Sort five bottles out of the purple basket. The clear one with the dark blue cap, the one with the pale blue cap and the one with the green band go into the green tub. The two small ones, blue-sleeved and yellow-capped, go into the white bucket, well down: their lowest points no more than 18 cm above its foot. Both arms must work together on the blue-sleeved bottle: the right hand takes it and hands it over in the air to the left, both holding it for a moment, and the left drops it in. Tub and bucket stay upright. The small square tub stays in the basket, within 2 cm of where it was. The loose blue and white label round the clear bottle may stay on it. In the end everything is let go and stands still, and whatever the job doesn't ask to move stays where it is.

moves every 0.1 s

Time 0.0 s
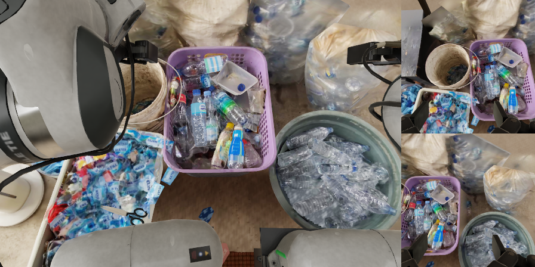C569 R576616331500587549600500500089e563571179 L458618333499589546600503497089e478568184

R495514502498500500500 L503509503497497498500
R490528505495501500500 L505517507495494497500
R485540508493501500500 L508525510492491495500
R486533509495501500500 L508521510494492496500
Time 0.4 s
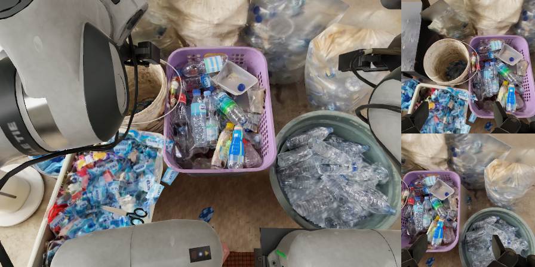C569 R574623331500589545600500499089e563569181 L459623333499591542600500500089e478565187

R484535511495501500500 L509522513493491496500
R483536512494502500500 L509522514493490495500
R480541512493502500500 L509523515492488494500
R483532511495501500500 L507516514494490496500
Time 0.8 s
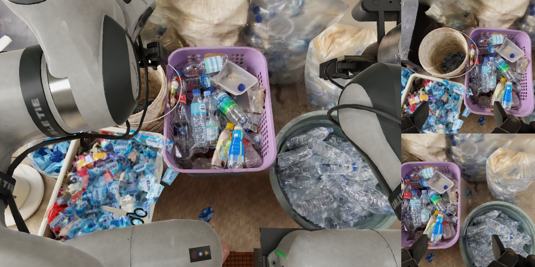C569 R570634332502592539600499498089e563562187 L461630335500594535600497508089e478559194

R483534511495501501500 L507517515494490496500
R482536511494502501500 L508518516493489495500
R480541511493502501500 L509521517493488494500
R483532510495502501500 L507516515494490496500
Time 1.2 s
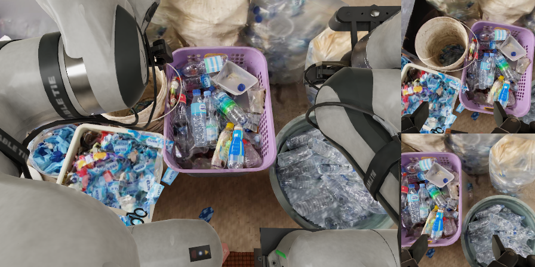C569 R567645334503594533600498498089e563556196 L463637338501596528598494517089e478554202

R482535510494502501500 L507518516494490496495
R482537510494502501500 L508519516493490495495
R479542510493502501500 L510522517492488494500
R482533509494501501500 L508517515494490496500
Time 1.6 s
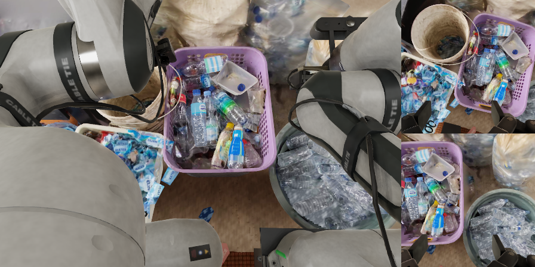C569 R563655336504596527600497497089e562549207 L465643340503598521596491525084e478549211

R482536508494502501500 L508518517494490496500
R482538509494502501500 L509519517494490495500
R480541510493502501500 L510522518493488495500
R483533509494502502500 L508517516494491496500
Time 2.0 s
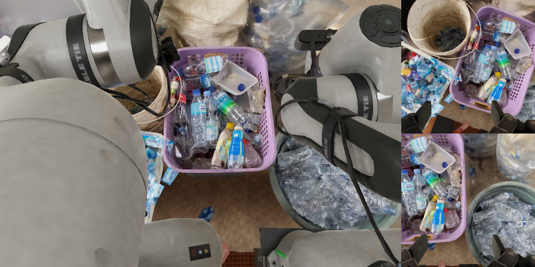C569 R559667336504598521600497496089e562545219 L467650343505599514594490534084e477545220

R482535509493502502500 L508519517494490496500
R482537510493502501500 L509520517493489495500
R480541510492503501500 L510523518492488494500
R482533510494502501500 L508518516494491496500
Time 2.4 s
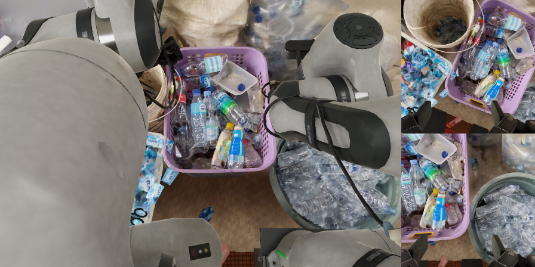C569 R556677336504599514600497495089e561542233 L469656345508599508590489542084e476543231

R483536510494502501500 L509519517494490496500
R482538509493502501500 L510520518493490495500
R481544508492503500500 L511523519493488494500
R484535508494502500500 L509518516494491496500
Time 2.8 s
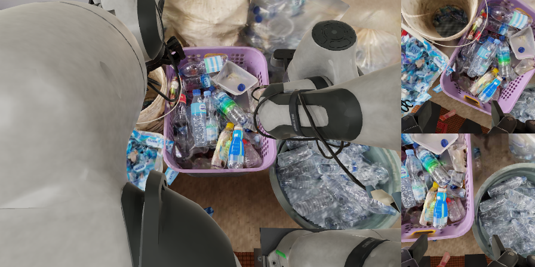C569 R552688336504600507600497493089e560542248 L471663348512599501586489550084e474541241

R484537508495502503500 L509520517494490496495
R485540508496501505500 L510520518493489495495
R483544506496501508500 L512523519493488495500
R485535506497500507500 L509518516494491496500
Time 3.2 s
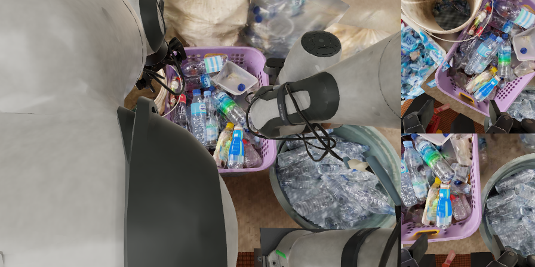C569 R549699335499600502600501492089e559544262 L473669351516599496581490558079e473542251

R485538505497500508492 L510520516494491496500
R484540505497500509492 L511521517493490495500
R483545503497500511494 L512523518492488494500
R488536504498499509500 L510518516494490495500
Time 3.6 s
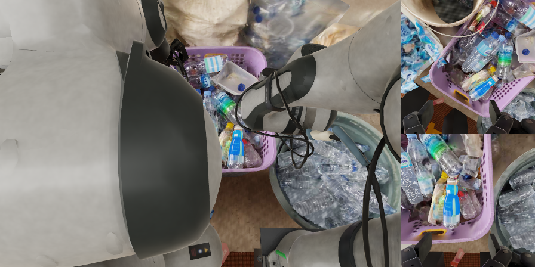C569 R544710334491600499599509491081e558548274 L475676353520597491575491565079e471543261

R490539504498499509500 L510519516493490495500
R489541504498500510500 L511520516492490495500
R487545502498500512500 L512522517491489494500
R489536503499500510500 L511517514493491495500
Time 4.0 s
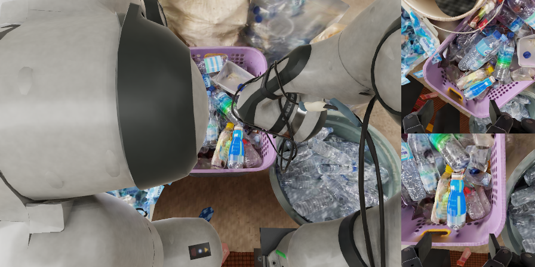C569 R542721332482598496598517491081e563555287 L477683357525596486569492572079e469546271

R489539503499501511491 L511518514492491495500
R487541502499501512491 L512519514491490495500
R486543500498501512493 L512520514491489494500
R488537501499501510500 L511516513492491495500
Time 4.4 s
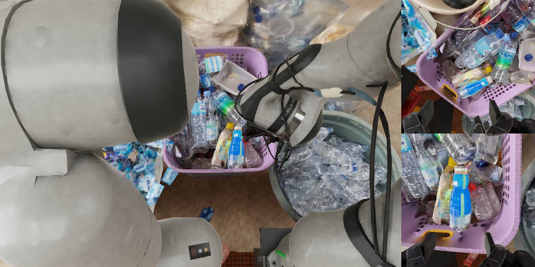C569 R539731330473596493596527491072e574565298 L480689359529594482563495577079e468550280

R489534502499501509500 L510515512493491495495
R489529503500501509500 L509512511493492495495
R490525503500501508500 L509509510494493495500
R492521504500501507500 L508507509495494496500
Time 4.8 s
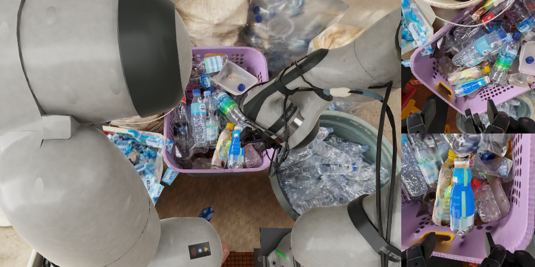C569 R537740328465593491594534489072e582575304 L481695361534592479558497581074e466553286

R494518504501501506500 L507505509495494497500
R495515505501500505500 L507503507496495497500
R495512505501500504500e514518507 L507501507496495497500
R496511505501500503500 L506501506497496497500
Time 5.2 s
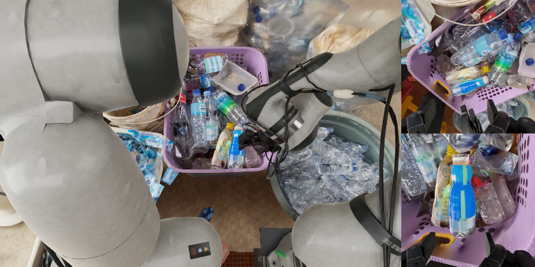C569 R536744327461592490592538488072e587580307 L482697362536591477556499583074e466555289

R496510505501500503500 L506501506497496497500
R497510504501500503500 L506501505497496497500
R498507505 L506499504497496497500
R500505506 L505498504497497498500
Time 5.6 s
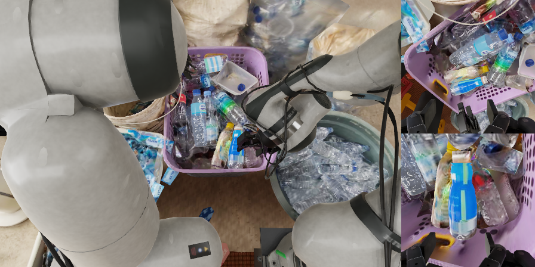C569 R534747326459591489591539488072e589583308 L482699363537590477554500584074e465556291

R500503506 L504496503498498498500
R501501506 L504495503498498498500
R501500506 L504495503
R501500506 L504495502
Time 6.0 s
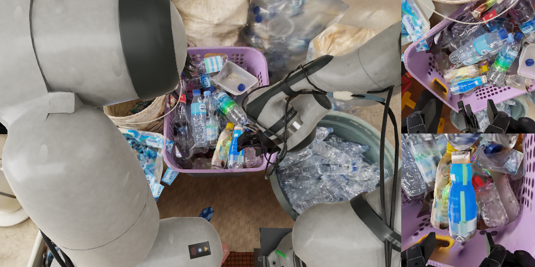C569 R535747327459591490591540488072e590584308 L483698363538589476553500585074e465557292

R500500505 L503496502
R500500503 L503497502
L502499501
hold
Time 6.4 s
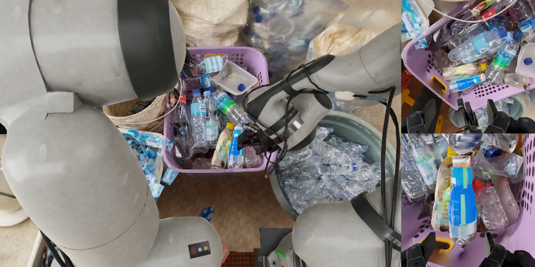C569 R535747328459591491591540488072e590585308 L483697364539589476552500585074e465557292

hold
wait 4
R494513498
R488527496
R482540495501499500500
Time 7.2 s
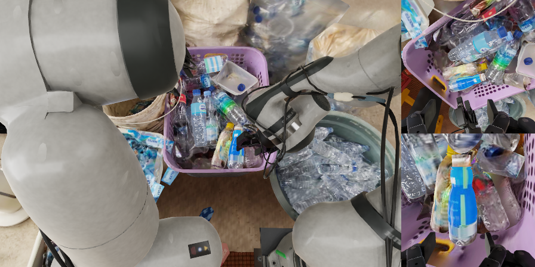C569 R533749328458591491591540488072e591588310 L484698364539589476552500585074e465557292

R478549493
R479547494
R483542496
R489533499
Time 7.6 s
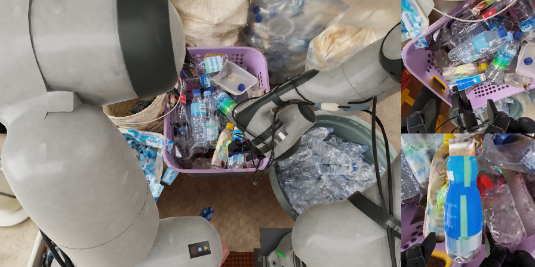C569 R527761326457590492590542489072e592602315 L484698364539589476552500585074e465557292

R494526500
R498518501
R500513500
R502508499
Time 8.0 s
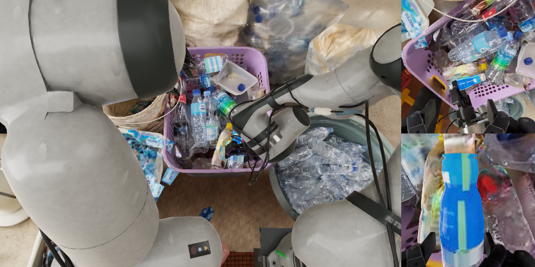C569 R525765326457590492590542488072e592607316 L484698364539589476552500585074e465557292

R503506499500498498500
R504504499500498498500
R504504499500498498500
R504503498499498498460
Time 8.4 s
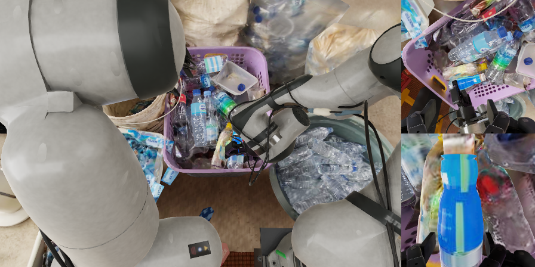C569 R525765326457590492590542489071e592608316 L484698364539589476552500585074e465557292

R504503498499499498460
R503502498499499498460
R502501498499499498460
R502500498499500499460
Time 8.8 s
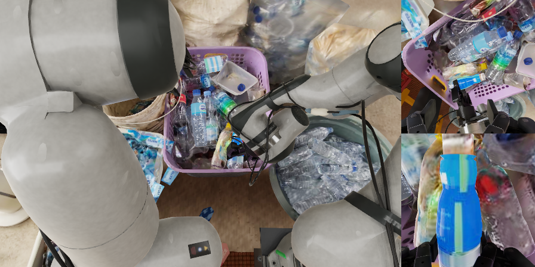C569 R526766326458590492591541490056e591608317 L484698364539589476552500585074e465557292

R502500499499500499460
R502500499499501499460
R502500499
R502499499
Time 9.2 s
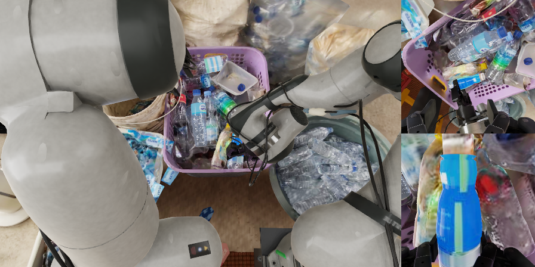C569 R526766326459591491591540490056e590607317 L484698364539589476552500585074e465557292

R502499499
R502499499
R501496499
R501493498
R501486497
R501479495
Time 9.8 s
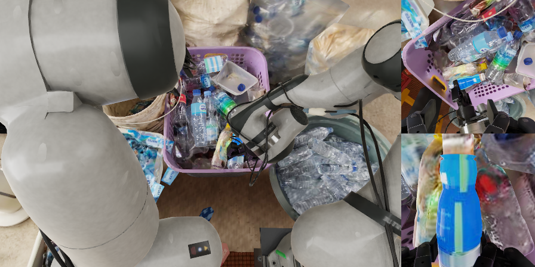C569 R526766326459591491591540489056e589606317 L484698364539589476552500585074e465557292

R500463496
R499449496
R494442499502496501490
R490440502504492500490
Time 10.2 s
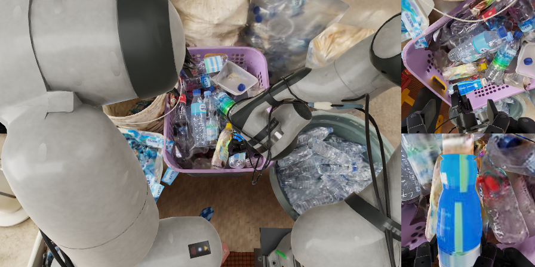C569 R526757327460591492592539492056e587597315 L484698364539589476552500585074e465557292

R488448505507486499490
R488457506509482497490
R486465508511478496490
R483469509513475496490
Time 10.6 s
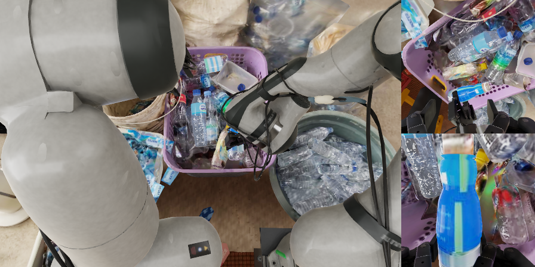C569 R523746331464593494593536509056e580585312 L484698364539589476552500585074e465557292

R483471510513474496490
R486473511514474496490
R489474513514474495490
R491475513514474495490
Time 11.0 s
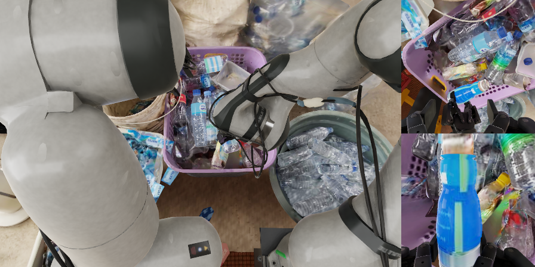C569 R518740336468595498589530534056e571578310 L484698364539589476552500585074e465557292

R491475514514473495490
R490475514515473495490
R490475513515473495490
R490476513515474494490
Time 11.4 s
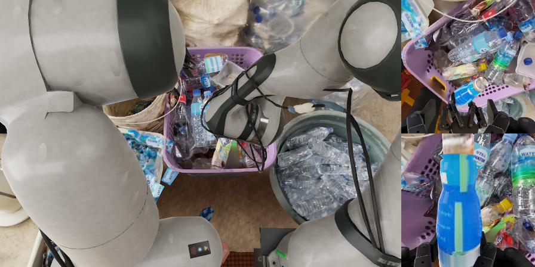C569 R514734342472596503579521558056e563572306 L484698364539589476552500585074e465557292

R491476513515474494490
R490476514515474494490
R490476514515474495490
R490477514515474495490
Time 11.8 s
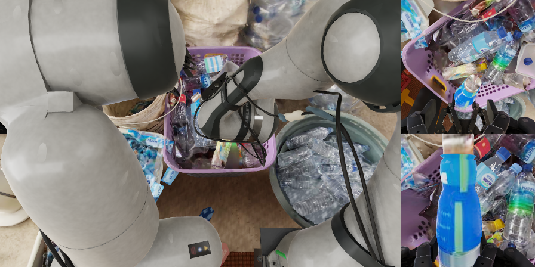C569 R509727347476596510563508577056e556568302 L484698364539589476552500585074e465557292

R495483508511481496490
R499490503507487497490
R502495498504493498490
R504498497503495499490
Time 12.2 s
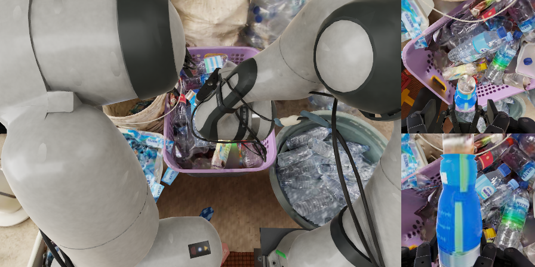C569 R508724349477596513555502584056e553566300 L484698364539589476552500585074e465557292

R504499496502496499490
R504499496502496500490
R503498496502497500490
R502498497
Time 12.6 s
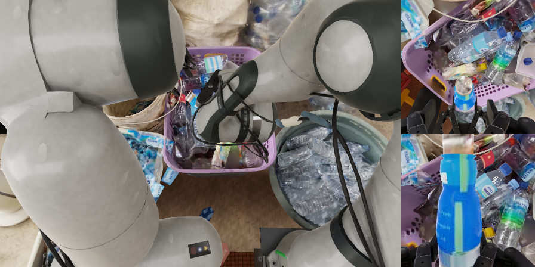C569 R509725349477596514552500585056e553566300 L484698364539589476552500585074e465557292

R501498499
R499498500
R498498501
R498499501
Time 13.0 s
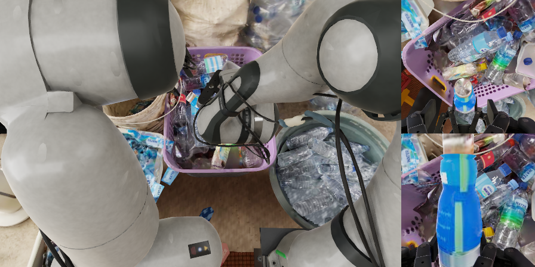C569 R509724349477596515552499586056e554566300 L484698364539589476552500585074e465557292

hold
hold
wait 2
L506511496
L511522493
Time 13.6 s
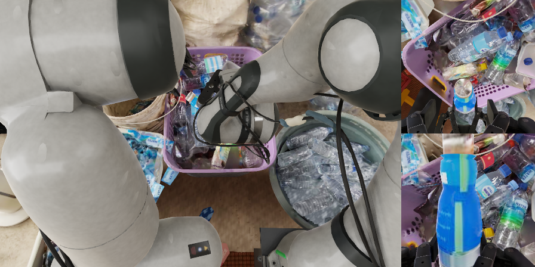C569 R509724349477596515552499586056e554566300 L484698363539589476552500585074e465557292

L511522493
L514526493
L514527496
L514527498
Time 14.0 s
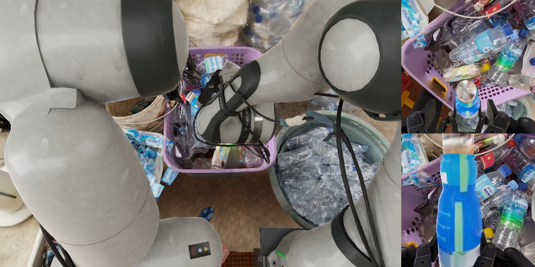C569 R509724349477596515552499586056e554566300 L487704360538589476553501585074e465558293

L513525499
L511522500
L510519501
L509517502
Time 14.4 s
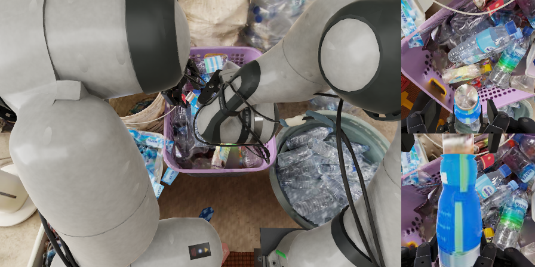C569 R509724349477596515552499586056e554566300 L489708359538589475553501585074e466560296

L509516502
L508514502
L508513502
L507513502
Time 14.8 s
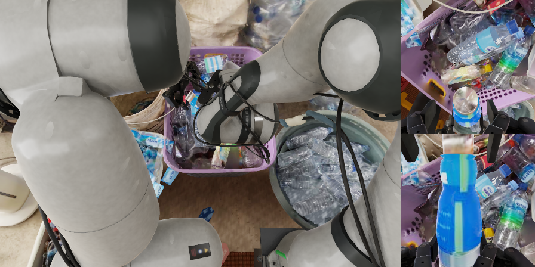C569 R509724349477596515552499586056e554566300 L490711358538589476553501585074e466561297

L507512503
L506511503
L506509503500499499460
L505508503500499499460
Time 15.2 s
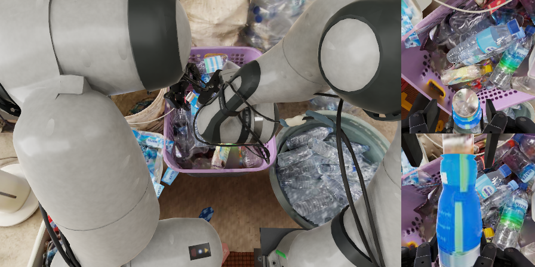C569 R509724349477596515552499586056e554566300 L490712358538589476553501585065e466561297

L505507503500499499460
L505507503500499499460
L505507503500499499460
R500499503 L503506501500500499461
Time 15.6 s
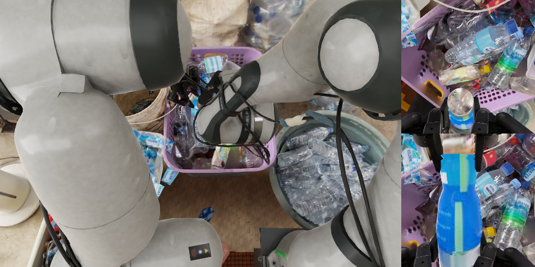C569 R509725347477596514552500586056e554566300 L491712359538589476552500585036e466562298

R500498504 L502505501500500499464
R499497504 L502504502500500499464
R499497504 L501503502500500500464
R498497504 L501502502
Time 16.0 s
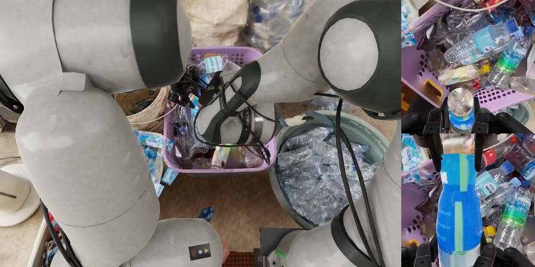C569 R509725348477596514552500585056e554566300 L491713359539589476552500585036e466562298

R497497504 L500502501
R497497504
R497497503
R497497502
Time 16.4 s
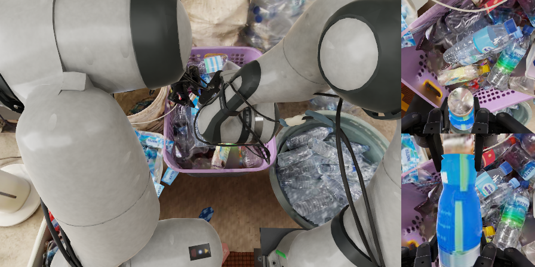C569 R509725348477596514552500585055e554566300 L491713359539589477552499585036e466562298

R497497502 L500502499
R497498501 L500502498
R497498501 L500502498
R497498500 L500502497
R497498500 L500502497
R497498500 L501502497
R498499500 L501502497
R498499500 L502502497
R498499499 L502502497
L502502497
L502502496
L503502496
L503502496
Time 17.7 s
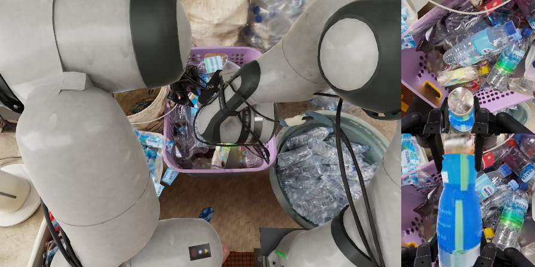C569 R509724349477596515552499585055e554566300 L490713360539589477552499585036e466562299

R500499499500500500525 L503502496
R500499499500500500525 L503502496
R500499499500500500525 L504502496
R503502498499500499518 L503501497
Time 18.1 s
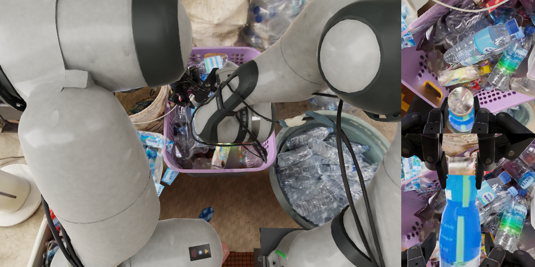C569 R505722350475595517551498586075e554565300 L492715359539589476553500585036e466563299

R511507495497501498510 L500497500
R514510494497502498500 L497493502
R514509493497502498500 L496492503
R509508494497501499500 L497492502
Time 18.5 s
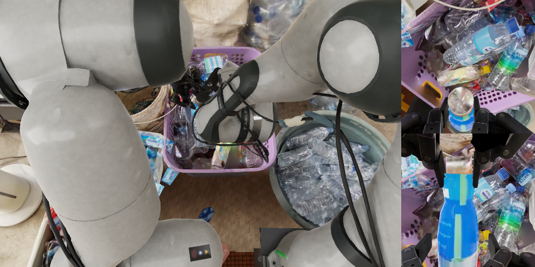C569 R508723350477596516552498585081e554565299 L492715359539589476553500585036e466563300

R504506494 L497493501
R500504497 L497494499
R499502499 L498495497
L499497496
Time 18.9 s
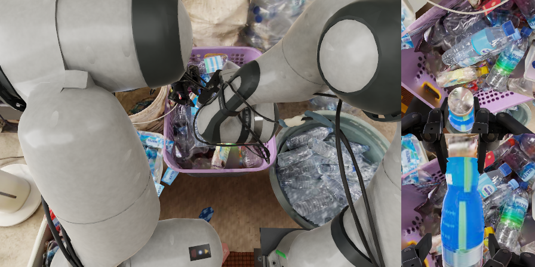C569 R509724348477596514552500585081e554565299 L491714360539589477552499585036e466563299

R502496499 L489492501
R505492497 L478487508
R508487495 L467481516
R508487496 L470484515
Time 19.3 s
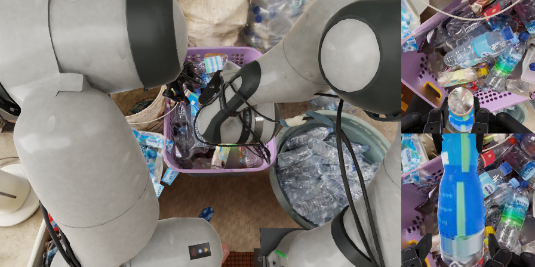C569 R510724348477596514552500585081e555565299 L486710363540589478550499586036e465562298

R511484497 L468483517500504502490
R514483498500501499500 L467484518501506504490
R516482499 L465482520502508505490
R517494508498505497500 L462479522504511507490
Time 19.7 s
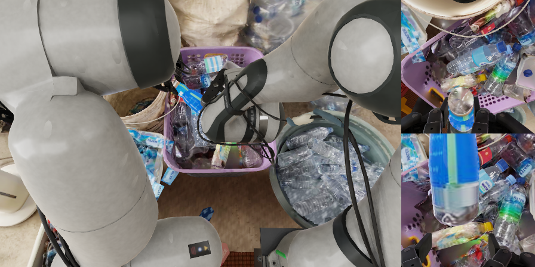C569 R513722348478596514554500584081e555563298 L477704368536591479552499585036e463561296

R518506518496509495500 L459477522506513509490
R516515524495511494500 L461478520507514510490
R510522532495512494500 L461479520507515511490
R506527536495512495500 L460480520507516511490
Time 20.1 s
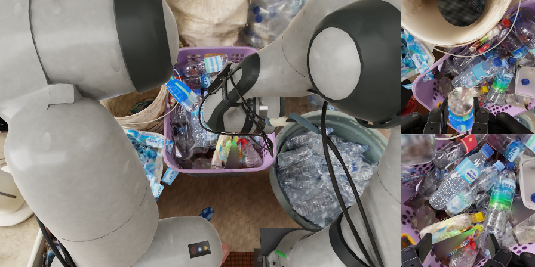C569 R519725353485598511563501578081e550564298 L466697374526595483561498579036e463559294

R506533537495512495500 L459481521507516512490
R509538539495513494500 L461486521508517511490
R510541541495513494500 L463489521509517511490
R509540539495513494500 L466493521510516511490
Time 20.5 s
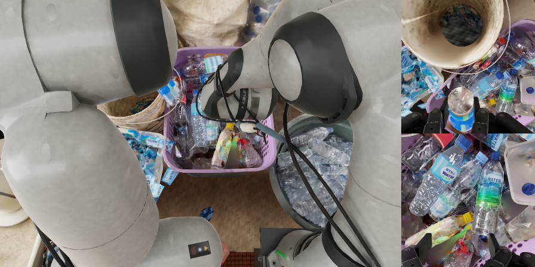C569 R522733361492599507572501569081e542572303 L455691380515598488570498571036e463557291

R509540540495513494500 L468497520511516511490
R510541541495513493500 L470498519511517510490
R510539540495513494500 L473500516511517510490
R506530530497509495500 L472500515511517510490
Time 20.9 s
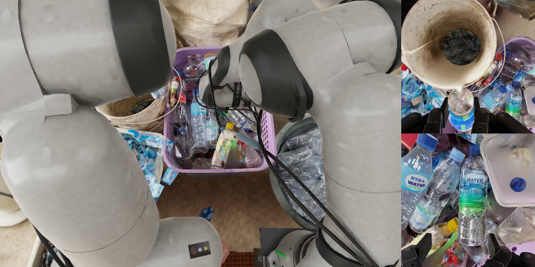C569 R525743371498600502581500559081e536581307 L447690386505600497579497562036e463556291

R503521521498505497500 L472500514512517510490
R501513512 L474500512511516509490
R500508507 L482501507507512507490
R501505505 L484502505506511506490
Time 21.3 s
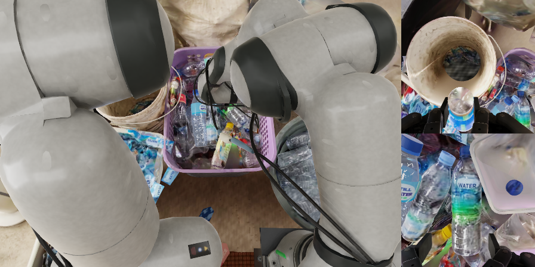C569 R525746374500600501582500557081e534586309 L440689389499600507585497553036e462556290

R501504504 L485502506505511506490
R501503503 L485502506505510506490
R501503502 L486502505505509506490
R500502501 L487502505505509505490
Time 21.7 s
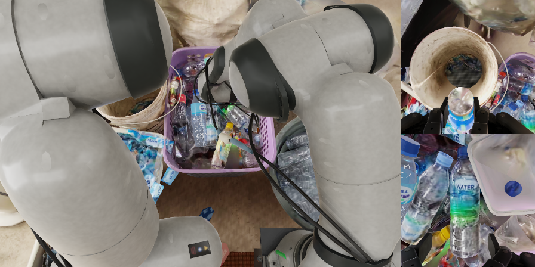C569 R526747375500600500582500557081e533587310 L437689391496599512588498548036e462556289

L488503504504509505490
L488503504504509505490
L489502504503508505490
L492503503502507504490
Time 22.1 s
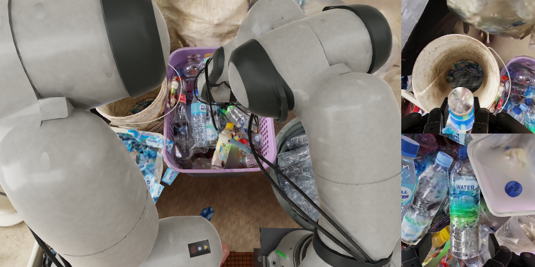C569 R526747375500600500582499557081e533587310 L434689393494599516590498544036e461556289

L494503501501505503490
L496503501501505503490
L496504501501504503490
L496504500501504503490
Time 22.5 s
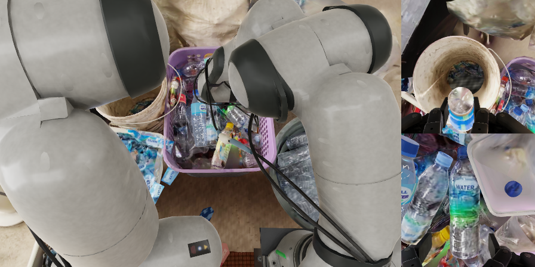C569 R526747375500600500582499557081e533587310 L434688393494598516590499543036e461556289

L497504500500504502490
L498503500500504502490
L498503501
L499502501
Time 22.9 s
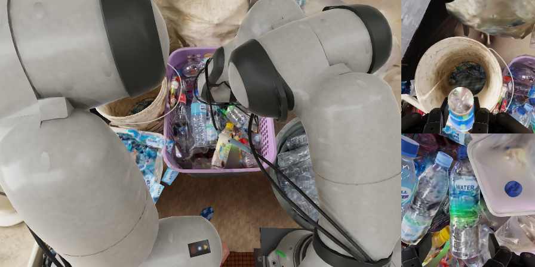C569 R526747375500600500582499557081e533587310 L433689393492598517592500540036e461556289

L499502501
L500502501
L500502501
L500502501
L500501501
L500501501
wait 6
R500506499 L499515502
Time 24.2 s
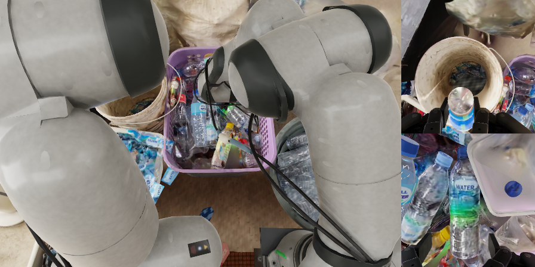C569 R526747375500600500582499557081e533587310 L433689393492598517592501539036e461556290

R501513499 L498530502
R501518499501500501500 L497542502
R501525499 L498550502
R501529501 L498552502
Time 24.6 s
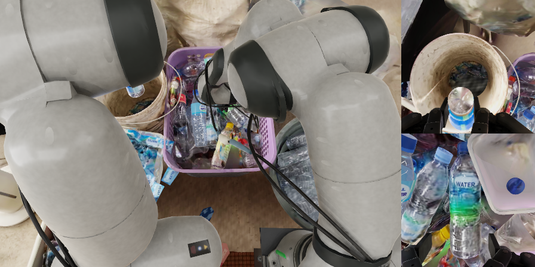C569 R526749373501600500583500556081e533589310 L433700392492598517592501539036e460561295

R500531504502499502500 L499550504
R499532507503498502500 L498549505
R499533509503498502500 L498549506
R499532509503498502500 L498548506
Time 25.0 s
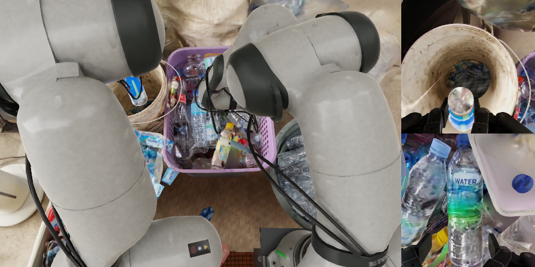C569 R527756373501600500583499556081e533593313 L433715392492598517592501539036e458568303

R499530509503498502500 L499549506
R498527509503498502500 L499550506
R498524508502498502500 L499549506
R498522508502498502500 L499550506
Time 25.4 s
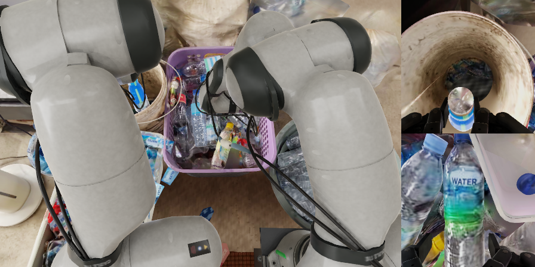C569 R527761373501600500582499557081e533598314 L433729391492598516592501538036e457578310

R498520508502499502500 L499550507
R498519508502499502500 L499549507
R498518508502499502500 L499550507
R498518507503499502500 L499551507
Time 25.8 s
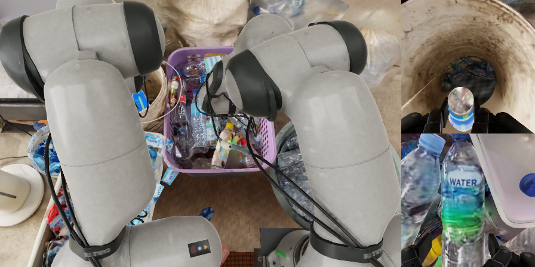C569 R527764373501600500582499557081e533601315 L433743391492598516593501538036e455588316

R498517507503499502500 L499551507
R498516506502499502500 L499552507
R498514506502499502500 L499552507
R498513507502499502500 L499551507501497499490
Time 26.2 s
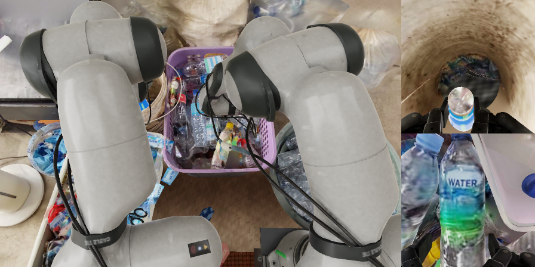C569 R527765373501600500582499557081e533602316 L433757391492598516593501537036e454600321

R498512506502499502500 L499552507501497499490
R498512506502499502500 L499552507501497499490
R498512506502499502500 L498551507502497499490
R498511505502499502500 L498544508502497499490
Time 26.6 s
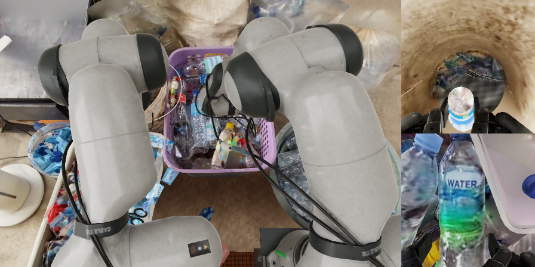C569 R527766373501600500582499557081e533603316 L433771391492598516593501537036e454613323

R498510505502499502500 L498537507502496499490
R498509505502499502500 L499526507501496499490
R498509505502499502500 L499517507501496499490
R499508505 L499509507501496499490
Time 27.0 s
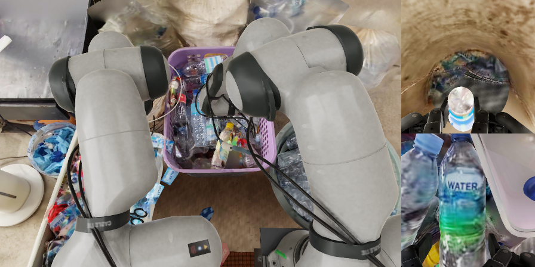C569 R526767374500600501582500557081e534604316 L433779392492598517593501537036e454621324

R500506504 L499505505501496499490
R500503502501499501460 L500502504501496499525
R499500501500499500460 L500502502500496499525
R499499500500499500460 L500502502500496499525
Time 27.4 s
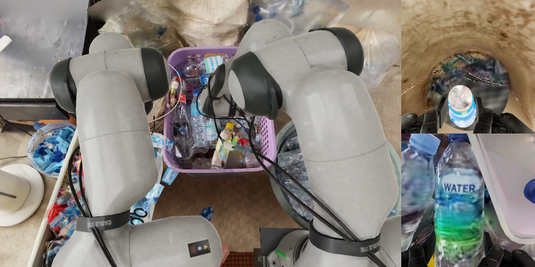C569 R526769375499600502582500557064e535606317 L432780393492598517593501537049e454622324

R499498500500500500460 L500502501500496499517
R499498499500500500460 L501502500500497499507
R499498499500500500460 L502502500
R499498499500500500460 L503501500
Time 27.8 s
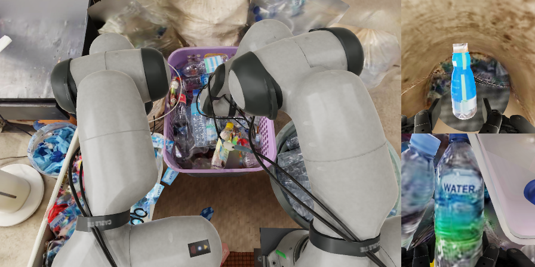C569 R526769375499600502582500558060e535606317 L432780393492598517592501539061e454622324

R499498499 L503500500
R499498499 L503500500
R499498499
R500498499
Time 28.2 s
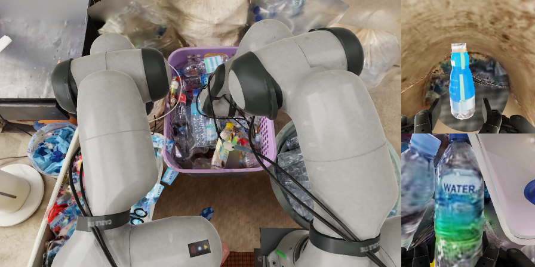C569 R526769375499600502582500558060e535605317 L433780393492598518592500540061e454622324

R500498499
R504493491 L500485499
R508489483 L500470499
R511485478 L500459499
R514481472 L500448497
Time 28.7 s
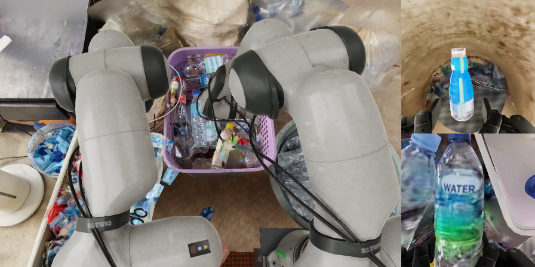C569 R527768373499600503582499558060e535604317 L432776395492598519592500540061e454619324

R517477470 L501441492
R517477470 L502443488
R517466467 L503436485497500499500
R517456464 L503430483497500499500
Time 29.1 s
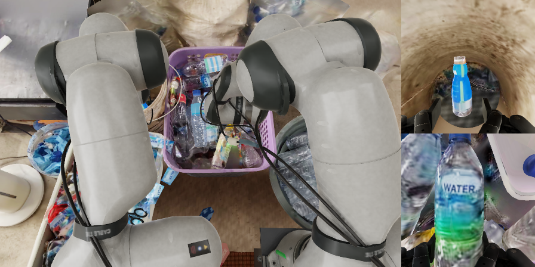C569 R531763366499600503582499558060e538596315 L432762397492598520591500540061e454607322

R513439465 L505424481496501499500
R509426466 L506420478496501499500
R506416468 L508419473493506498494
R505434473 L508440473493507498494
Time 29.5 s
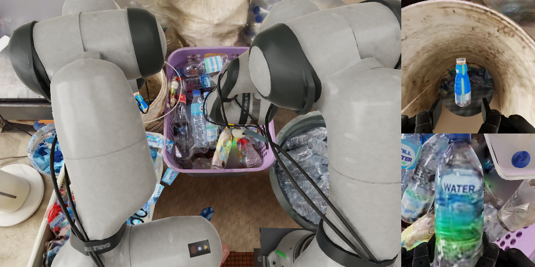C569 R532746361498600505582499558060e540581309 L432743397493598518592500540057e455591317

R504433471 L509441470491511497500
R506455476497500499490 L508452471491512497494
R506471480497501498490 L505459474492512498494
R506484485497501499490 L503465477494510499500
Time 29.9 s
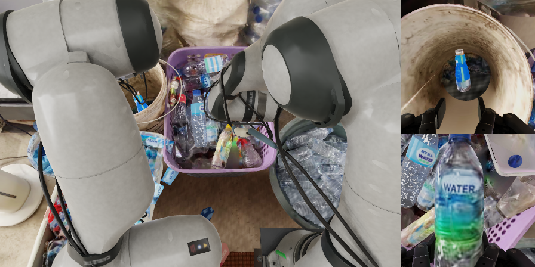C569 R532733357498600504581499559060e541570300 L435731393496599511594500534049e456580311

R506493488498502499490 L502472479495509499500
R506497491498502499490 L501477481496509499500
R505497493498502499490 L500480482496508499500
R503496495 L499481484497508500500
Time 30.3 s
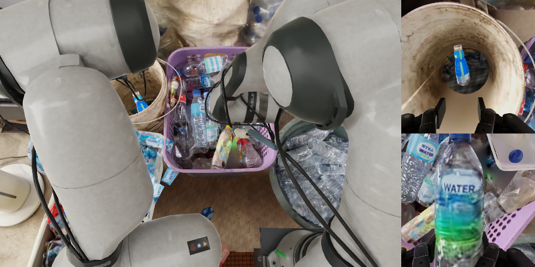C569 R533733355499600503581500559060e541569299 L436726391498600508595499530049e455576309

R501496497 L499481484497507500500
R499496498 L499481485497507500500
R499498499 L499482485497507500500
L497485487498506500500
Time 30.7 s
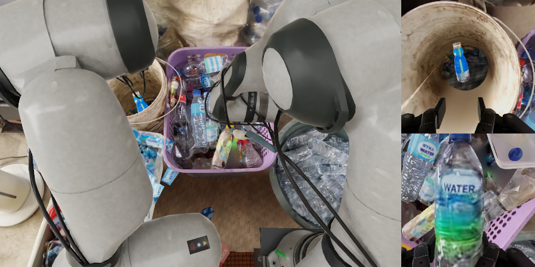C569 R533731354499600502582500558060e541568298 L437723390499600506596499528049e455574307

L497488487498505501500
L496490488499505501500
L497491488499505501500
L497491489499505501500
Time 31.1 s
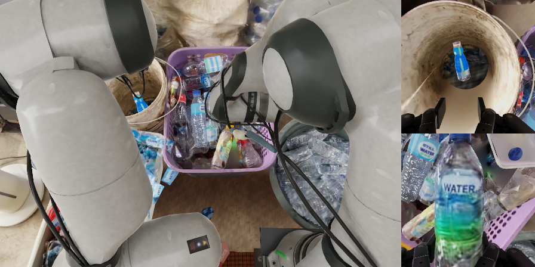C569 R533731354499600502582500558060e541567298 L436723389499600505597499526049e455573306

L497491490499504501500
L498493493
L499496496
hold
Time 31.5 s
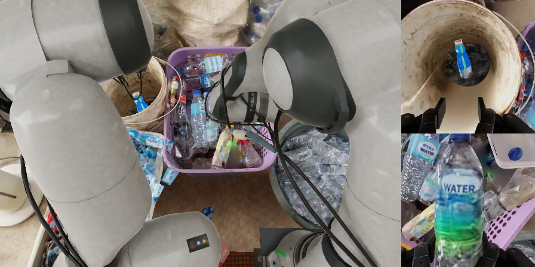C569 R533731354499600502582500558060e541567298 L435720386499600505597500523049e455571304

hold
L500502502
L500502502
L499502502
L499502502
L499502502
L499502502
L499502502
L499502502
R515501498 L511502500499501500500
R530501496 L523502498498502500500
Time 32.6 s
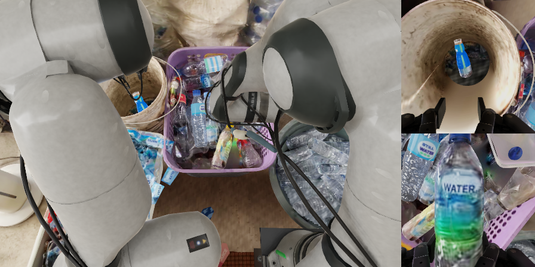C569 R534732354499600502582500557060e541568298 L437720386499600504598500522049e455570304

R543501493 L535502496497504500500
R538500494 L531502496498503500500
R538498493 L533501494498502500500
R537497493 L533500491497502500500
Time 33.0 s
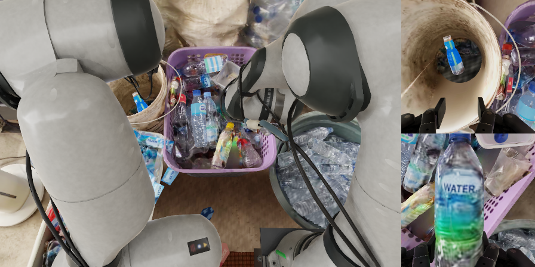C569 R547733352499600500583500556060e547568300 L446721386500600502599500517049e458570305

R540496491 L536499489497502500500
R531495493 L528498491
R534494493 L530496490498501501500
R535494493502498501490 L532495489497502501500
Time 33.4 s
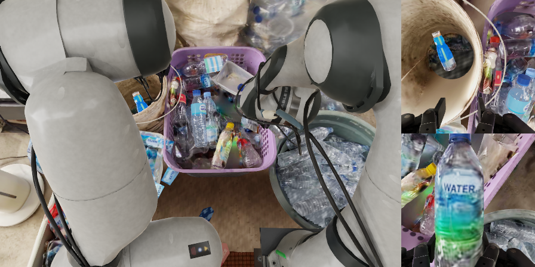C569 R558734350499600500583501556060e554568302 L455722384501600500599499513049e461570306

R540494492502497500490 L537494488497502501500
R532493493502497500490 L529493490
R534494493502497500490 L530493489498501501500
R535495493502497501490 L531493488497502501500
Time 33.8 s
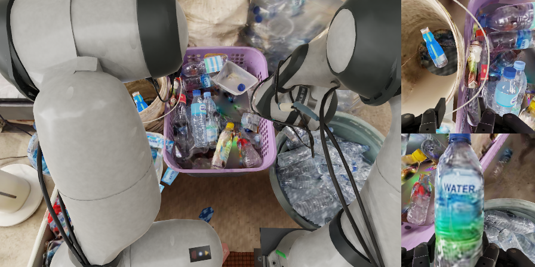C569 R569734348499600500583501555060e561568302 L464722382501600497600499509049e465570306

R540497493503497501490 L535494487497502501500
R532496495503497500490 L528494489
R535499495502497500490 L530495489498501501500
R535501495502497500490 L531495488497502501500
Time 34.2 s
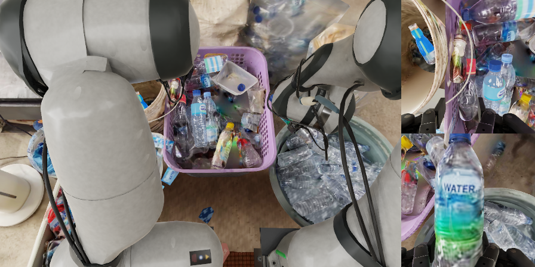C569 R581735346499600500583501555060e569568302 L474723380501600494600499505049e468570306

R539504494502496500490 L535496487497502501500
R531504496502497500490 L527496490498501501500
R534507497503495501490 L529498490498502502500
R535509498503494501490 L529501490497502502500
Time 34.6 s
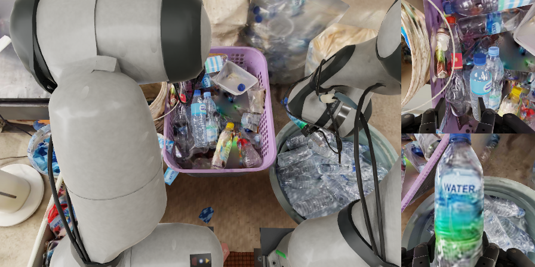C569 R591736343498600501582501557060e577568301 L483723378501600491600499501049e472570306

R540511500504493501490 L534504489497503501500
R533510502503494501490 L527504492
R534512503504494501490 L527508492499502501500
R535514504504493501490 L527513492499503501500
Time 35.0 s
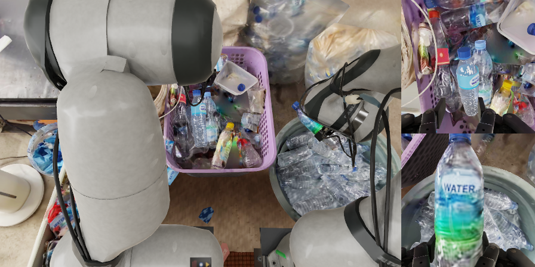C569 R602738340497600502580501560060e586571300 L491724375501599489600499496049e475570306

R540516504504492502490 L531518491499504501500
R532513505504493501490 L526516493
R535515505504494501490 L527518495501503501500
R536516505504493501490 L528521497502503501500
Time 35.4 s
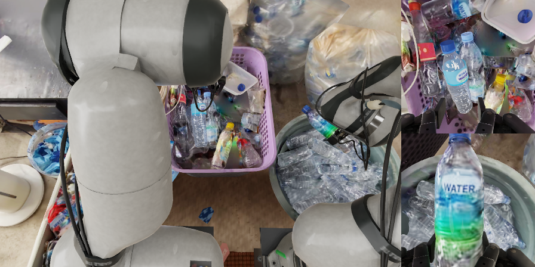C569 R613742339496600503578501563060e596574298 L499728371499599487600499490049e478572308

R539518505504493502490 L531524498502504501500
R531515506503494502490 L525521500502503500500
R533517505503494502490 L526524500503503500500
R535519505503493502490 L525526500503504500500
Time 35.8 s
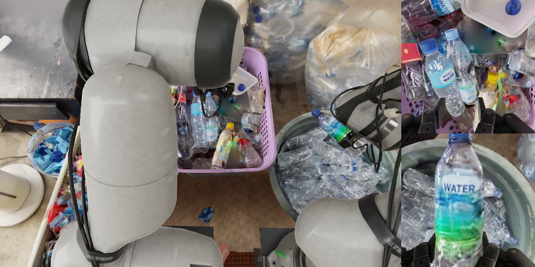C569 R624746338495600505575500566060e604579296 L506733369499599486599499485049e482575310

R539520505503492502490 L528529498503504500500
R530517505503494502490 L523524500503503500500
R533518504503494502490 L524526500503503500500
R534519504503493502490 L524528500503504500500
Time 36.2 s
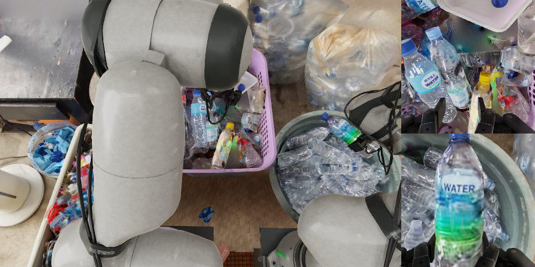C569 R634751337494600506572500569060e612584293 L512739366498599487598499479049e485580312

R537519505503493502490 L525530499504504500500
R532516505502494502490 L521526500503503501500
R529515505502494502490 L519525500503502501500
R524514506502495502490e524520485 L515522502503502501500
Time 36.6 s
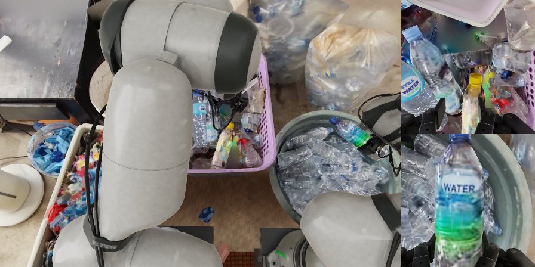C569 R644755336492599507569500572060e618589290 L518746364498599487596499474049e489584314

R521512507502495502490e521519486 L513519504504501501500
R519511506502496502490 L511518504504501501500
R517509505502497501490 L510515504504500501500
R514508506502497501490 L508514504503500501500
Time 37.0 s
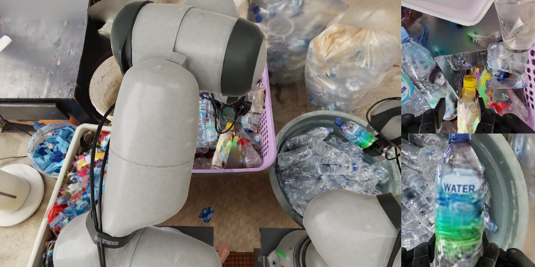C569 R649758336491599508568501574060e623593287 L521749363497599488596499471049e491587315

R511507506502496501490 L507512504503500500500
R510506506502496501490 L507511505503500500500
R510505505502496501490 L506511505503500500500
R511505505502496501490 L507511504503500500500
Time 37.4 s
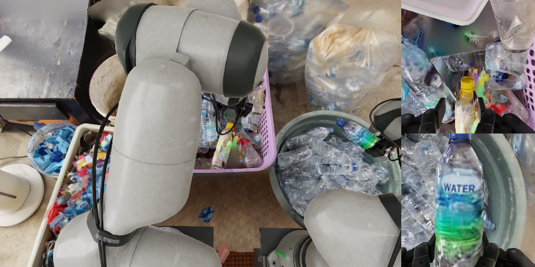C569 R652759336490599508567500574060e624595287 L522751363497599488595499470049e492589315

R508504505501497501490 L507510504503500501500
R505503505501497501490 L506508504503499501500
R503502505 L504506505503499501500
R502501505501497500490 L503505505503499501500
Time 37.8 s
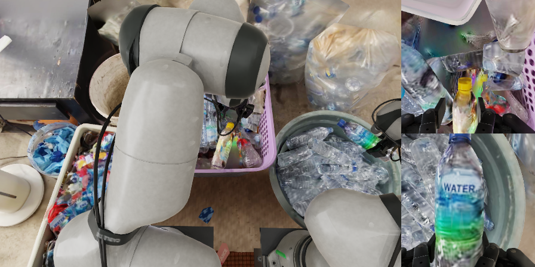C569 R653760336490599508566501575060e625596286 L523752362497599488595499469049e493590316

R501500505 L501505505503498500500
R501500504 L501505505503498500500
R501500504 L501505504
R501501502 L501504502
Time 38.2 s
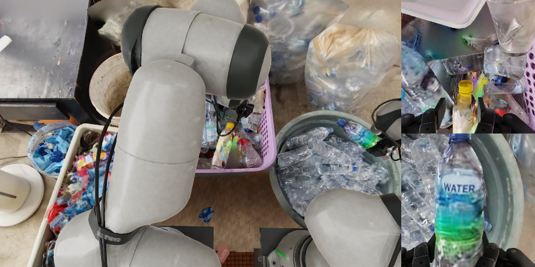C569 R653760337490599508565500576060e626597286 L523753363497599490595499470049e494590316

L501502501
hold
hold
hold
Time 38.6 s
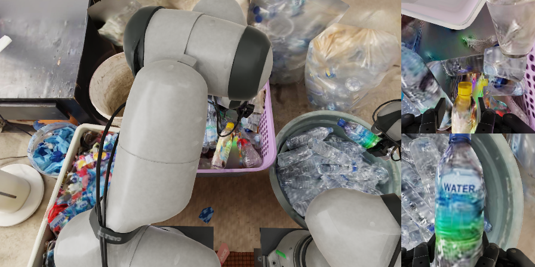C569 R654760337490599509565500576060e626598285 L524754364497600491595500470049e495592316

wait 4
R500512500 L500513499
R500524500 L501528498
R500536500 L501542497501500500500
R500544500 L502552497
R502547501 L502549498
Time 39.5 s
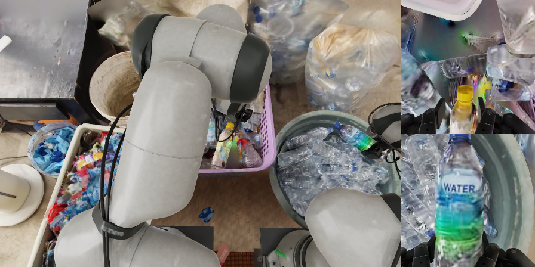C569 R652768337487599508565502576060e628604286 L523763362497600491595500470049e496598318

R505546502 L503542500
R507539503501500497490 L502531502
R507532504501500497490 L502523504
R508524504501499497490 L502515504
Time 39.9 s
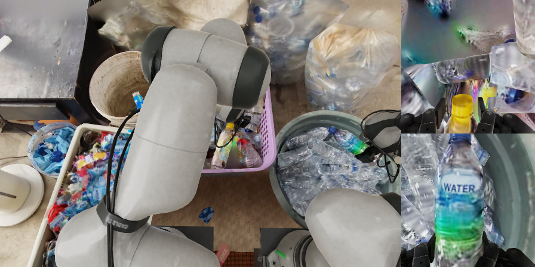C569 R651779336487599509565502576060e629614287 L524772361498600491595500470049e497606320

R507518503501499497490 L501510504
R507513503501499496490 L501506503
R506510502500499496490 L501503502
R506508501500499497490 L501501502
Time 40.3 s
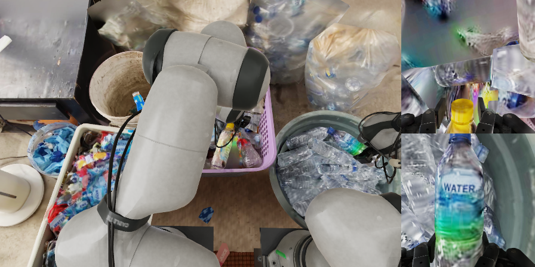C569 R652782337487599509565502576060e629617287 L524774362498600491595500470049e498608320

R505507501500499497490
R505505501500499497517 L501501500500500500460
R504504500500499497517 L500501500500500500460
R504503500500499497517 L500501499500500500460
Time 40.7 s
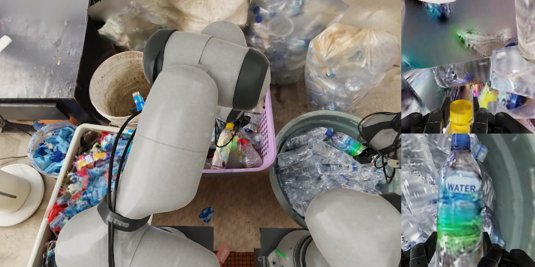C569 R652783337487599509565501576070e629618288 L524774362498600492595500470033e498608320

R504503500500499497511 L500501499500500500465
R503502500 L500501500500500500469
R502502500 L500501500500500500469
L500501500500500500469
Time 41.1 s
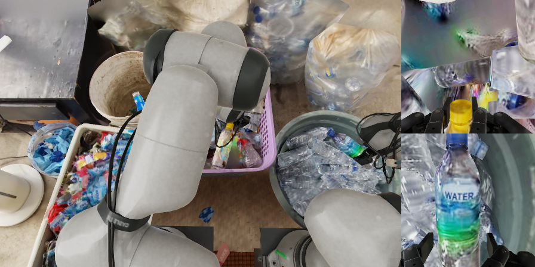C569 R653783337489599509564500577077e629619288 L524774362498600492595500470032e498608320

hold
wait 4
R499477500 L500478501
R499454500 L501455503
R490434500500502500500 L501433504
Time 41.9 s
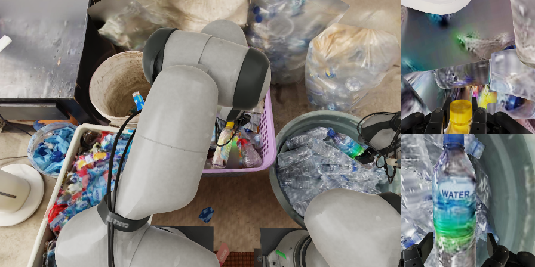C569 R655780338491599510564498577077e628616289 L525771364498600493595500470031e498606319

R478419499499503501500 L499415502
R474433496498502502500 L497427494
R462446493497504502500 L493432490497500501490
R452460491497507502500 L489439487497500500490
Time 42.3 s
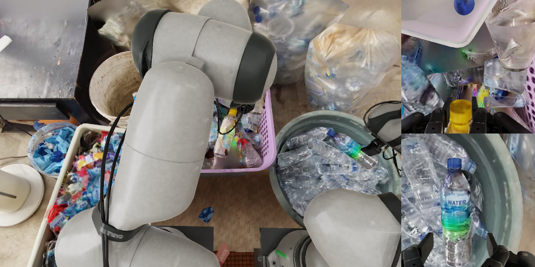C569 R651764341492599510566498575077e625601289 L525754369497600496595501469031e496592316

R445467492496509501500 L487441487497500499490
R456474492497507500500 L488453487496500499490
R457476493497507500500 L485451489498503499490
R458476493497508499500 L482450491499506498490
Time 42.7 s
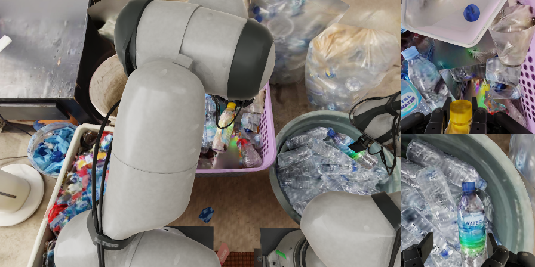C569 R638760342492599509571499571077e619595293 L523743370497600497595501470031e493583312

R454475493497510499500 L479445493501508497490
R463478492497507499500 L482454492500507498490
R461477493497507499500 L479452493501508498490
R460476493497508499500 L477452493501509498490
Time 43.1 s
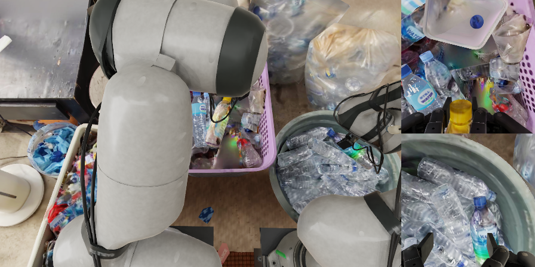C569 R627757343493599508575500566077e611590298 L518732372499600500594501466031e488575308

R455475493497509499500 L475449495502510497490
R464478492497507499500 L478457494501508498490
R462478493497507499500 L476455494502508498490
R461477493497508498500 L476454494502509498490
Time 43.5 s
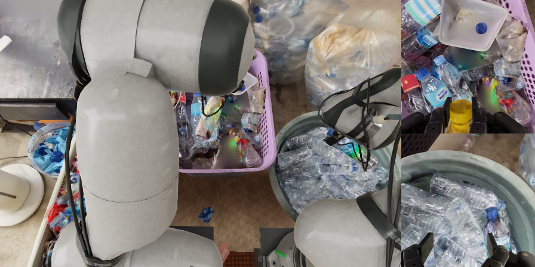C569 R616754344494600506579501561077e603586302 L513723375501600503592500461031e483568304

R457476494497510498500 L475450496503510498490
R465479493498508498500 L479458494502508498490
R463478493498507499500 L475459495502508498490
R462478492497508499500 L473459495502509498490
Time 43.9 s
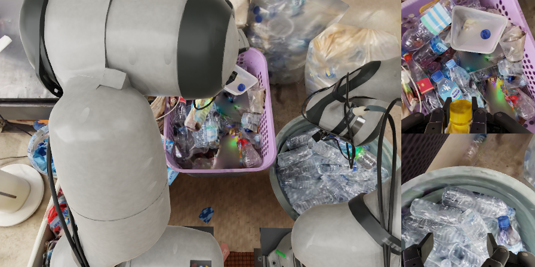C569 R604751346496600505583500555077e594583306 L506713378503600508589500455031e477563299

R458477492497509499500 L470457497503510498490
R467480492498507499500 L476464495502508498490
R463480493498507498500 L473465495502508497490
R462481493497508498500 L472467496503509496490
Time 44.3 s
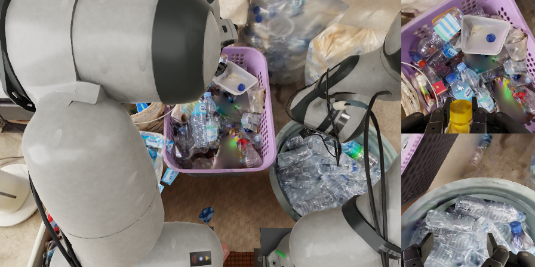C569 R593748347497600504587500550077e584580307 L499705381506599512586501449031e472559294

R458480493497510498500 L468466499504511495490
R466482493497508499500 L473472497503509496490
R463483493497507499500 L472475499505510495490
R462483492497508499500 L472477500506511493490
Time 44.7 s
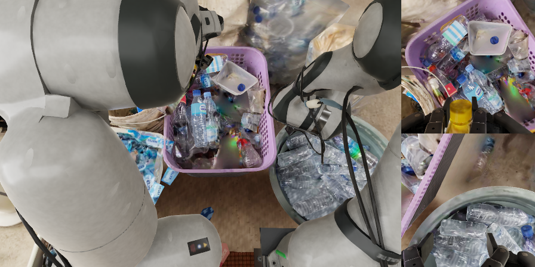C569 R582745349500600504590499544077e573577309 L491699385512598515582499443031e466556291

R458483492496509499500 L470477503508512491490
R466485491496508500500 L474481500506510493490
R463485492497507501500e473484490 L471484502507510494490
R462486492498507501500 L471486504507511493490
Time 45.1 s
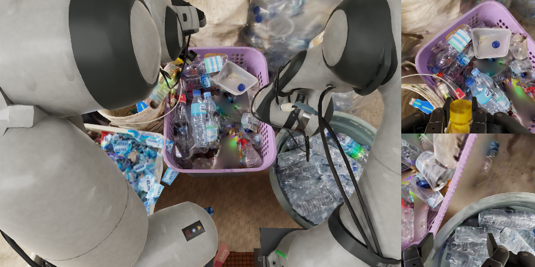C569 R571744350501600503592498538077e562576309 L482695388521596520577497436031e459556288

R458486492498508501500 L468486508509513492490
R467487490497506501500 L475490505507510493490
R464488491498506501500 L473493509507511492490
R462488492498506501500 L473493513508512491490
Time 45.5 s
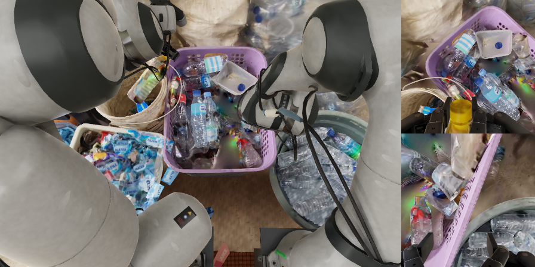C569 R559743351501600504594498534077e555575308 L471692390528593525571498430031e450556286

R457489494499507501500 L470493518509513489490
R467490494498506501500 L477494514506511490490
R464491495499506501500 L476493515507511490490
R463492498499506502500 L476492517507512489490
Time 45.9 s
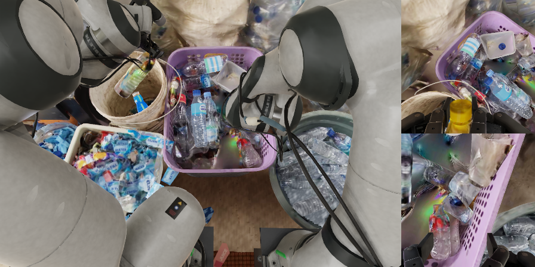C569 R548742352501600505596498530077e547575306 L461692395536589528564499424031e440561286

R458493499499507502500 L473489520509514488490
R467494498499506502500 L480490516507511489490
R464496498499506501500 L477490517508511489490
R463498499498506501500 L477489518509512488490
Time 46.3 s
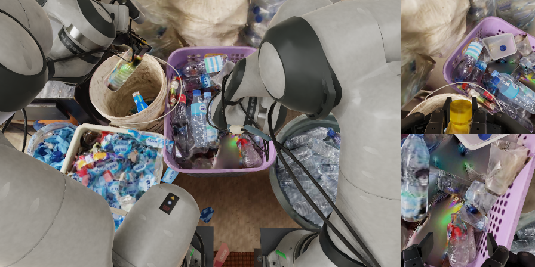C569 R537741353500600507597498525077e540575305 L452692399545584530557499418031e430566285

R458500500499507501500 L472487521510513487490
R467501499498505501500 L479487517508511489490
R465503499498505501495 L488489512506508492490
R465505500498506501495 L500490507504506494490
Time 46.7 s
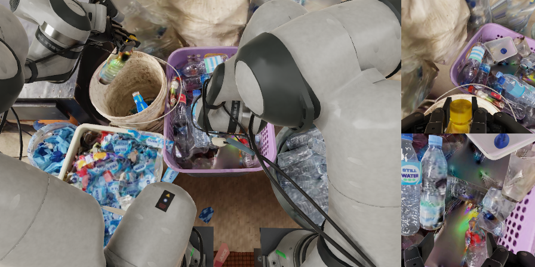C569 R525740355500600508598499522074e533576302 L444691403553579531552499414031e422573285

R460506502499507501500 L507490504503505496490
R468506500499506500500 L508489501503505497490
R466506499499506500500 L505489499502504498490
R464507500498506500500e476510492 L502490498502503499490
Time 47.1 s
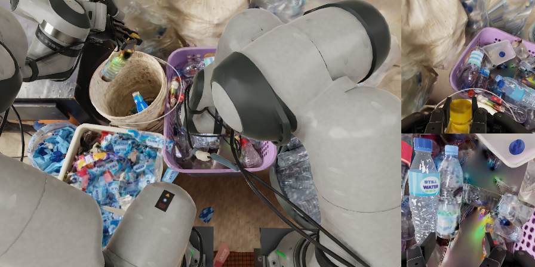C569 R514741356500600510599499517072e525578299 L446690404556577531549500413031e421574285

R462506501498507500500 L500493498
R469506501498505500500 L499496497
R473506501498504500500 L500498498
R478506500498504500500 L501499498
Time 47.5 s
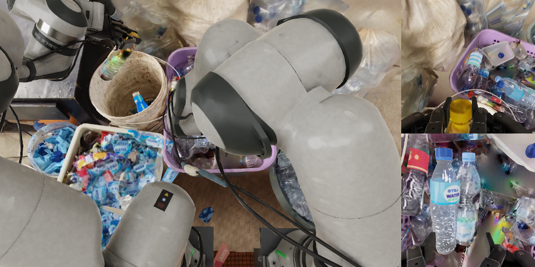C569 R503741358499599511599500513072e519580297 L445689404557576531548501412031e421574285

R482506500498504500500
R484505499498503499500
R487505498498503499500 L500500498
R489505497497502499500 L500500498
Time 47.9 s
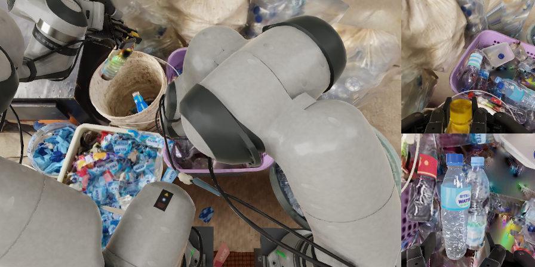C569 R497742359499599512599499510072e515582295 L446688404557576532548500412031e421574284

R491504496497502500500 L500500498
R493504496497502500500 L500500498
R494504496497502500500 L500501498
R494504496497503499500
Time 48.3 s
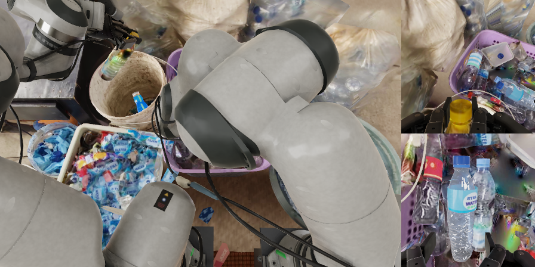C569 R494742360499599513600500509072e514583295 L446688404557576531548500412031e421573284

R496504495497502499500
R498504495497502499500
R500504494497501499500 L498501501
R502503494497501500500 L498501501
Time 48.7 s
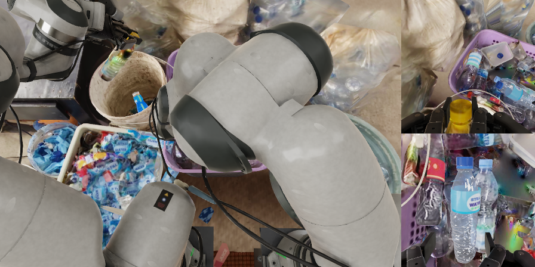C569 R492742360499599513600499509072e512584294 L446688403557576531548500412031e421573284

R503503494497501500500 L498501501
R503503494497501500500
R503502495497501500500
R502501497
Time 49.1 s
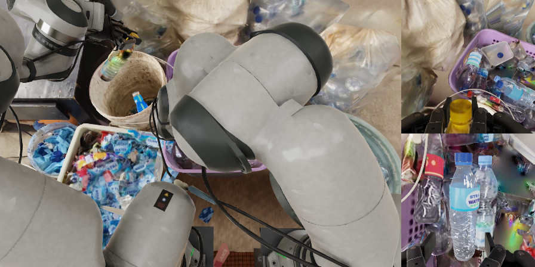C569 R493743359500599511600499508072e512584294 L446688403556576531548500412031e421573284

hold
hold
hold
hold
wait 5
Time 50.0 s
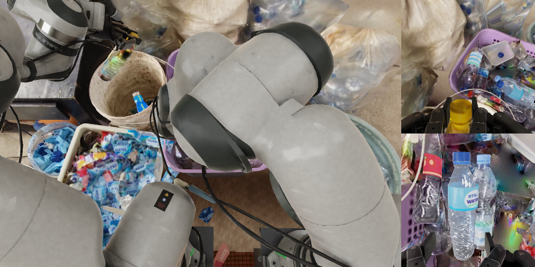C569 R493743359500599510600499507072e513584294 L446688404556577531548501412031e421573285

R499507499 L500515501
R499515499 L501530501
R500522501 L502544501
R500528503 L504553502
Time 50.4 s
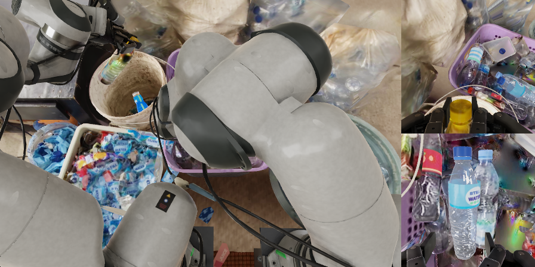C569 R493746358499600508600500507072e513585295 L445695403555578531549500413031e421575287

R501530505 L504557503
R500531507503498500500 L504558504501502498490
R500530507504498500500 L503557506502502498490
R500530507504498500500 L502557508502502498490
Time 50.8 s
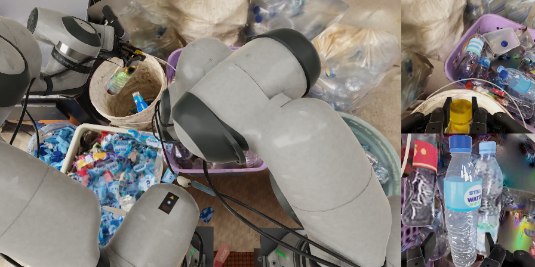C569 R493753358499600508600500507072e512591299 L445710402555578531550499413031e418583291

R500529507503498500500 L502557508502502499490
R500525508503498500500 L502558508502503499490
R499521508503498500500 L503559507502503499490
R499517508503498500500 L503559507502503499490
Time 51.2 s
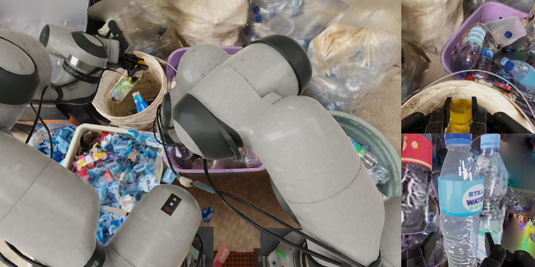C569 R493760358499600508600500507072e511597301 L445724402555578530550499413031e416594296

R499514507503498500500 L503560507502502499490
R500513507503499500500 L503560507502502499490
R500512506503499500500 L504560507502502499490
R501511506503499500500 L504561507503502499490
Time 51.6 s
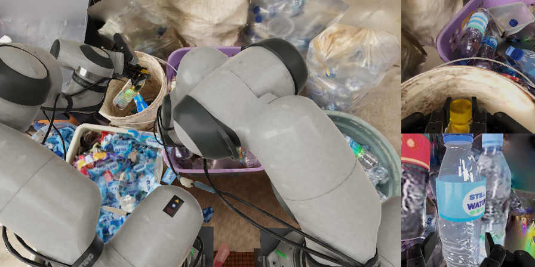C569 R493762359499600509600500507072e511600302 L445739402555578530550499413031e415605299

R501510506503498500500 L504561507503502499490
R500509505503498500500 L504562506502502499490
R500508505503498500500 L504563505
R500507505503498499500 L504563505
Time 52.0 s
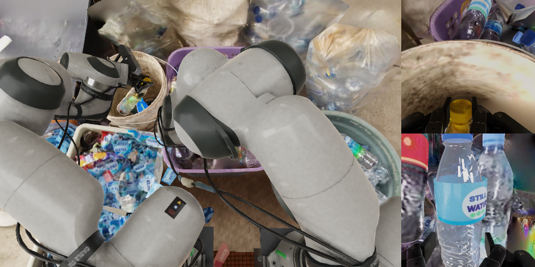C569 R493764359499600509600500507072e511601303 L445753402555578530549499413031e415617302

R501506505503498499500 L505563505
R501505504503498499500 L505555505
R501504504503498499500 L505548504
R501503504503498499500 L505537503
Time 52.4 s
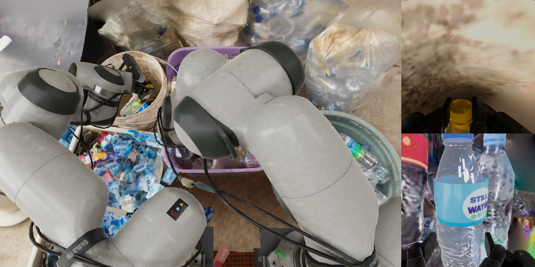C569 R493765359499600509600500507072e511602303 L445766403555577531550500413031e417628304

R501502504503498499500 L505528502
R501502503 L505520500
R501501502 L505515498
R501501502501499500460 L506512497501503499523
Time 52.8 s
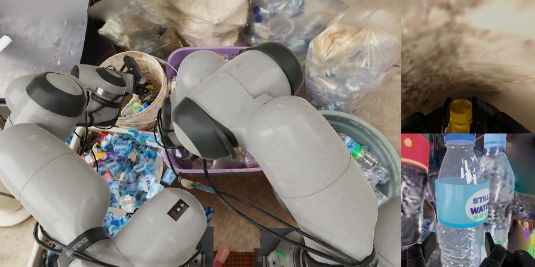C569 R493765360499599511600500508071e511603303 L444769405555577532550500413031e418632305

R502500501501500500460 L507512496501503498523e503510501
R502500501500500500460 L507512495500503498523e503510501
R502501499500500500460 L508512495500502498515
R502501499499500500460 L508510496500501498505
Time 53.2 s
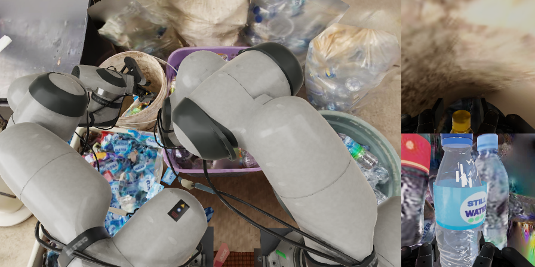C569 R492765360499599512600500509052e511603303 L445770404555577531548501412055e418633305

R502501499499500500460 L505507498
R502501499499500500460 L503503499
R502501499
R502501499 L500497502
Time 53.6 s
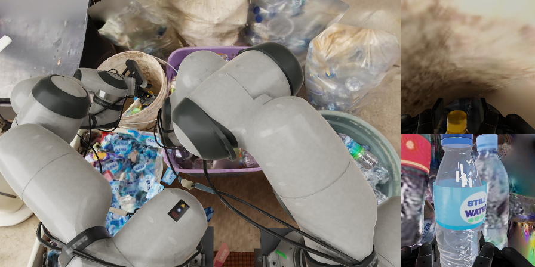C569 R492765360499599512600500509052e511603303 L446773403556577531548500412055e419635305

R502501499 L500496502
R502501499 L501496502
R502501499 L501497500
R502494498 L501483499
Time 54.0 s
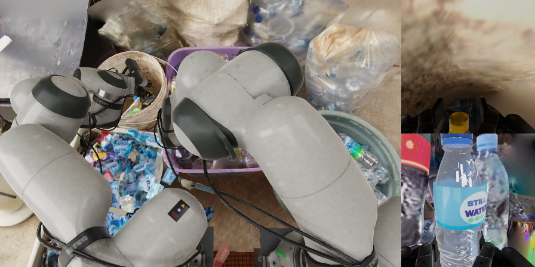C569 R493765360499599512600500509052e511603303 L446772404556577531548500412055e419634305

R502487497 L500469499
R502480496 L500455498
R502480496 L499459494
R501474496 L499455490
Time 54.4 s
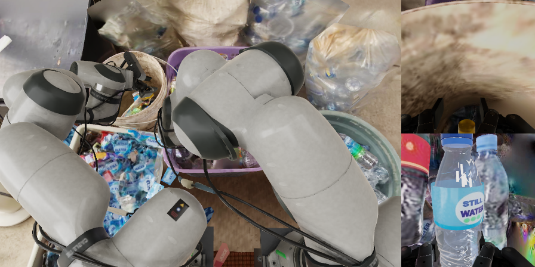C569 R493764361499599512600500509052e511602302 L446763407557576533548502412055e418629305

R500469494 L499453486
R500464491 L500448485497499500500
R499468490 L499458485496499500500
R499466488 L496457483495499502500
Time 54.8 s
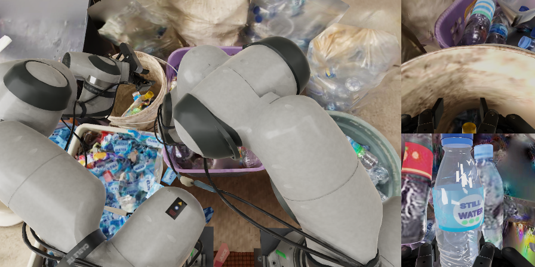C569 R493759361499599512600500509052e512598302 L446751407557575533547503412055e416619303

R500465487 L494455481495498503500
R500463486 L493451481494498503500
R502458484 L486445477491495509510
R504454483 L480442473487493515510
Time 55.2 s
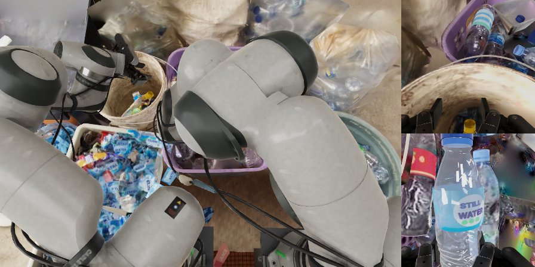C569 R494753361499599512600500509052e513592300 L444739407555578532548502413062e417607302

R507451480 L473441468483492520515
R509450478 L467442466482491524508
R511452476 L465444466482491525514
R512457476 L468449467484491523508
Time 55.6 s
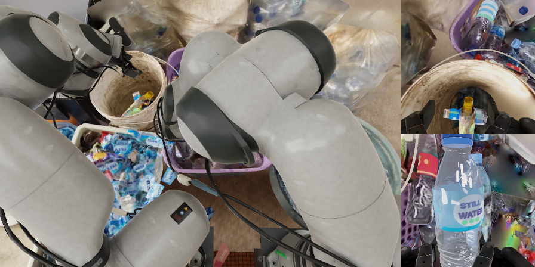C569 R496744359499599512600500509052e514584296 L436724403538590524554500416079e427587302

R511462477 L471457467486492520505
R508471480 L479471471489494514500
R506474481 L482479473491495512508
R505477482 L484484475491496511508
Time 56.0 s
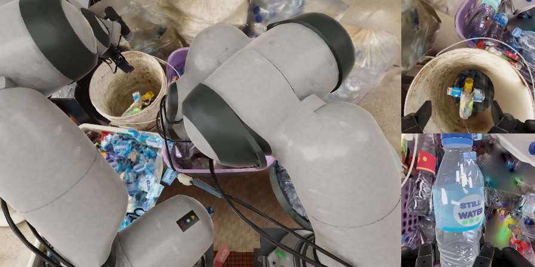C569 R499739356499599512600500509052e517579294 L430715399525595518558500419086e438576301

R504478484 L485485477492496510506
R504478485 L487485480493497509500
R503479486 L489485482494497508500
R502480487 L490486482494497508500
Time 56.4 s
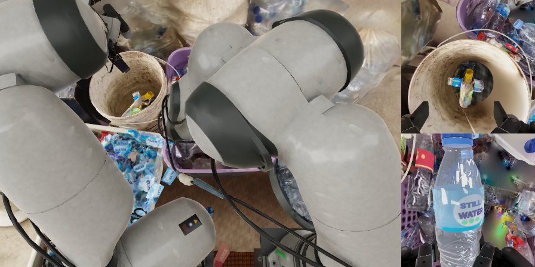C569 R501737354500599511600499509052e518576293 L428712397519597514560500420089e441573301

R501480487 L490488483495497507500
R501481488 L491488483495497507500
R501481488 L491488483495497507500
R500482488 L492490484495498506500
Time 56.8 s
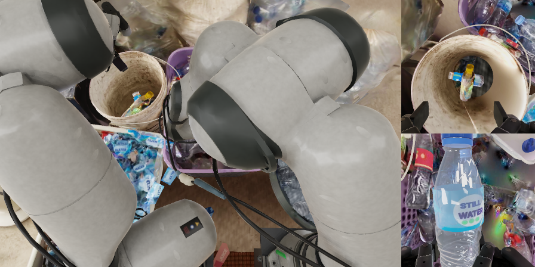C569 R502736354500599511600499509052e518575292 L426710396515598512561500421089e443571300

R499483489 L494492485496498505500
R499484489 L495495486497499504500
R498485490 L495497487497499504500
R498486490 L496497487497499504500
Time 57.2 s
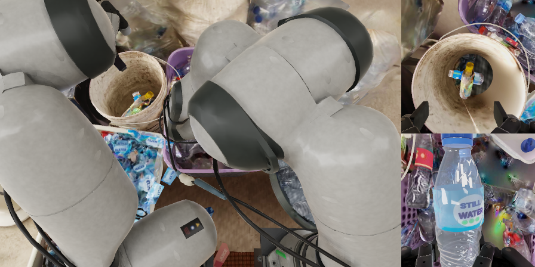C569 R502735353500599511600499509052e519574291 L425709395514598510561500421089e444570300

R498486490 L496497487497499504500
R498487491 L497496489498499503500
R498490493 L499496492
R500494496 L500497496
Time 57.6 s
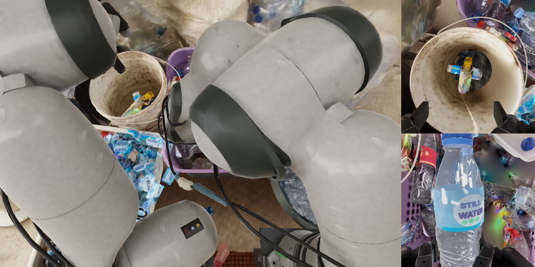C569 R501732351499599511600500509052e519571289 L425708392511599509562500422089e445569299

L500499498
R501502501
R500504502 L500502502
R499504502 L500502502
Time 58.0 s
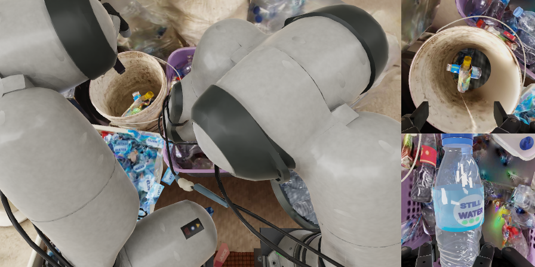C569 R502731351499599511600500509052e520570288 L425708392511599508562500422089e445568298

R499504502 L499502503
R499504502 L499502503
R499504502 L499502503
R499504502 L499502503
R499503502 L499502503
R499503503 L499502503
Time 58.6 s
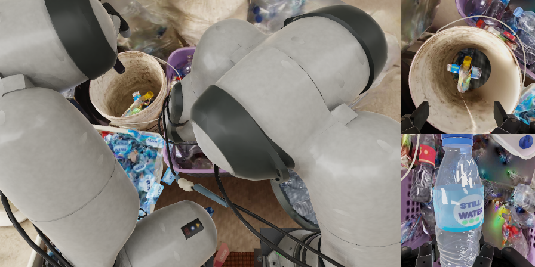C569 R502731350499599510600500508052e519571288 L425708392511599508562500422089e445568298

R498502503 L499502503
R498501503 L499502503
R498501503 L499502503
R499500502 L499502503
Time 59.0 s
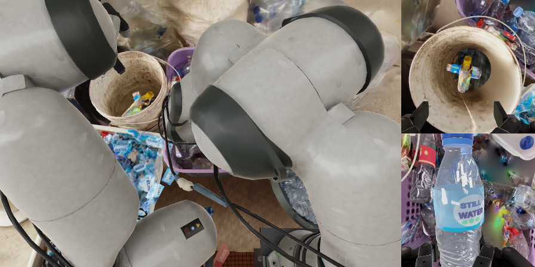C569 R502732351499599511600500509052e519571289 L425708392511599508562500422089e445568298

L499502503
L500501502
hold
hold
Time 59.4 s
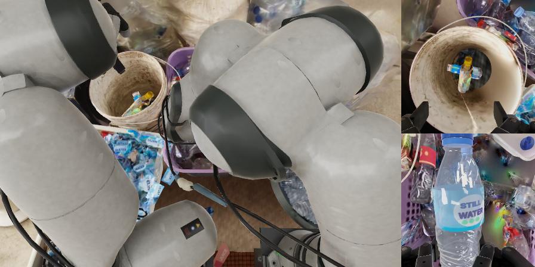C569 R501732351499599511600500508052e520571289 L424708392511599508562500422089e445569299

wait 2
R513500493499500500490
R526501485498500501490
R539501478496500501490
R536499479497499501490
R539494478497499502490
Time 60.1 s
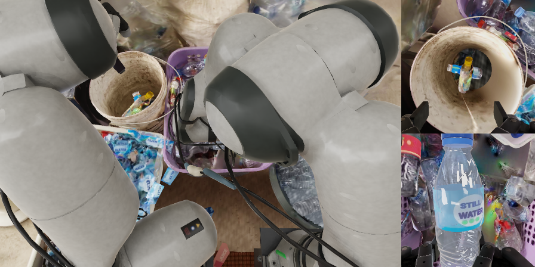C569 R510735347499600507600500507052e525571293 L424708392511599509562500422089e445569299

R537490475497498503490
R540489471496498503490
R534488476497498503490
R536488476497498502490
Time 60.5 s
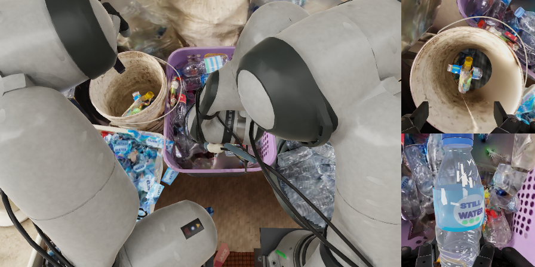C569 R521735342497600503600503507052e534569297 L425708392511599509562500422089e445569299

R537489474497498502490
R541490471497497502490
R533490475498498502490
R536490475498498502490
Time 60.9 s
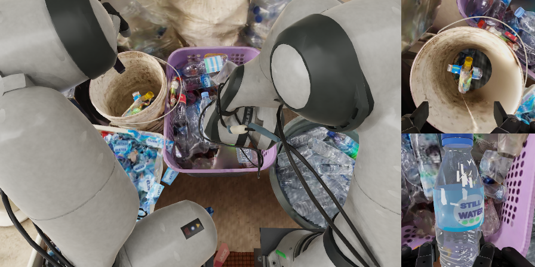C569 R531735336495600499600505507052e544567299 L425708392511599509562500422089e445569299

R537490474497498502490
R541490471497497502490
R534490476498497502490
R536490476498497502490
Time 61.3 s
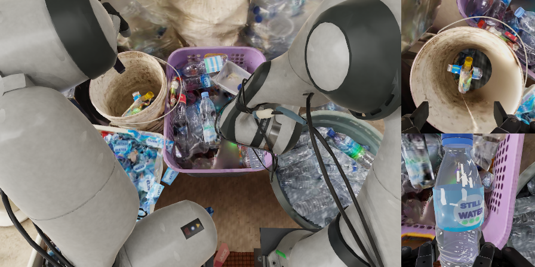C569 R541735330493600496600508506052e553566300 L425708392511599509562500422089e445569299

R537490475497497502490
R541491472497497501490
R533491476497497501490
R534491475497496501490
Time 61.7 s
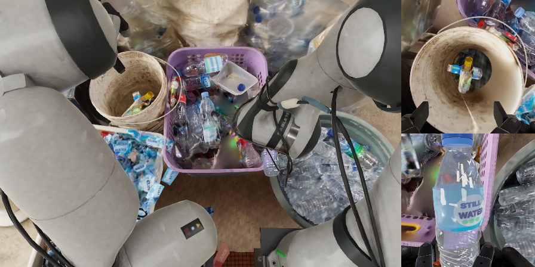C569 R552736324491599493599509505052e562565300 L425708392511599509562500422089e445569299

R534491474496496502490
R539491470496496503490
R532491474496497502490
R535492474496497502490
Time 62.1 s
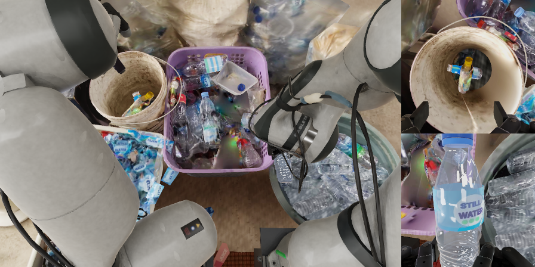C569 R562736319490599490599511506052e569564299 L425708392511599509562500422089e445569299

R535493473495496502490
R539494470495496503490
R532494475496497502490
R532502476496497503490
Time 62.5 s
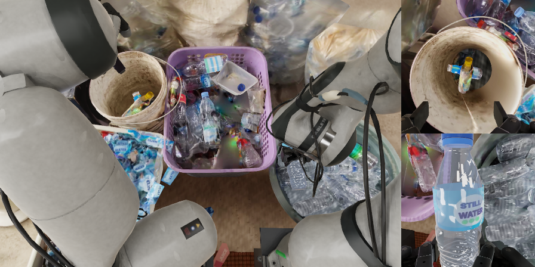C569 R572737313488598486599513506052e576565297 L425708392511599509562500422089e445569299

R530510476496497502490
R532519474495496503490
R524518478496497502490
R518529484497497502490
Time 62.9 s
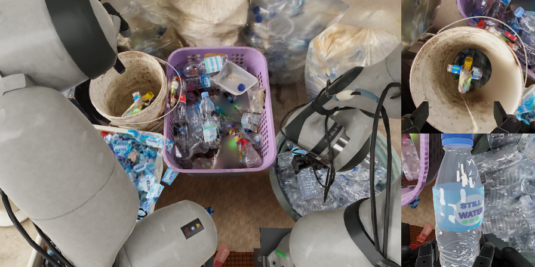C569 R580740307487598483599514506052e582568299 L425708392511599509562500422089e445569299

R512538491498497501490
R510547494499497501490
R508541496
R506545496
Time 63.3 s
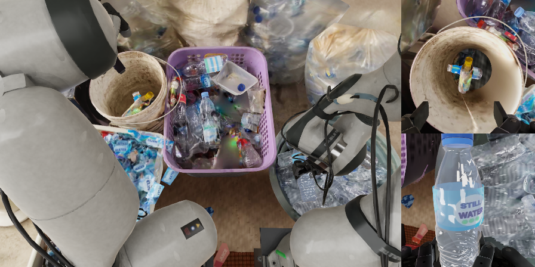C569 R582750305486597481599515506052e588578305 L425708392511599509562500422089e445569299

R505547498
R505551499
R504542499
R503545499
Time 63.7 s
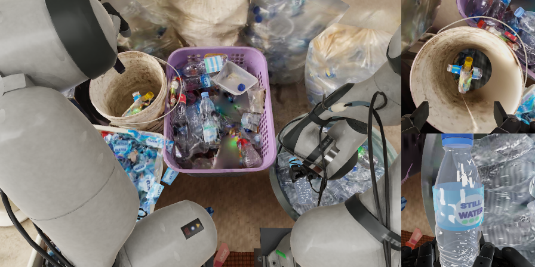C569 R583762304486597481599515506052e592590310 L425708392511599509562500422089e445568299

R503547500
R503546500
R503542500
R504538499
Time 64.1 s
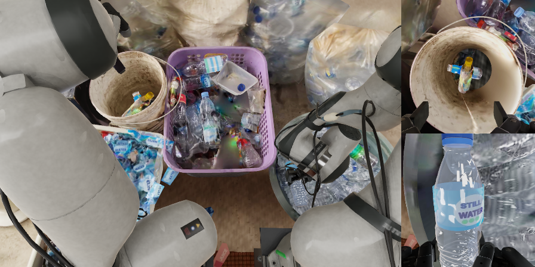C569 R582774305485597481599516505052e595602314 L425708392511599509562500422089e445568299

R504529499
R505522499501497499490
R506515499501497499490
R506510499501497499490
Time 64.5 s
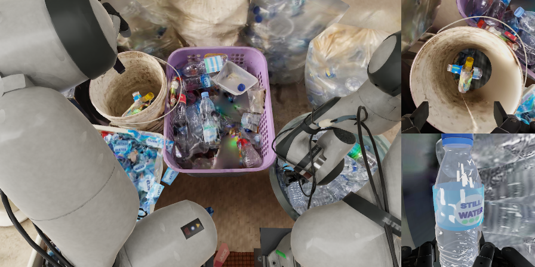C569 R582780305486597481599516505052e596609315 L425708392511599509562500422089e445568299

R506506499501497500517
R506503498501497500517
R505502497500497500517
R505501497500497500511
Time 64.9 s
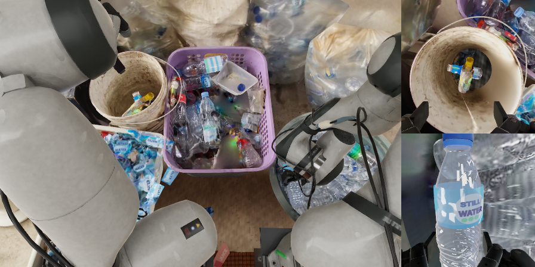C569 R582781305486597481599516505068e596610315 L425708392511599509562500422089e445568299

R505501497500497500500
R504501497
R503501497
R502500498
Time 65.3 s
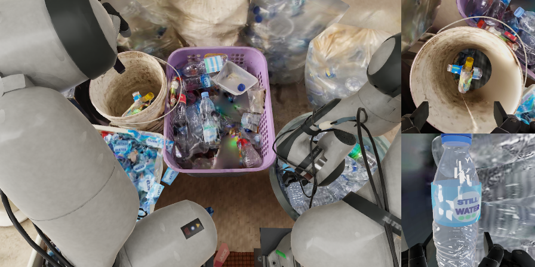C569 R583781305486597481598516508069e596610315 L425708392511599509562500422089e445568299

hold
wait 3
R499476501
R499453501
R496430504
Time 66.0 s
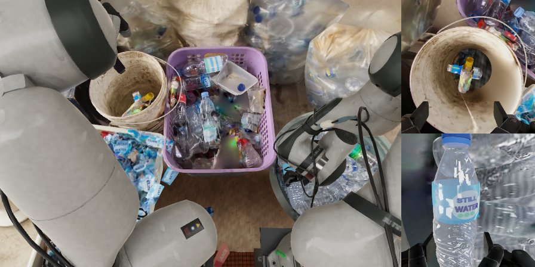C569 R584778305487597482599515508069e596606314 L425708392511599509562500422089e445568299

R491412506
R489426503
R482423505
R477423507
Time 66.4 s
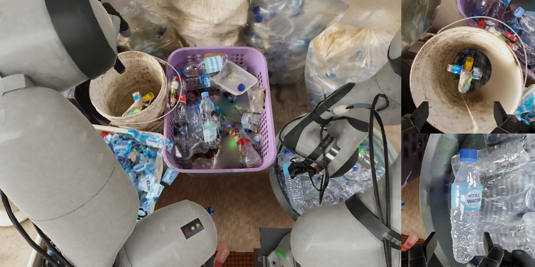C569 R583760309486598483598516510069e591588309 L425708392511599509562500422089e445568299

R465426517498502499500
R456428526500502498500
R451442530503502497500e446445473
R451457528505503497500
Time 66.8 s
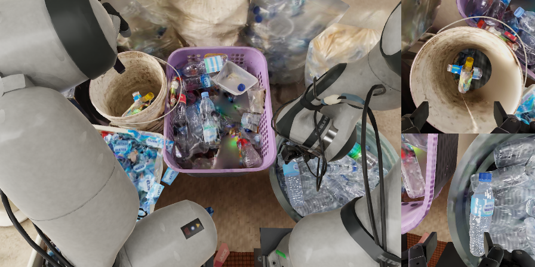C569 R573744319488598486598514511069e579572304 L425708392511599509562500422089e445568299

R454469524506503497500
R469481514504503498500
R471487516505503497500
R470491520506504497500
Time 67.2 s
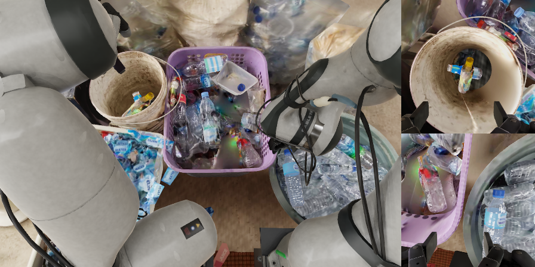C569 R564740326489599491599512511069e572568302 L425708392511599509562500422089e445568299

R464492526507504496500
R468493521506504497500
R465495524506504497500
R464496527506504497500
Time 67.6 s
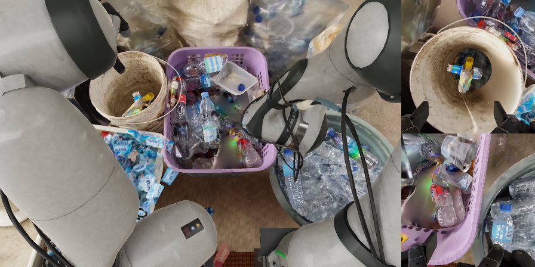C569 R555738333492600498599508511069e565569303 L425708392511599509562500422089e445568299

R462498531507504497500
R469500525505503498500
R469502525506503497500
R470503527506504497500
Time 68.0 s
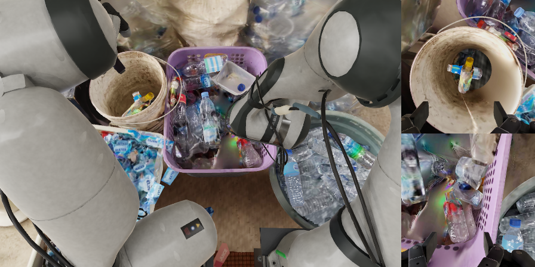C569 R546737341494600504599506511069e557569304 L425708392511599509562500422089e445568299

R467503531507504496500
R472503524505504497500
R469503526506504497500
R468503527506504497500
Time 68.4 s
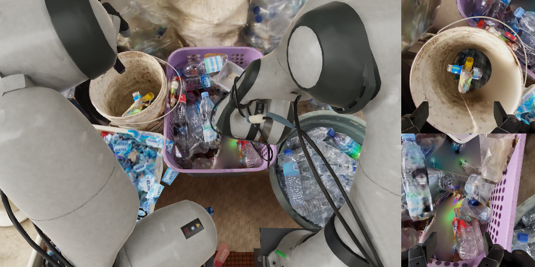C569 R537737349496599511599503511069e548572304 L425708392511599509562500422089e445568299

R465503532507504497500
R471503525506504497500
R468505526507504497500
R467507527507504497500
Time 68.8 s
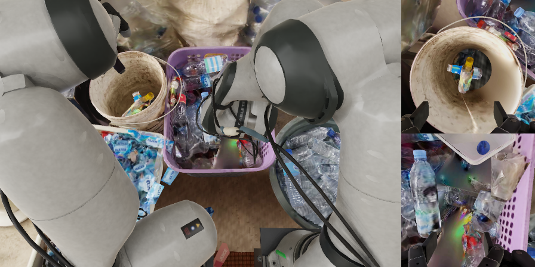C569 R529737357499599517599499510069e538575303 L425708392511599509562500422089e445568299

R463508531508504497500
R469508525506504498500
R467510525504503498500
R467511526503503499500
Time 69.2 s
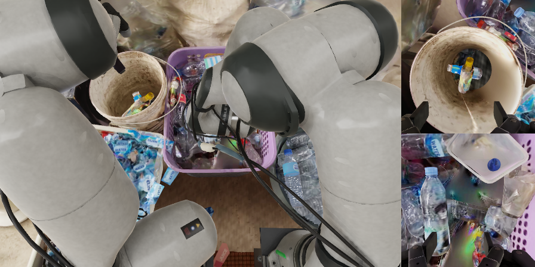C569 R520739365501597523599497510069e528579302 L425708392511599509562500422089e445568299

R465512528501503499500
R468511523500503500500
R469511520499503500507
R472511516499503501507
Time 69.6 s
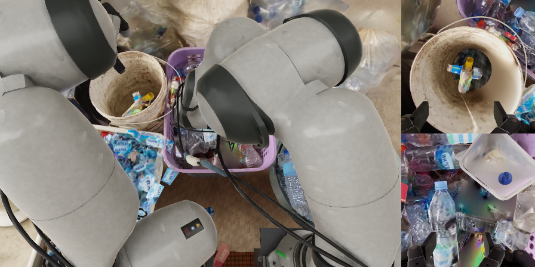C569 R513741372502597524599496510073e521584301 L425708392511599509562500422089e445568299

R474511513499504501505
R477510511499504501500
R479509509499503501500
R481508506499503500500
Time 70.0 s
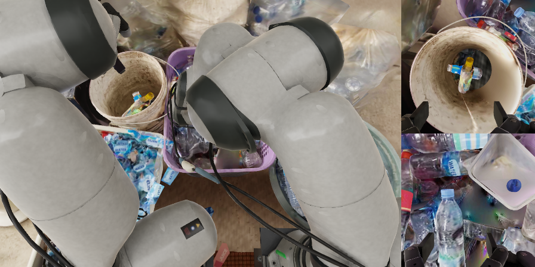C569 R508743376502597524599496509075e517588301 L425708392511599509562500422089e445568299

R483507505499503501500
R483506503499503501500
R483505503499503501500
R484505503498503501500
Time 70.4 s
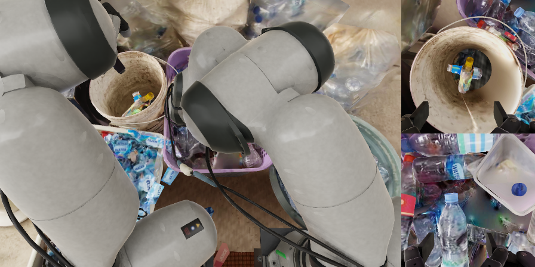C569 R506744378502597525599496509075e516590301 L425708392511599509562500422089e445568299

R486504501498503501500
R488503499498503501500
R490503497499503501500
R491502496499503500500
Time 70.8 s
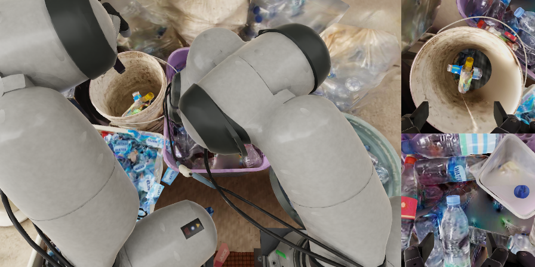C569 R505745379502597524599496509075e515591301 L425708392511599509562500422089e445568299

R491502496499503500500
R491501496499503501500
R491501496
R494501498
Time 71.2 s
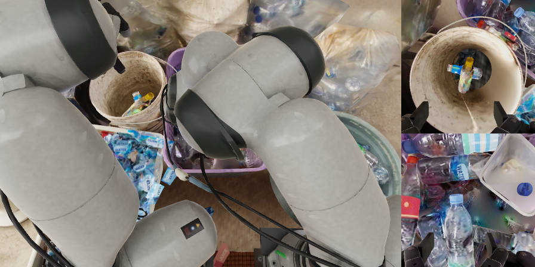C569 R503745378502597524600496507075e513592300 L425708392511599509562500422089e445568299

R498501499
hold
R502500501
hold
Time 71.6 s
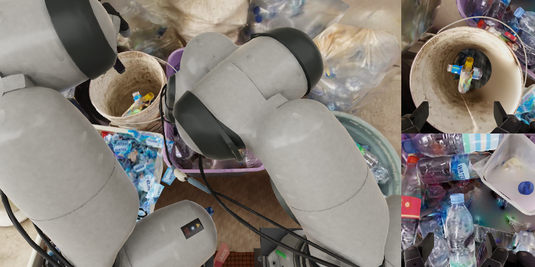C569 R503745378502597524600496506075e513592300 L425708392511599509562500422089e445568299

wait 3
R499513502499498500500
R498525505499496500500
R498537507499494500500
R497545510499492500500
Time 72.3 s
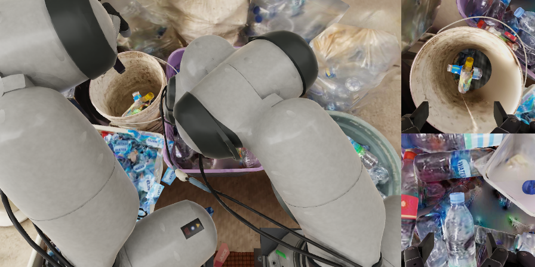C569 R502751378502597522600496508075e512596301 L425708392511599509562500422089e445568299

R497548512499492500500
R497547515500491500500
R497540515500493500500
R497533514501494501500
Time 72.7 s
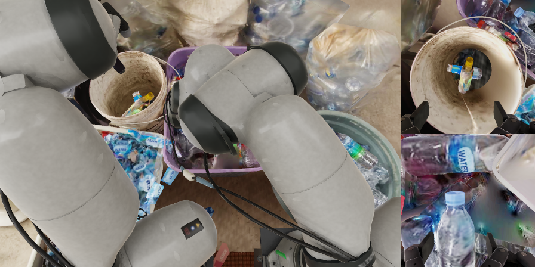C569 R503763380502598521599495513075e513607306 L425708392511599509562500422089e445568299

R498525512501496501492
R498519510501496501492
R501515508501497501494
R502512507501497501500
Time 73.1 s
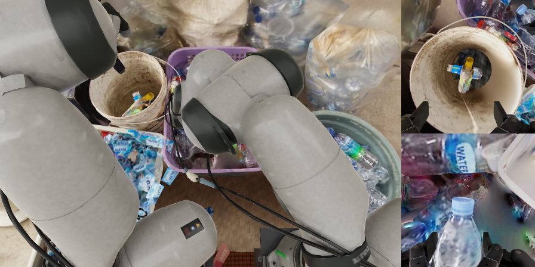C569 R503769382502598521599495514067e514613307 L425708392511599509562500422089e445568299

R500507505501497501500
R498503505501497501500
R497501504501497501460
R497500503501497501460
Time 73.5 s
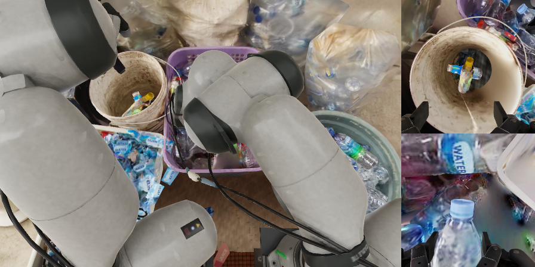C569 R504770383501598521599496514061e514614308 L425708392511599509562500422089e445568299

R497500502501497501460
R498500502501497501460
R499500502501498500460
R500499501501499500460
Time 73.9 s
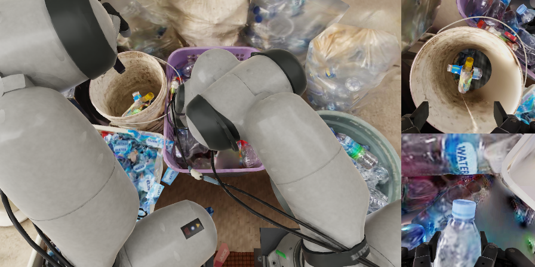C569 R503770383500598521599496516058e516615309 L425708392511599509562500422089e445568299

R500499501
hold
hold
hold
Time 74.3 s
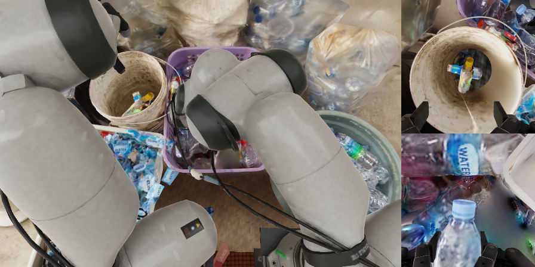C569 R503770383500598521599496517058e516614309 L425708392511599509562500422089e445568299

R501476497
R501453494
R502430488
R504414481
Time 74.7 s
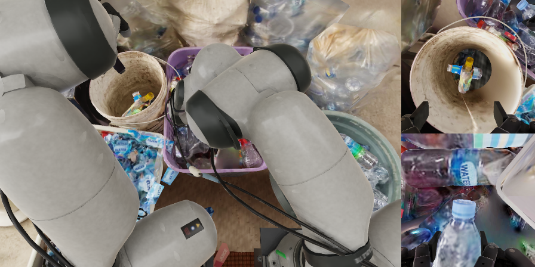C569 R502761386499597525599497517058e516608308 L425708392511599509562500422089e445568299

R506429477497500499490
R519434466494501499490
R532439457492501499490
R545452454491502499490
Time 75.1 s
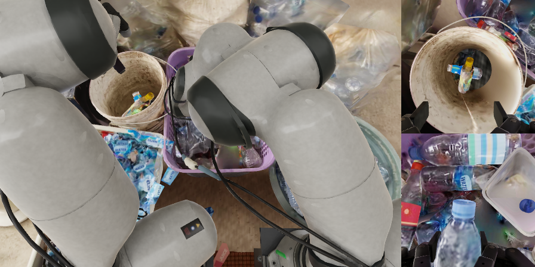C569 R505744383499597525599497517058e519592304 L425708392511599509562500422089e445568299

R550461453490502500490
R551471454489503501490
R538479461490502502490
R536484462491502503490
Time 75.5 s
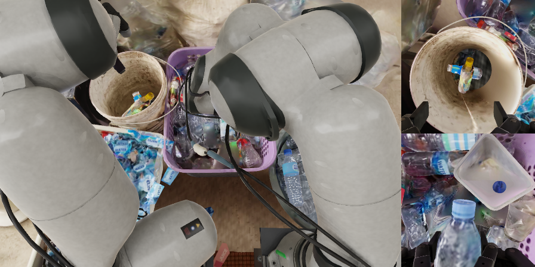C569 R519737376500598520599497515058e527581303 L425708392511599509562500422089e445568299

R534485463491502503490
R538486461491502503490
R531487467492502502490
R532486466492502503490
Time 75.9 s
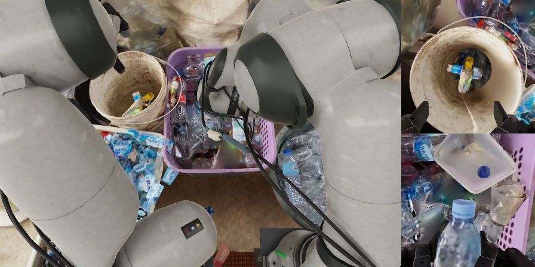C569 R530736370499599515599498514058e535577304 L425708392511599509562500422089e445568299

R533486465492502503490e533474492
R537485462492502504490
R531486467493502503490
R533486467493502503490
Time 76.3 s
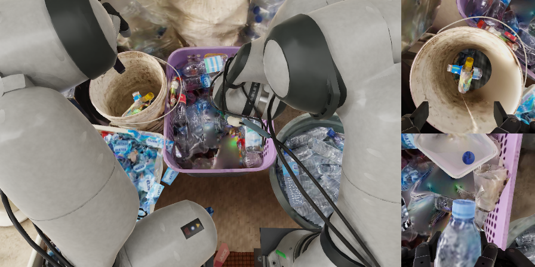C569 R541735364498599511599501512058e544573304 L425708392511599509562500422089e445568299

R533487466493502503490
R536489463492501503490
R528489467492501503490
R530491467492501503490
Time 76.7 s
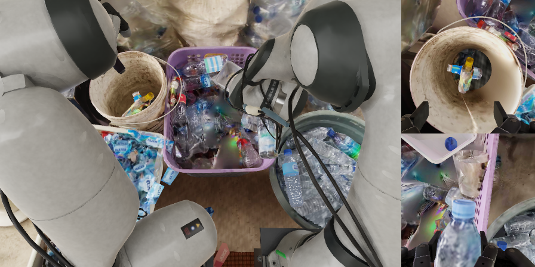C569 R551734359497600507599502511058e551570304 L425708392511599509562500422089e445568299

R531493467492502503490
R535495464492502503490
R528495468493502503490
R528498468494501503490
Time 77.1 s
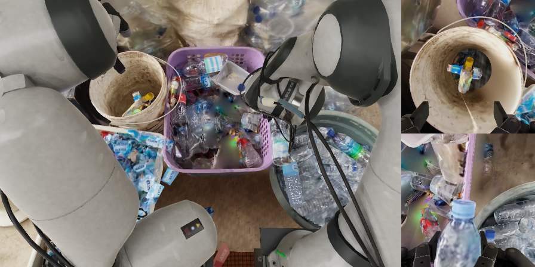C569 R562735353497600503600503509058e558569304 L425708392511599509562500422089e445568299

R528500468494501503490
R532503466494501503490
R526502470495501503490
R527506471496501503490
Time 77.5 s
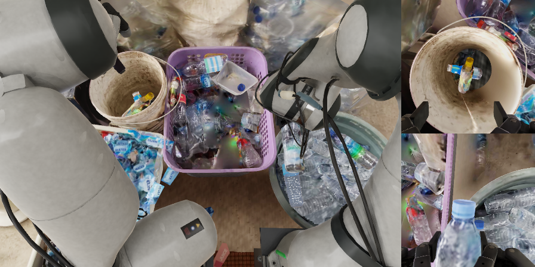C569 R572737347495600500599505509058e565570304 L425708392511599509562500422089e445568299

R527511471497501502490
R531516469497501502490
R525515473
R526519474
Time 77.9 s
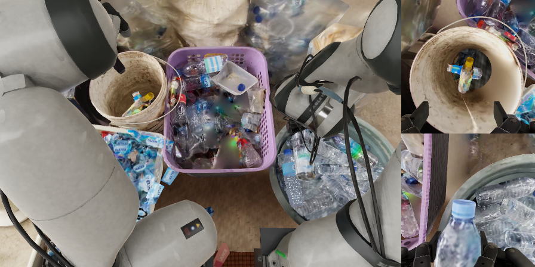C569 R581741341494600499599506508058e574572304 L425708392511599509562500422089e445568299

R527521474
R528524474
R523521477
R521520480
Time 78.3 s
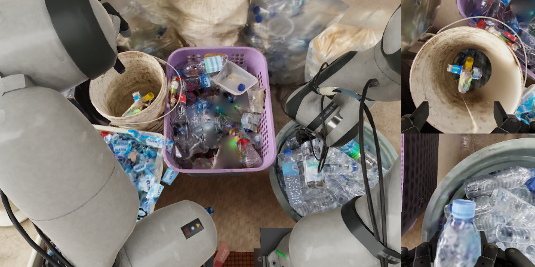C569 R590746335494600498599506508058e583576306 L425708392511599509562500422089e445568299

R517518484
R514516487
R512515489
R510513490
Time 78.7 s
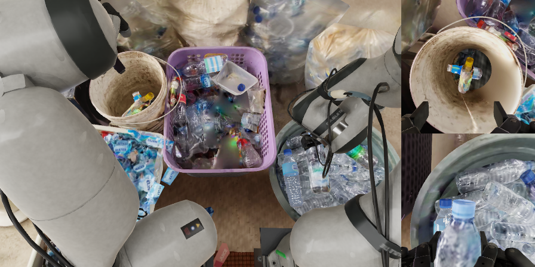C569 R595750332494600498599506508058e588580306 L425708392511599509562500422089e445568299

R508511491
R507510492
R506509492
R506508492
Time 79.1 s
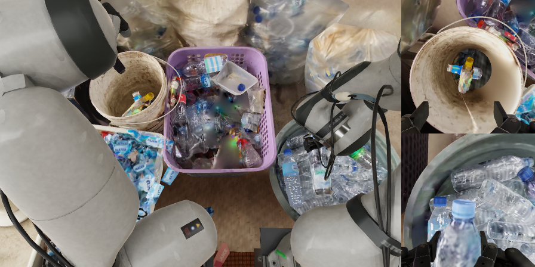C569 R597753330494600498599506509058e591582306 L425708392511599509562500422089e445568299

R506508491
R504507492
R502505493
R500503495
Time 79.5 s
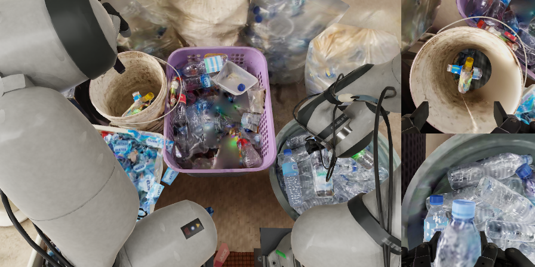C569 R599754329494600498599506508058e593583306 L425708392511599509562500422089e445568299

R499502495
R499502496
R499502495
R499502495
R500501496
R500500497
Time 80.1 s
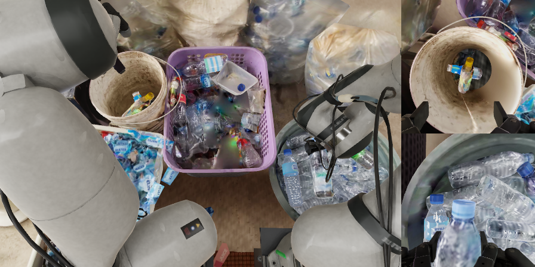C569 R599755329493600498599507508058e593584306 L425708392511599509562500422089e445568299

R500500498
hold
hold
hold
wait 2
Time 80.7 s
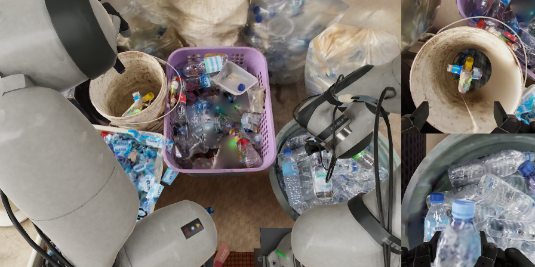C569 R599755328493600497599507508058e594584307 L425708392511599509562500422089e445568299

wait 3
R500514501
R500529500
R500536500
R501547500
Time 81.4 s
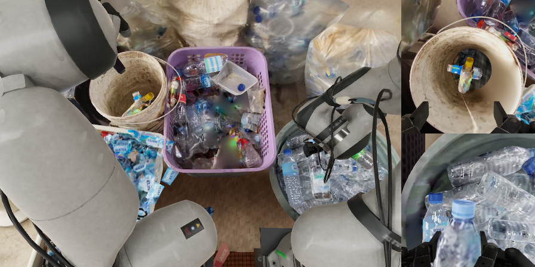C569 R598760328492600496599508507058e595589308 L425708392511599509562500422089e445568299

R503553501
R504550502
R504545503502499498490
R503539503503499498490
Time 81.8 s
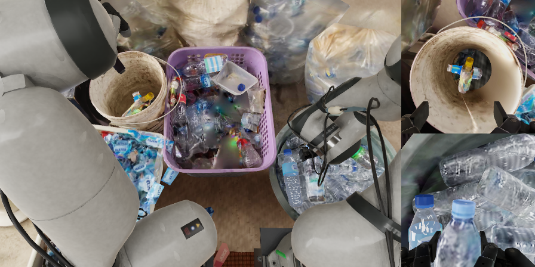C569 R598772327492600495599508506058e597600312 L425708392511599509562500422089e445568299

R503530504503498498490
R503523504503498499490
R502516504
R502511504
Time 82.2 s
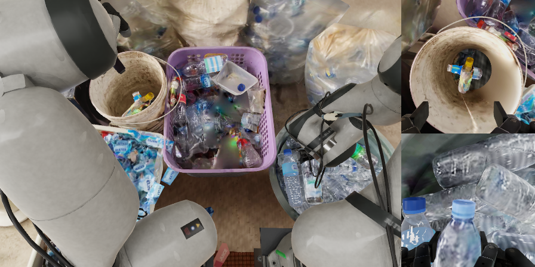C569 R599778327492600496599508507058e599607313 L425708392511599509562500422089e445568299

R502507504502499499517
R501505503502498499517
R500504503502498499517
R500504502502498499511
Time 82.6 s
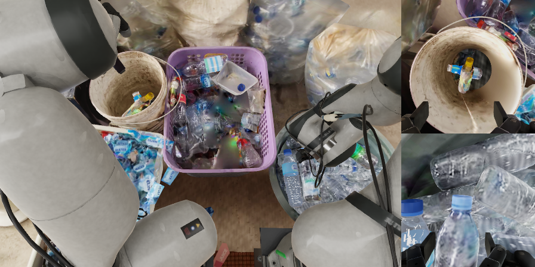C569 R599779328493600496599508507073e599608313 L425708392511599509562500422089e445568299

R500504501
R499504501
R499503501
R499501501
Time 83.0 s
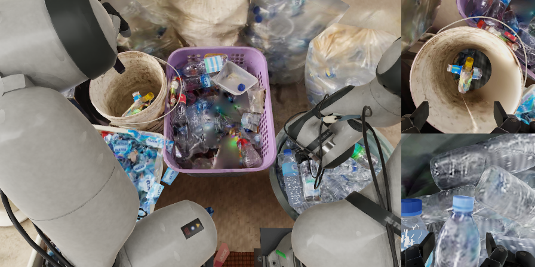C569 R599780328494600497599507508074e599609313 L425708392511599509562500422089e445568299

hold
hold
hold
hold
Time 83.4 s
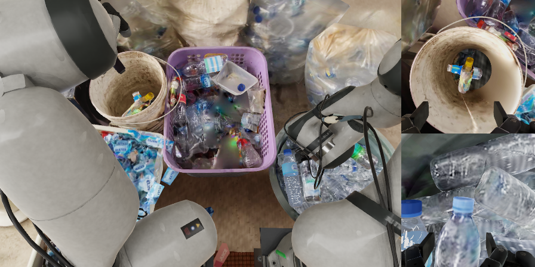C569 R599780328493600498599507508074e600608313 L425708392511599509562500422089e445568299

R500476500
R500453500
R503431499
R504415495499500499500
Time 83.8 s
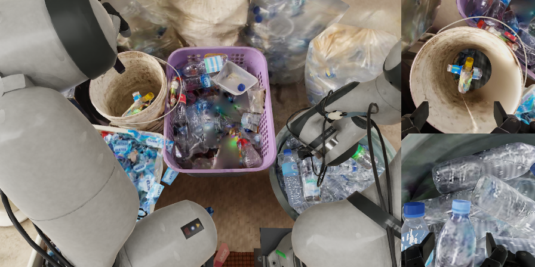C569 R601772330495600500599505509074e599602311 L425708392511599509562500422089e445568299

R501429491498501500506
R504427485496502499506
R508426482496502498505
R513420481495503497504
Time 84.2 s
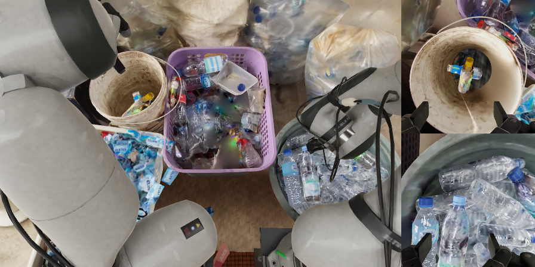C569 R604754330496600500599504511081e595584306 L425708392511599509562500422089e445568299

R514413483496503497505
R506431486497503498508
R503429487497503498500
R503429486497503498500
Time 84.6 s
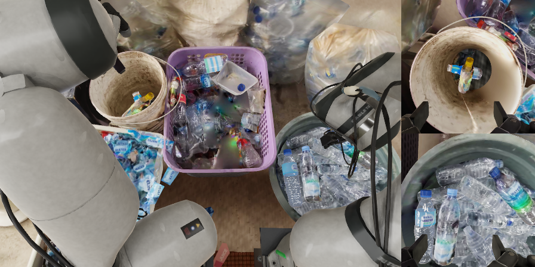C569 R611736329500600498599500511090e586568298 L425708392511599509562500422089e445568299

R500444486497504499500
R494460490499503500500
R489476491499503501500
R489488490499503501500
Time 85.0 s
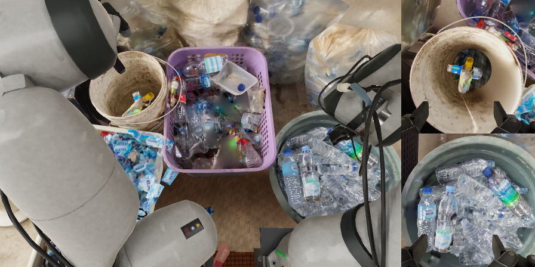C569 R612726328502600498599499510090e579560291 L425708392511599509562500422089e445568299

R491493491498503501500
R491493493498503501500
R492493496
R494493498e499493492
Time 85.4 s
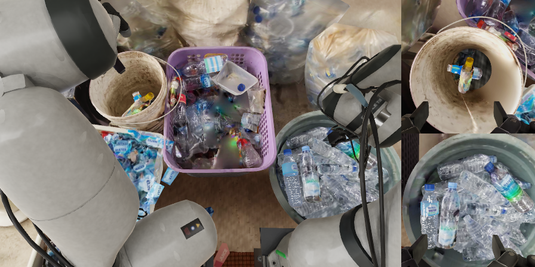C569 R610725326501600496600499508090e577559290 L425708392511599509562500422089e445568299

R497494499e501495493
R500497499
R502499499
R503501500
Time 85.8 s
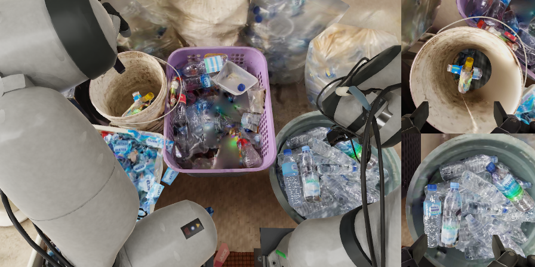C569 R609723326501600496600499508090e577557289 L425708392511599509562500422089e445568299

R503502500
R502502501
R501502501
R499502502
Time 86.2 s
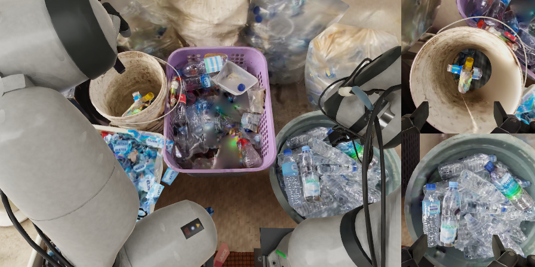C569 R610723325501600496600499507090e577557288 L425708392511599509562500422089e445568299

R499502503
R499502503
R500502502
R501502502
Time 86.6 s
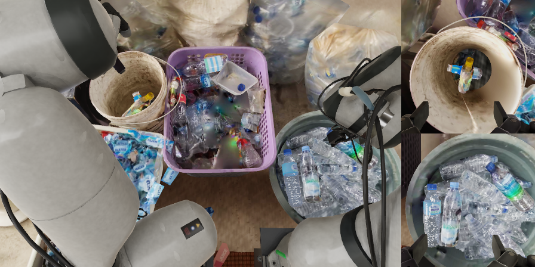C569 R610724326501600496600500508090e577558288 L425708392511599509562500422089e445568299

R501502501
R502502501
R501502501
R501502501
R501502501
R501502501
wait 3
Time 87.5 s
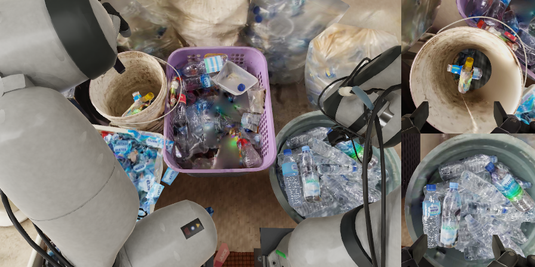C569 R610724326501600496600500508090e578558289 L425708392511599509562500422089e445568299

hold
hold
hold
hold
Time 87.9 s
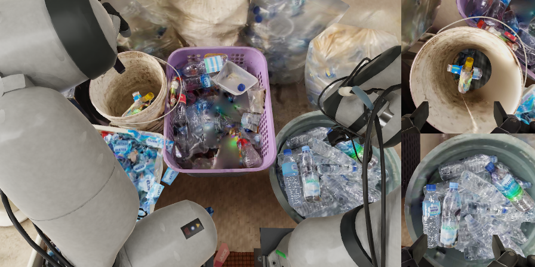C569 R610724326501600496600500508090e578558289 L425708392511599509562500422089e445568299

done
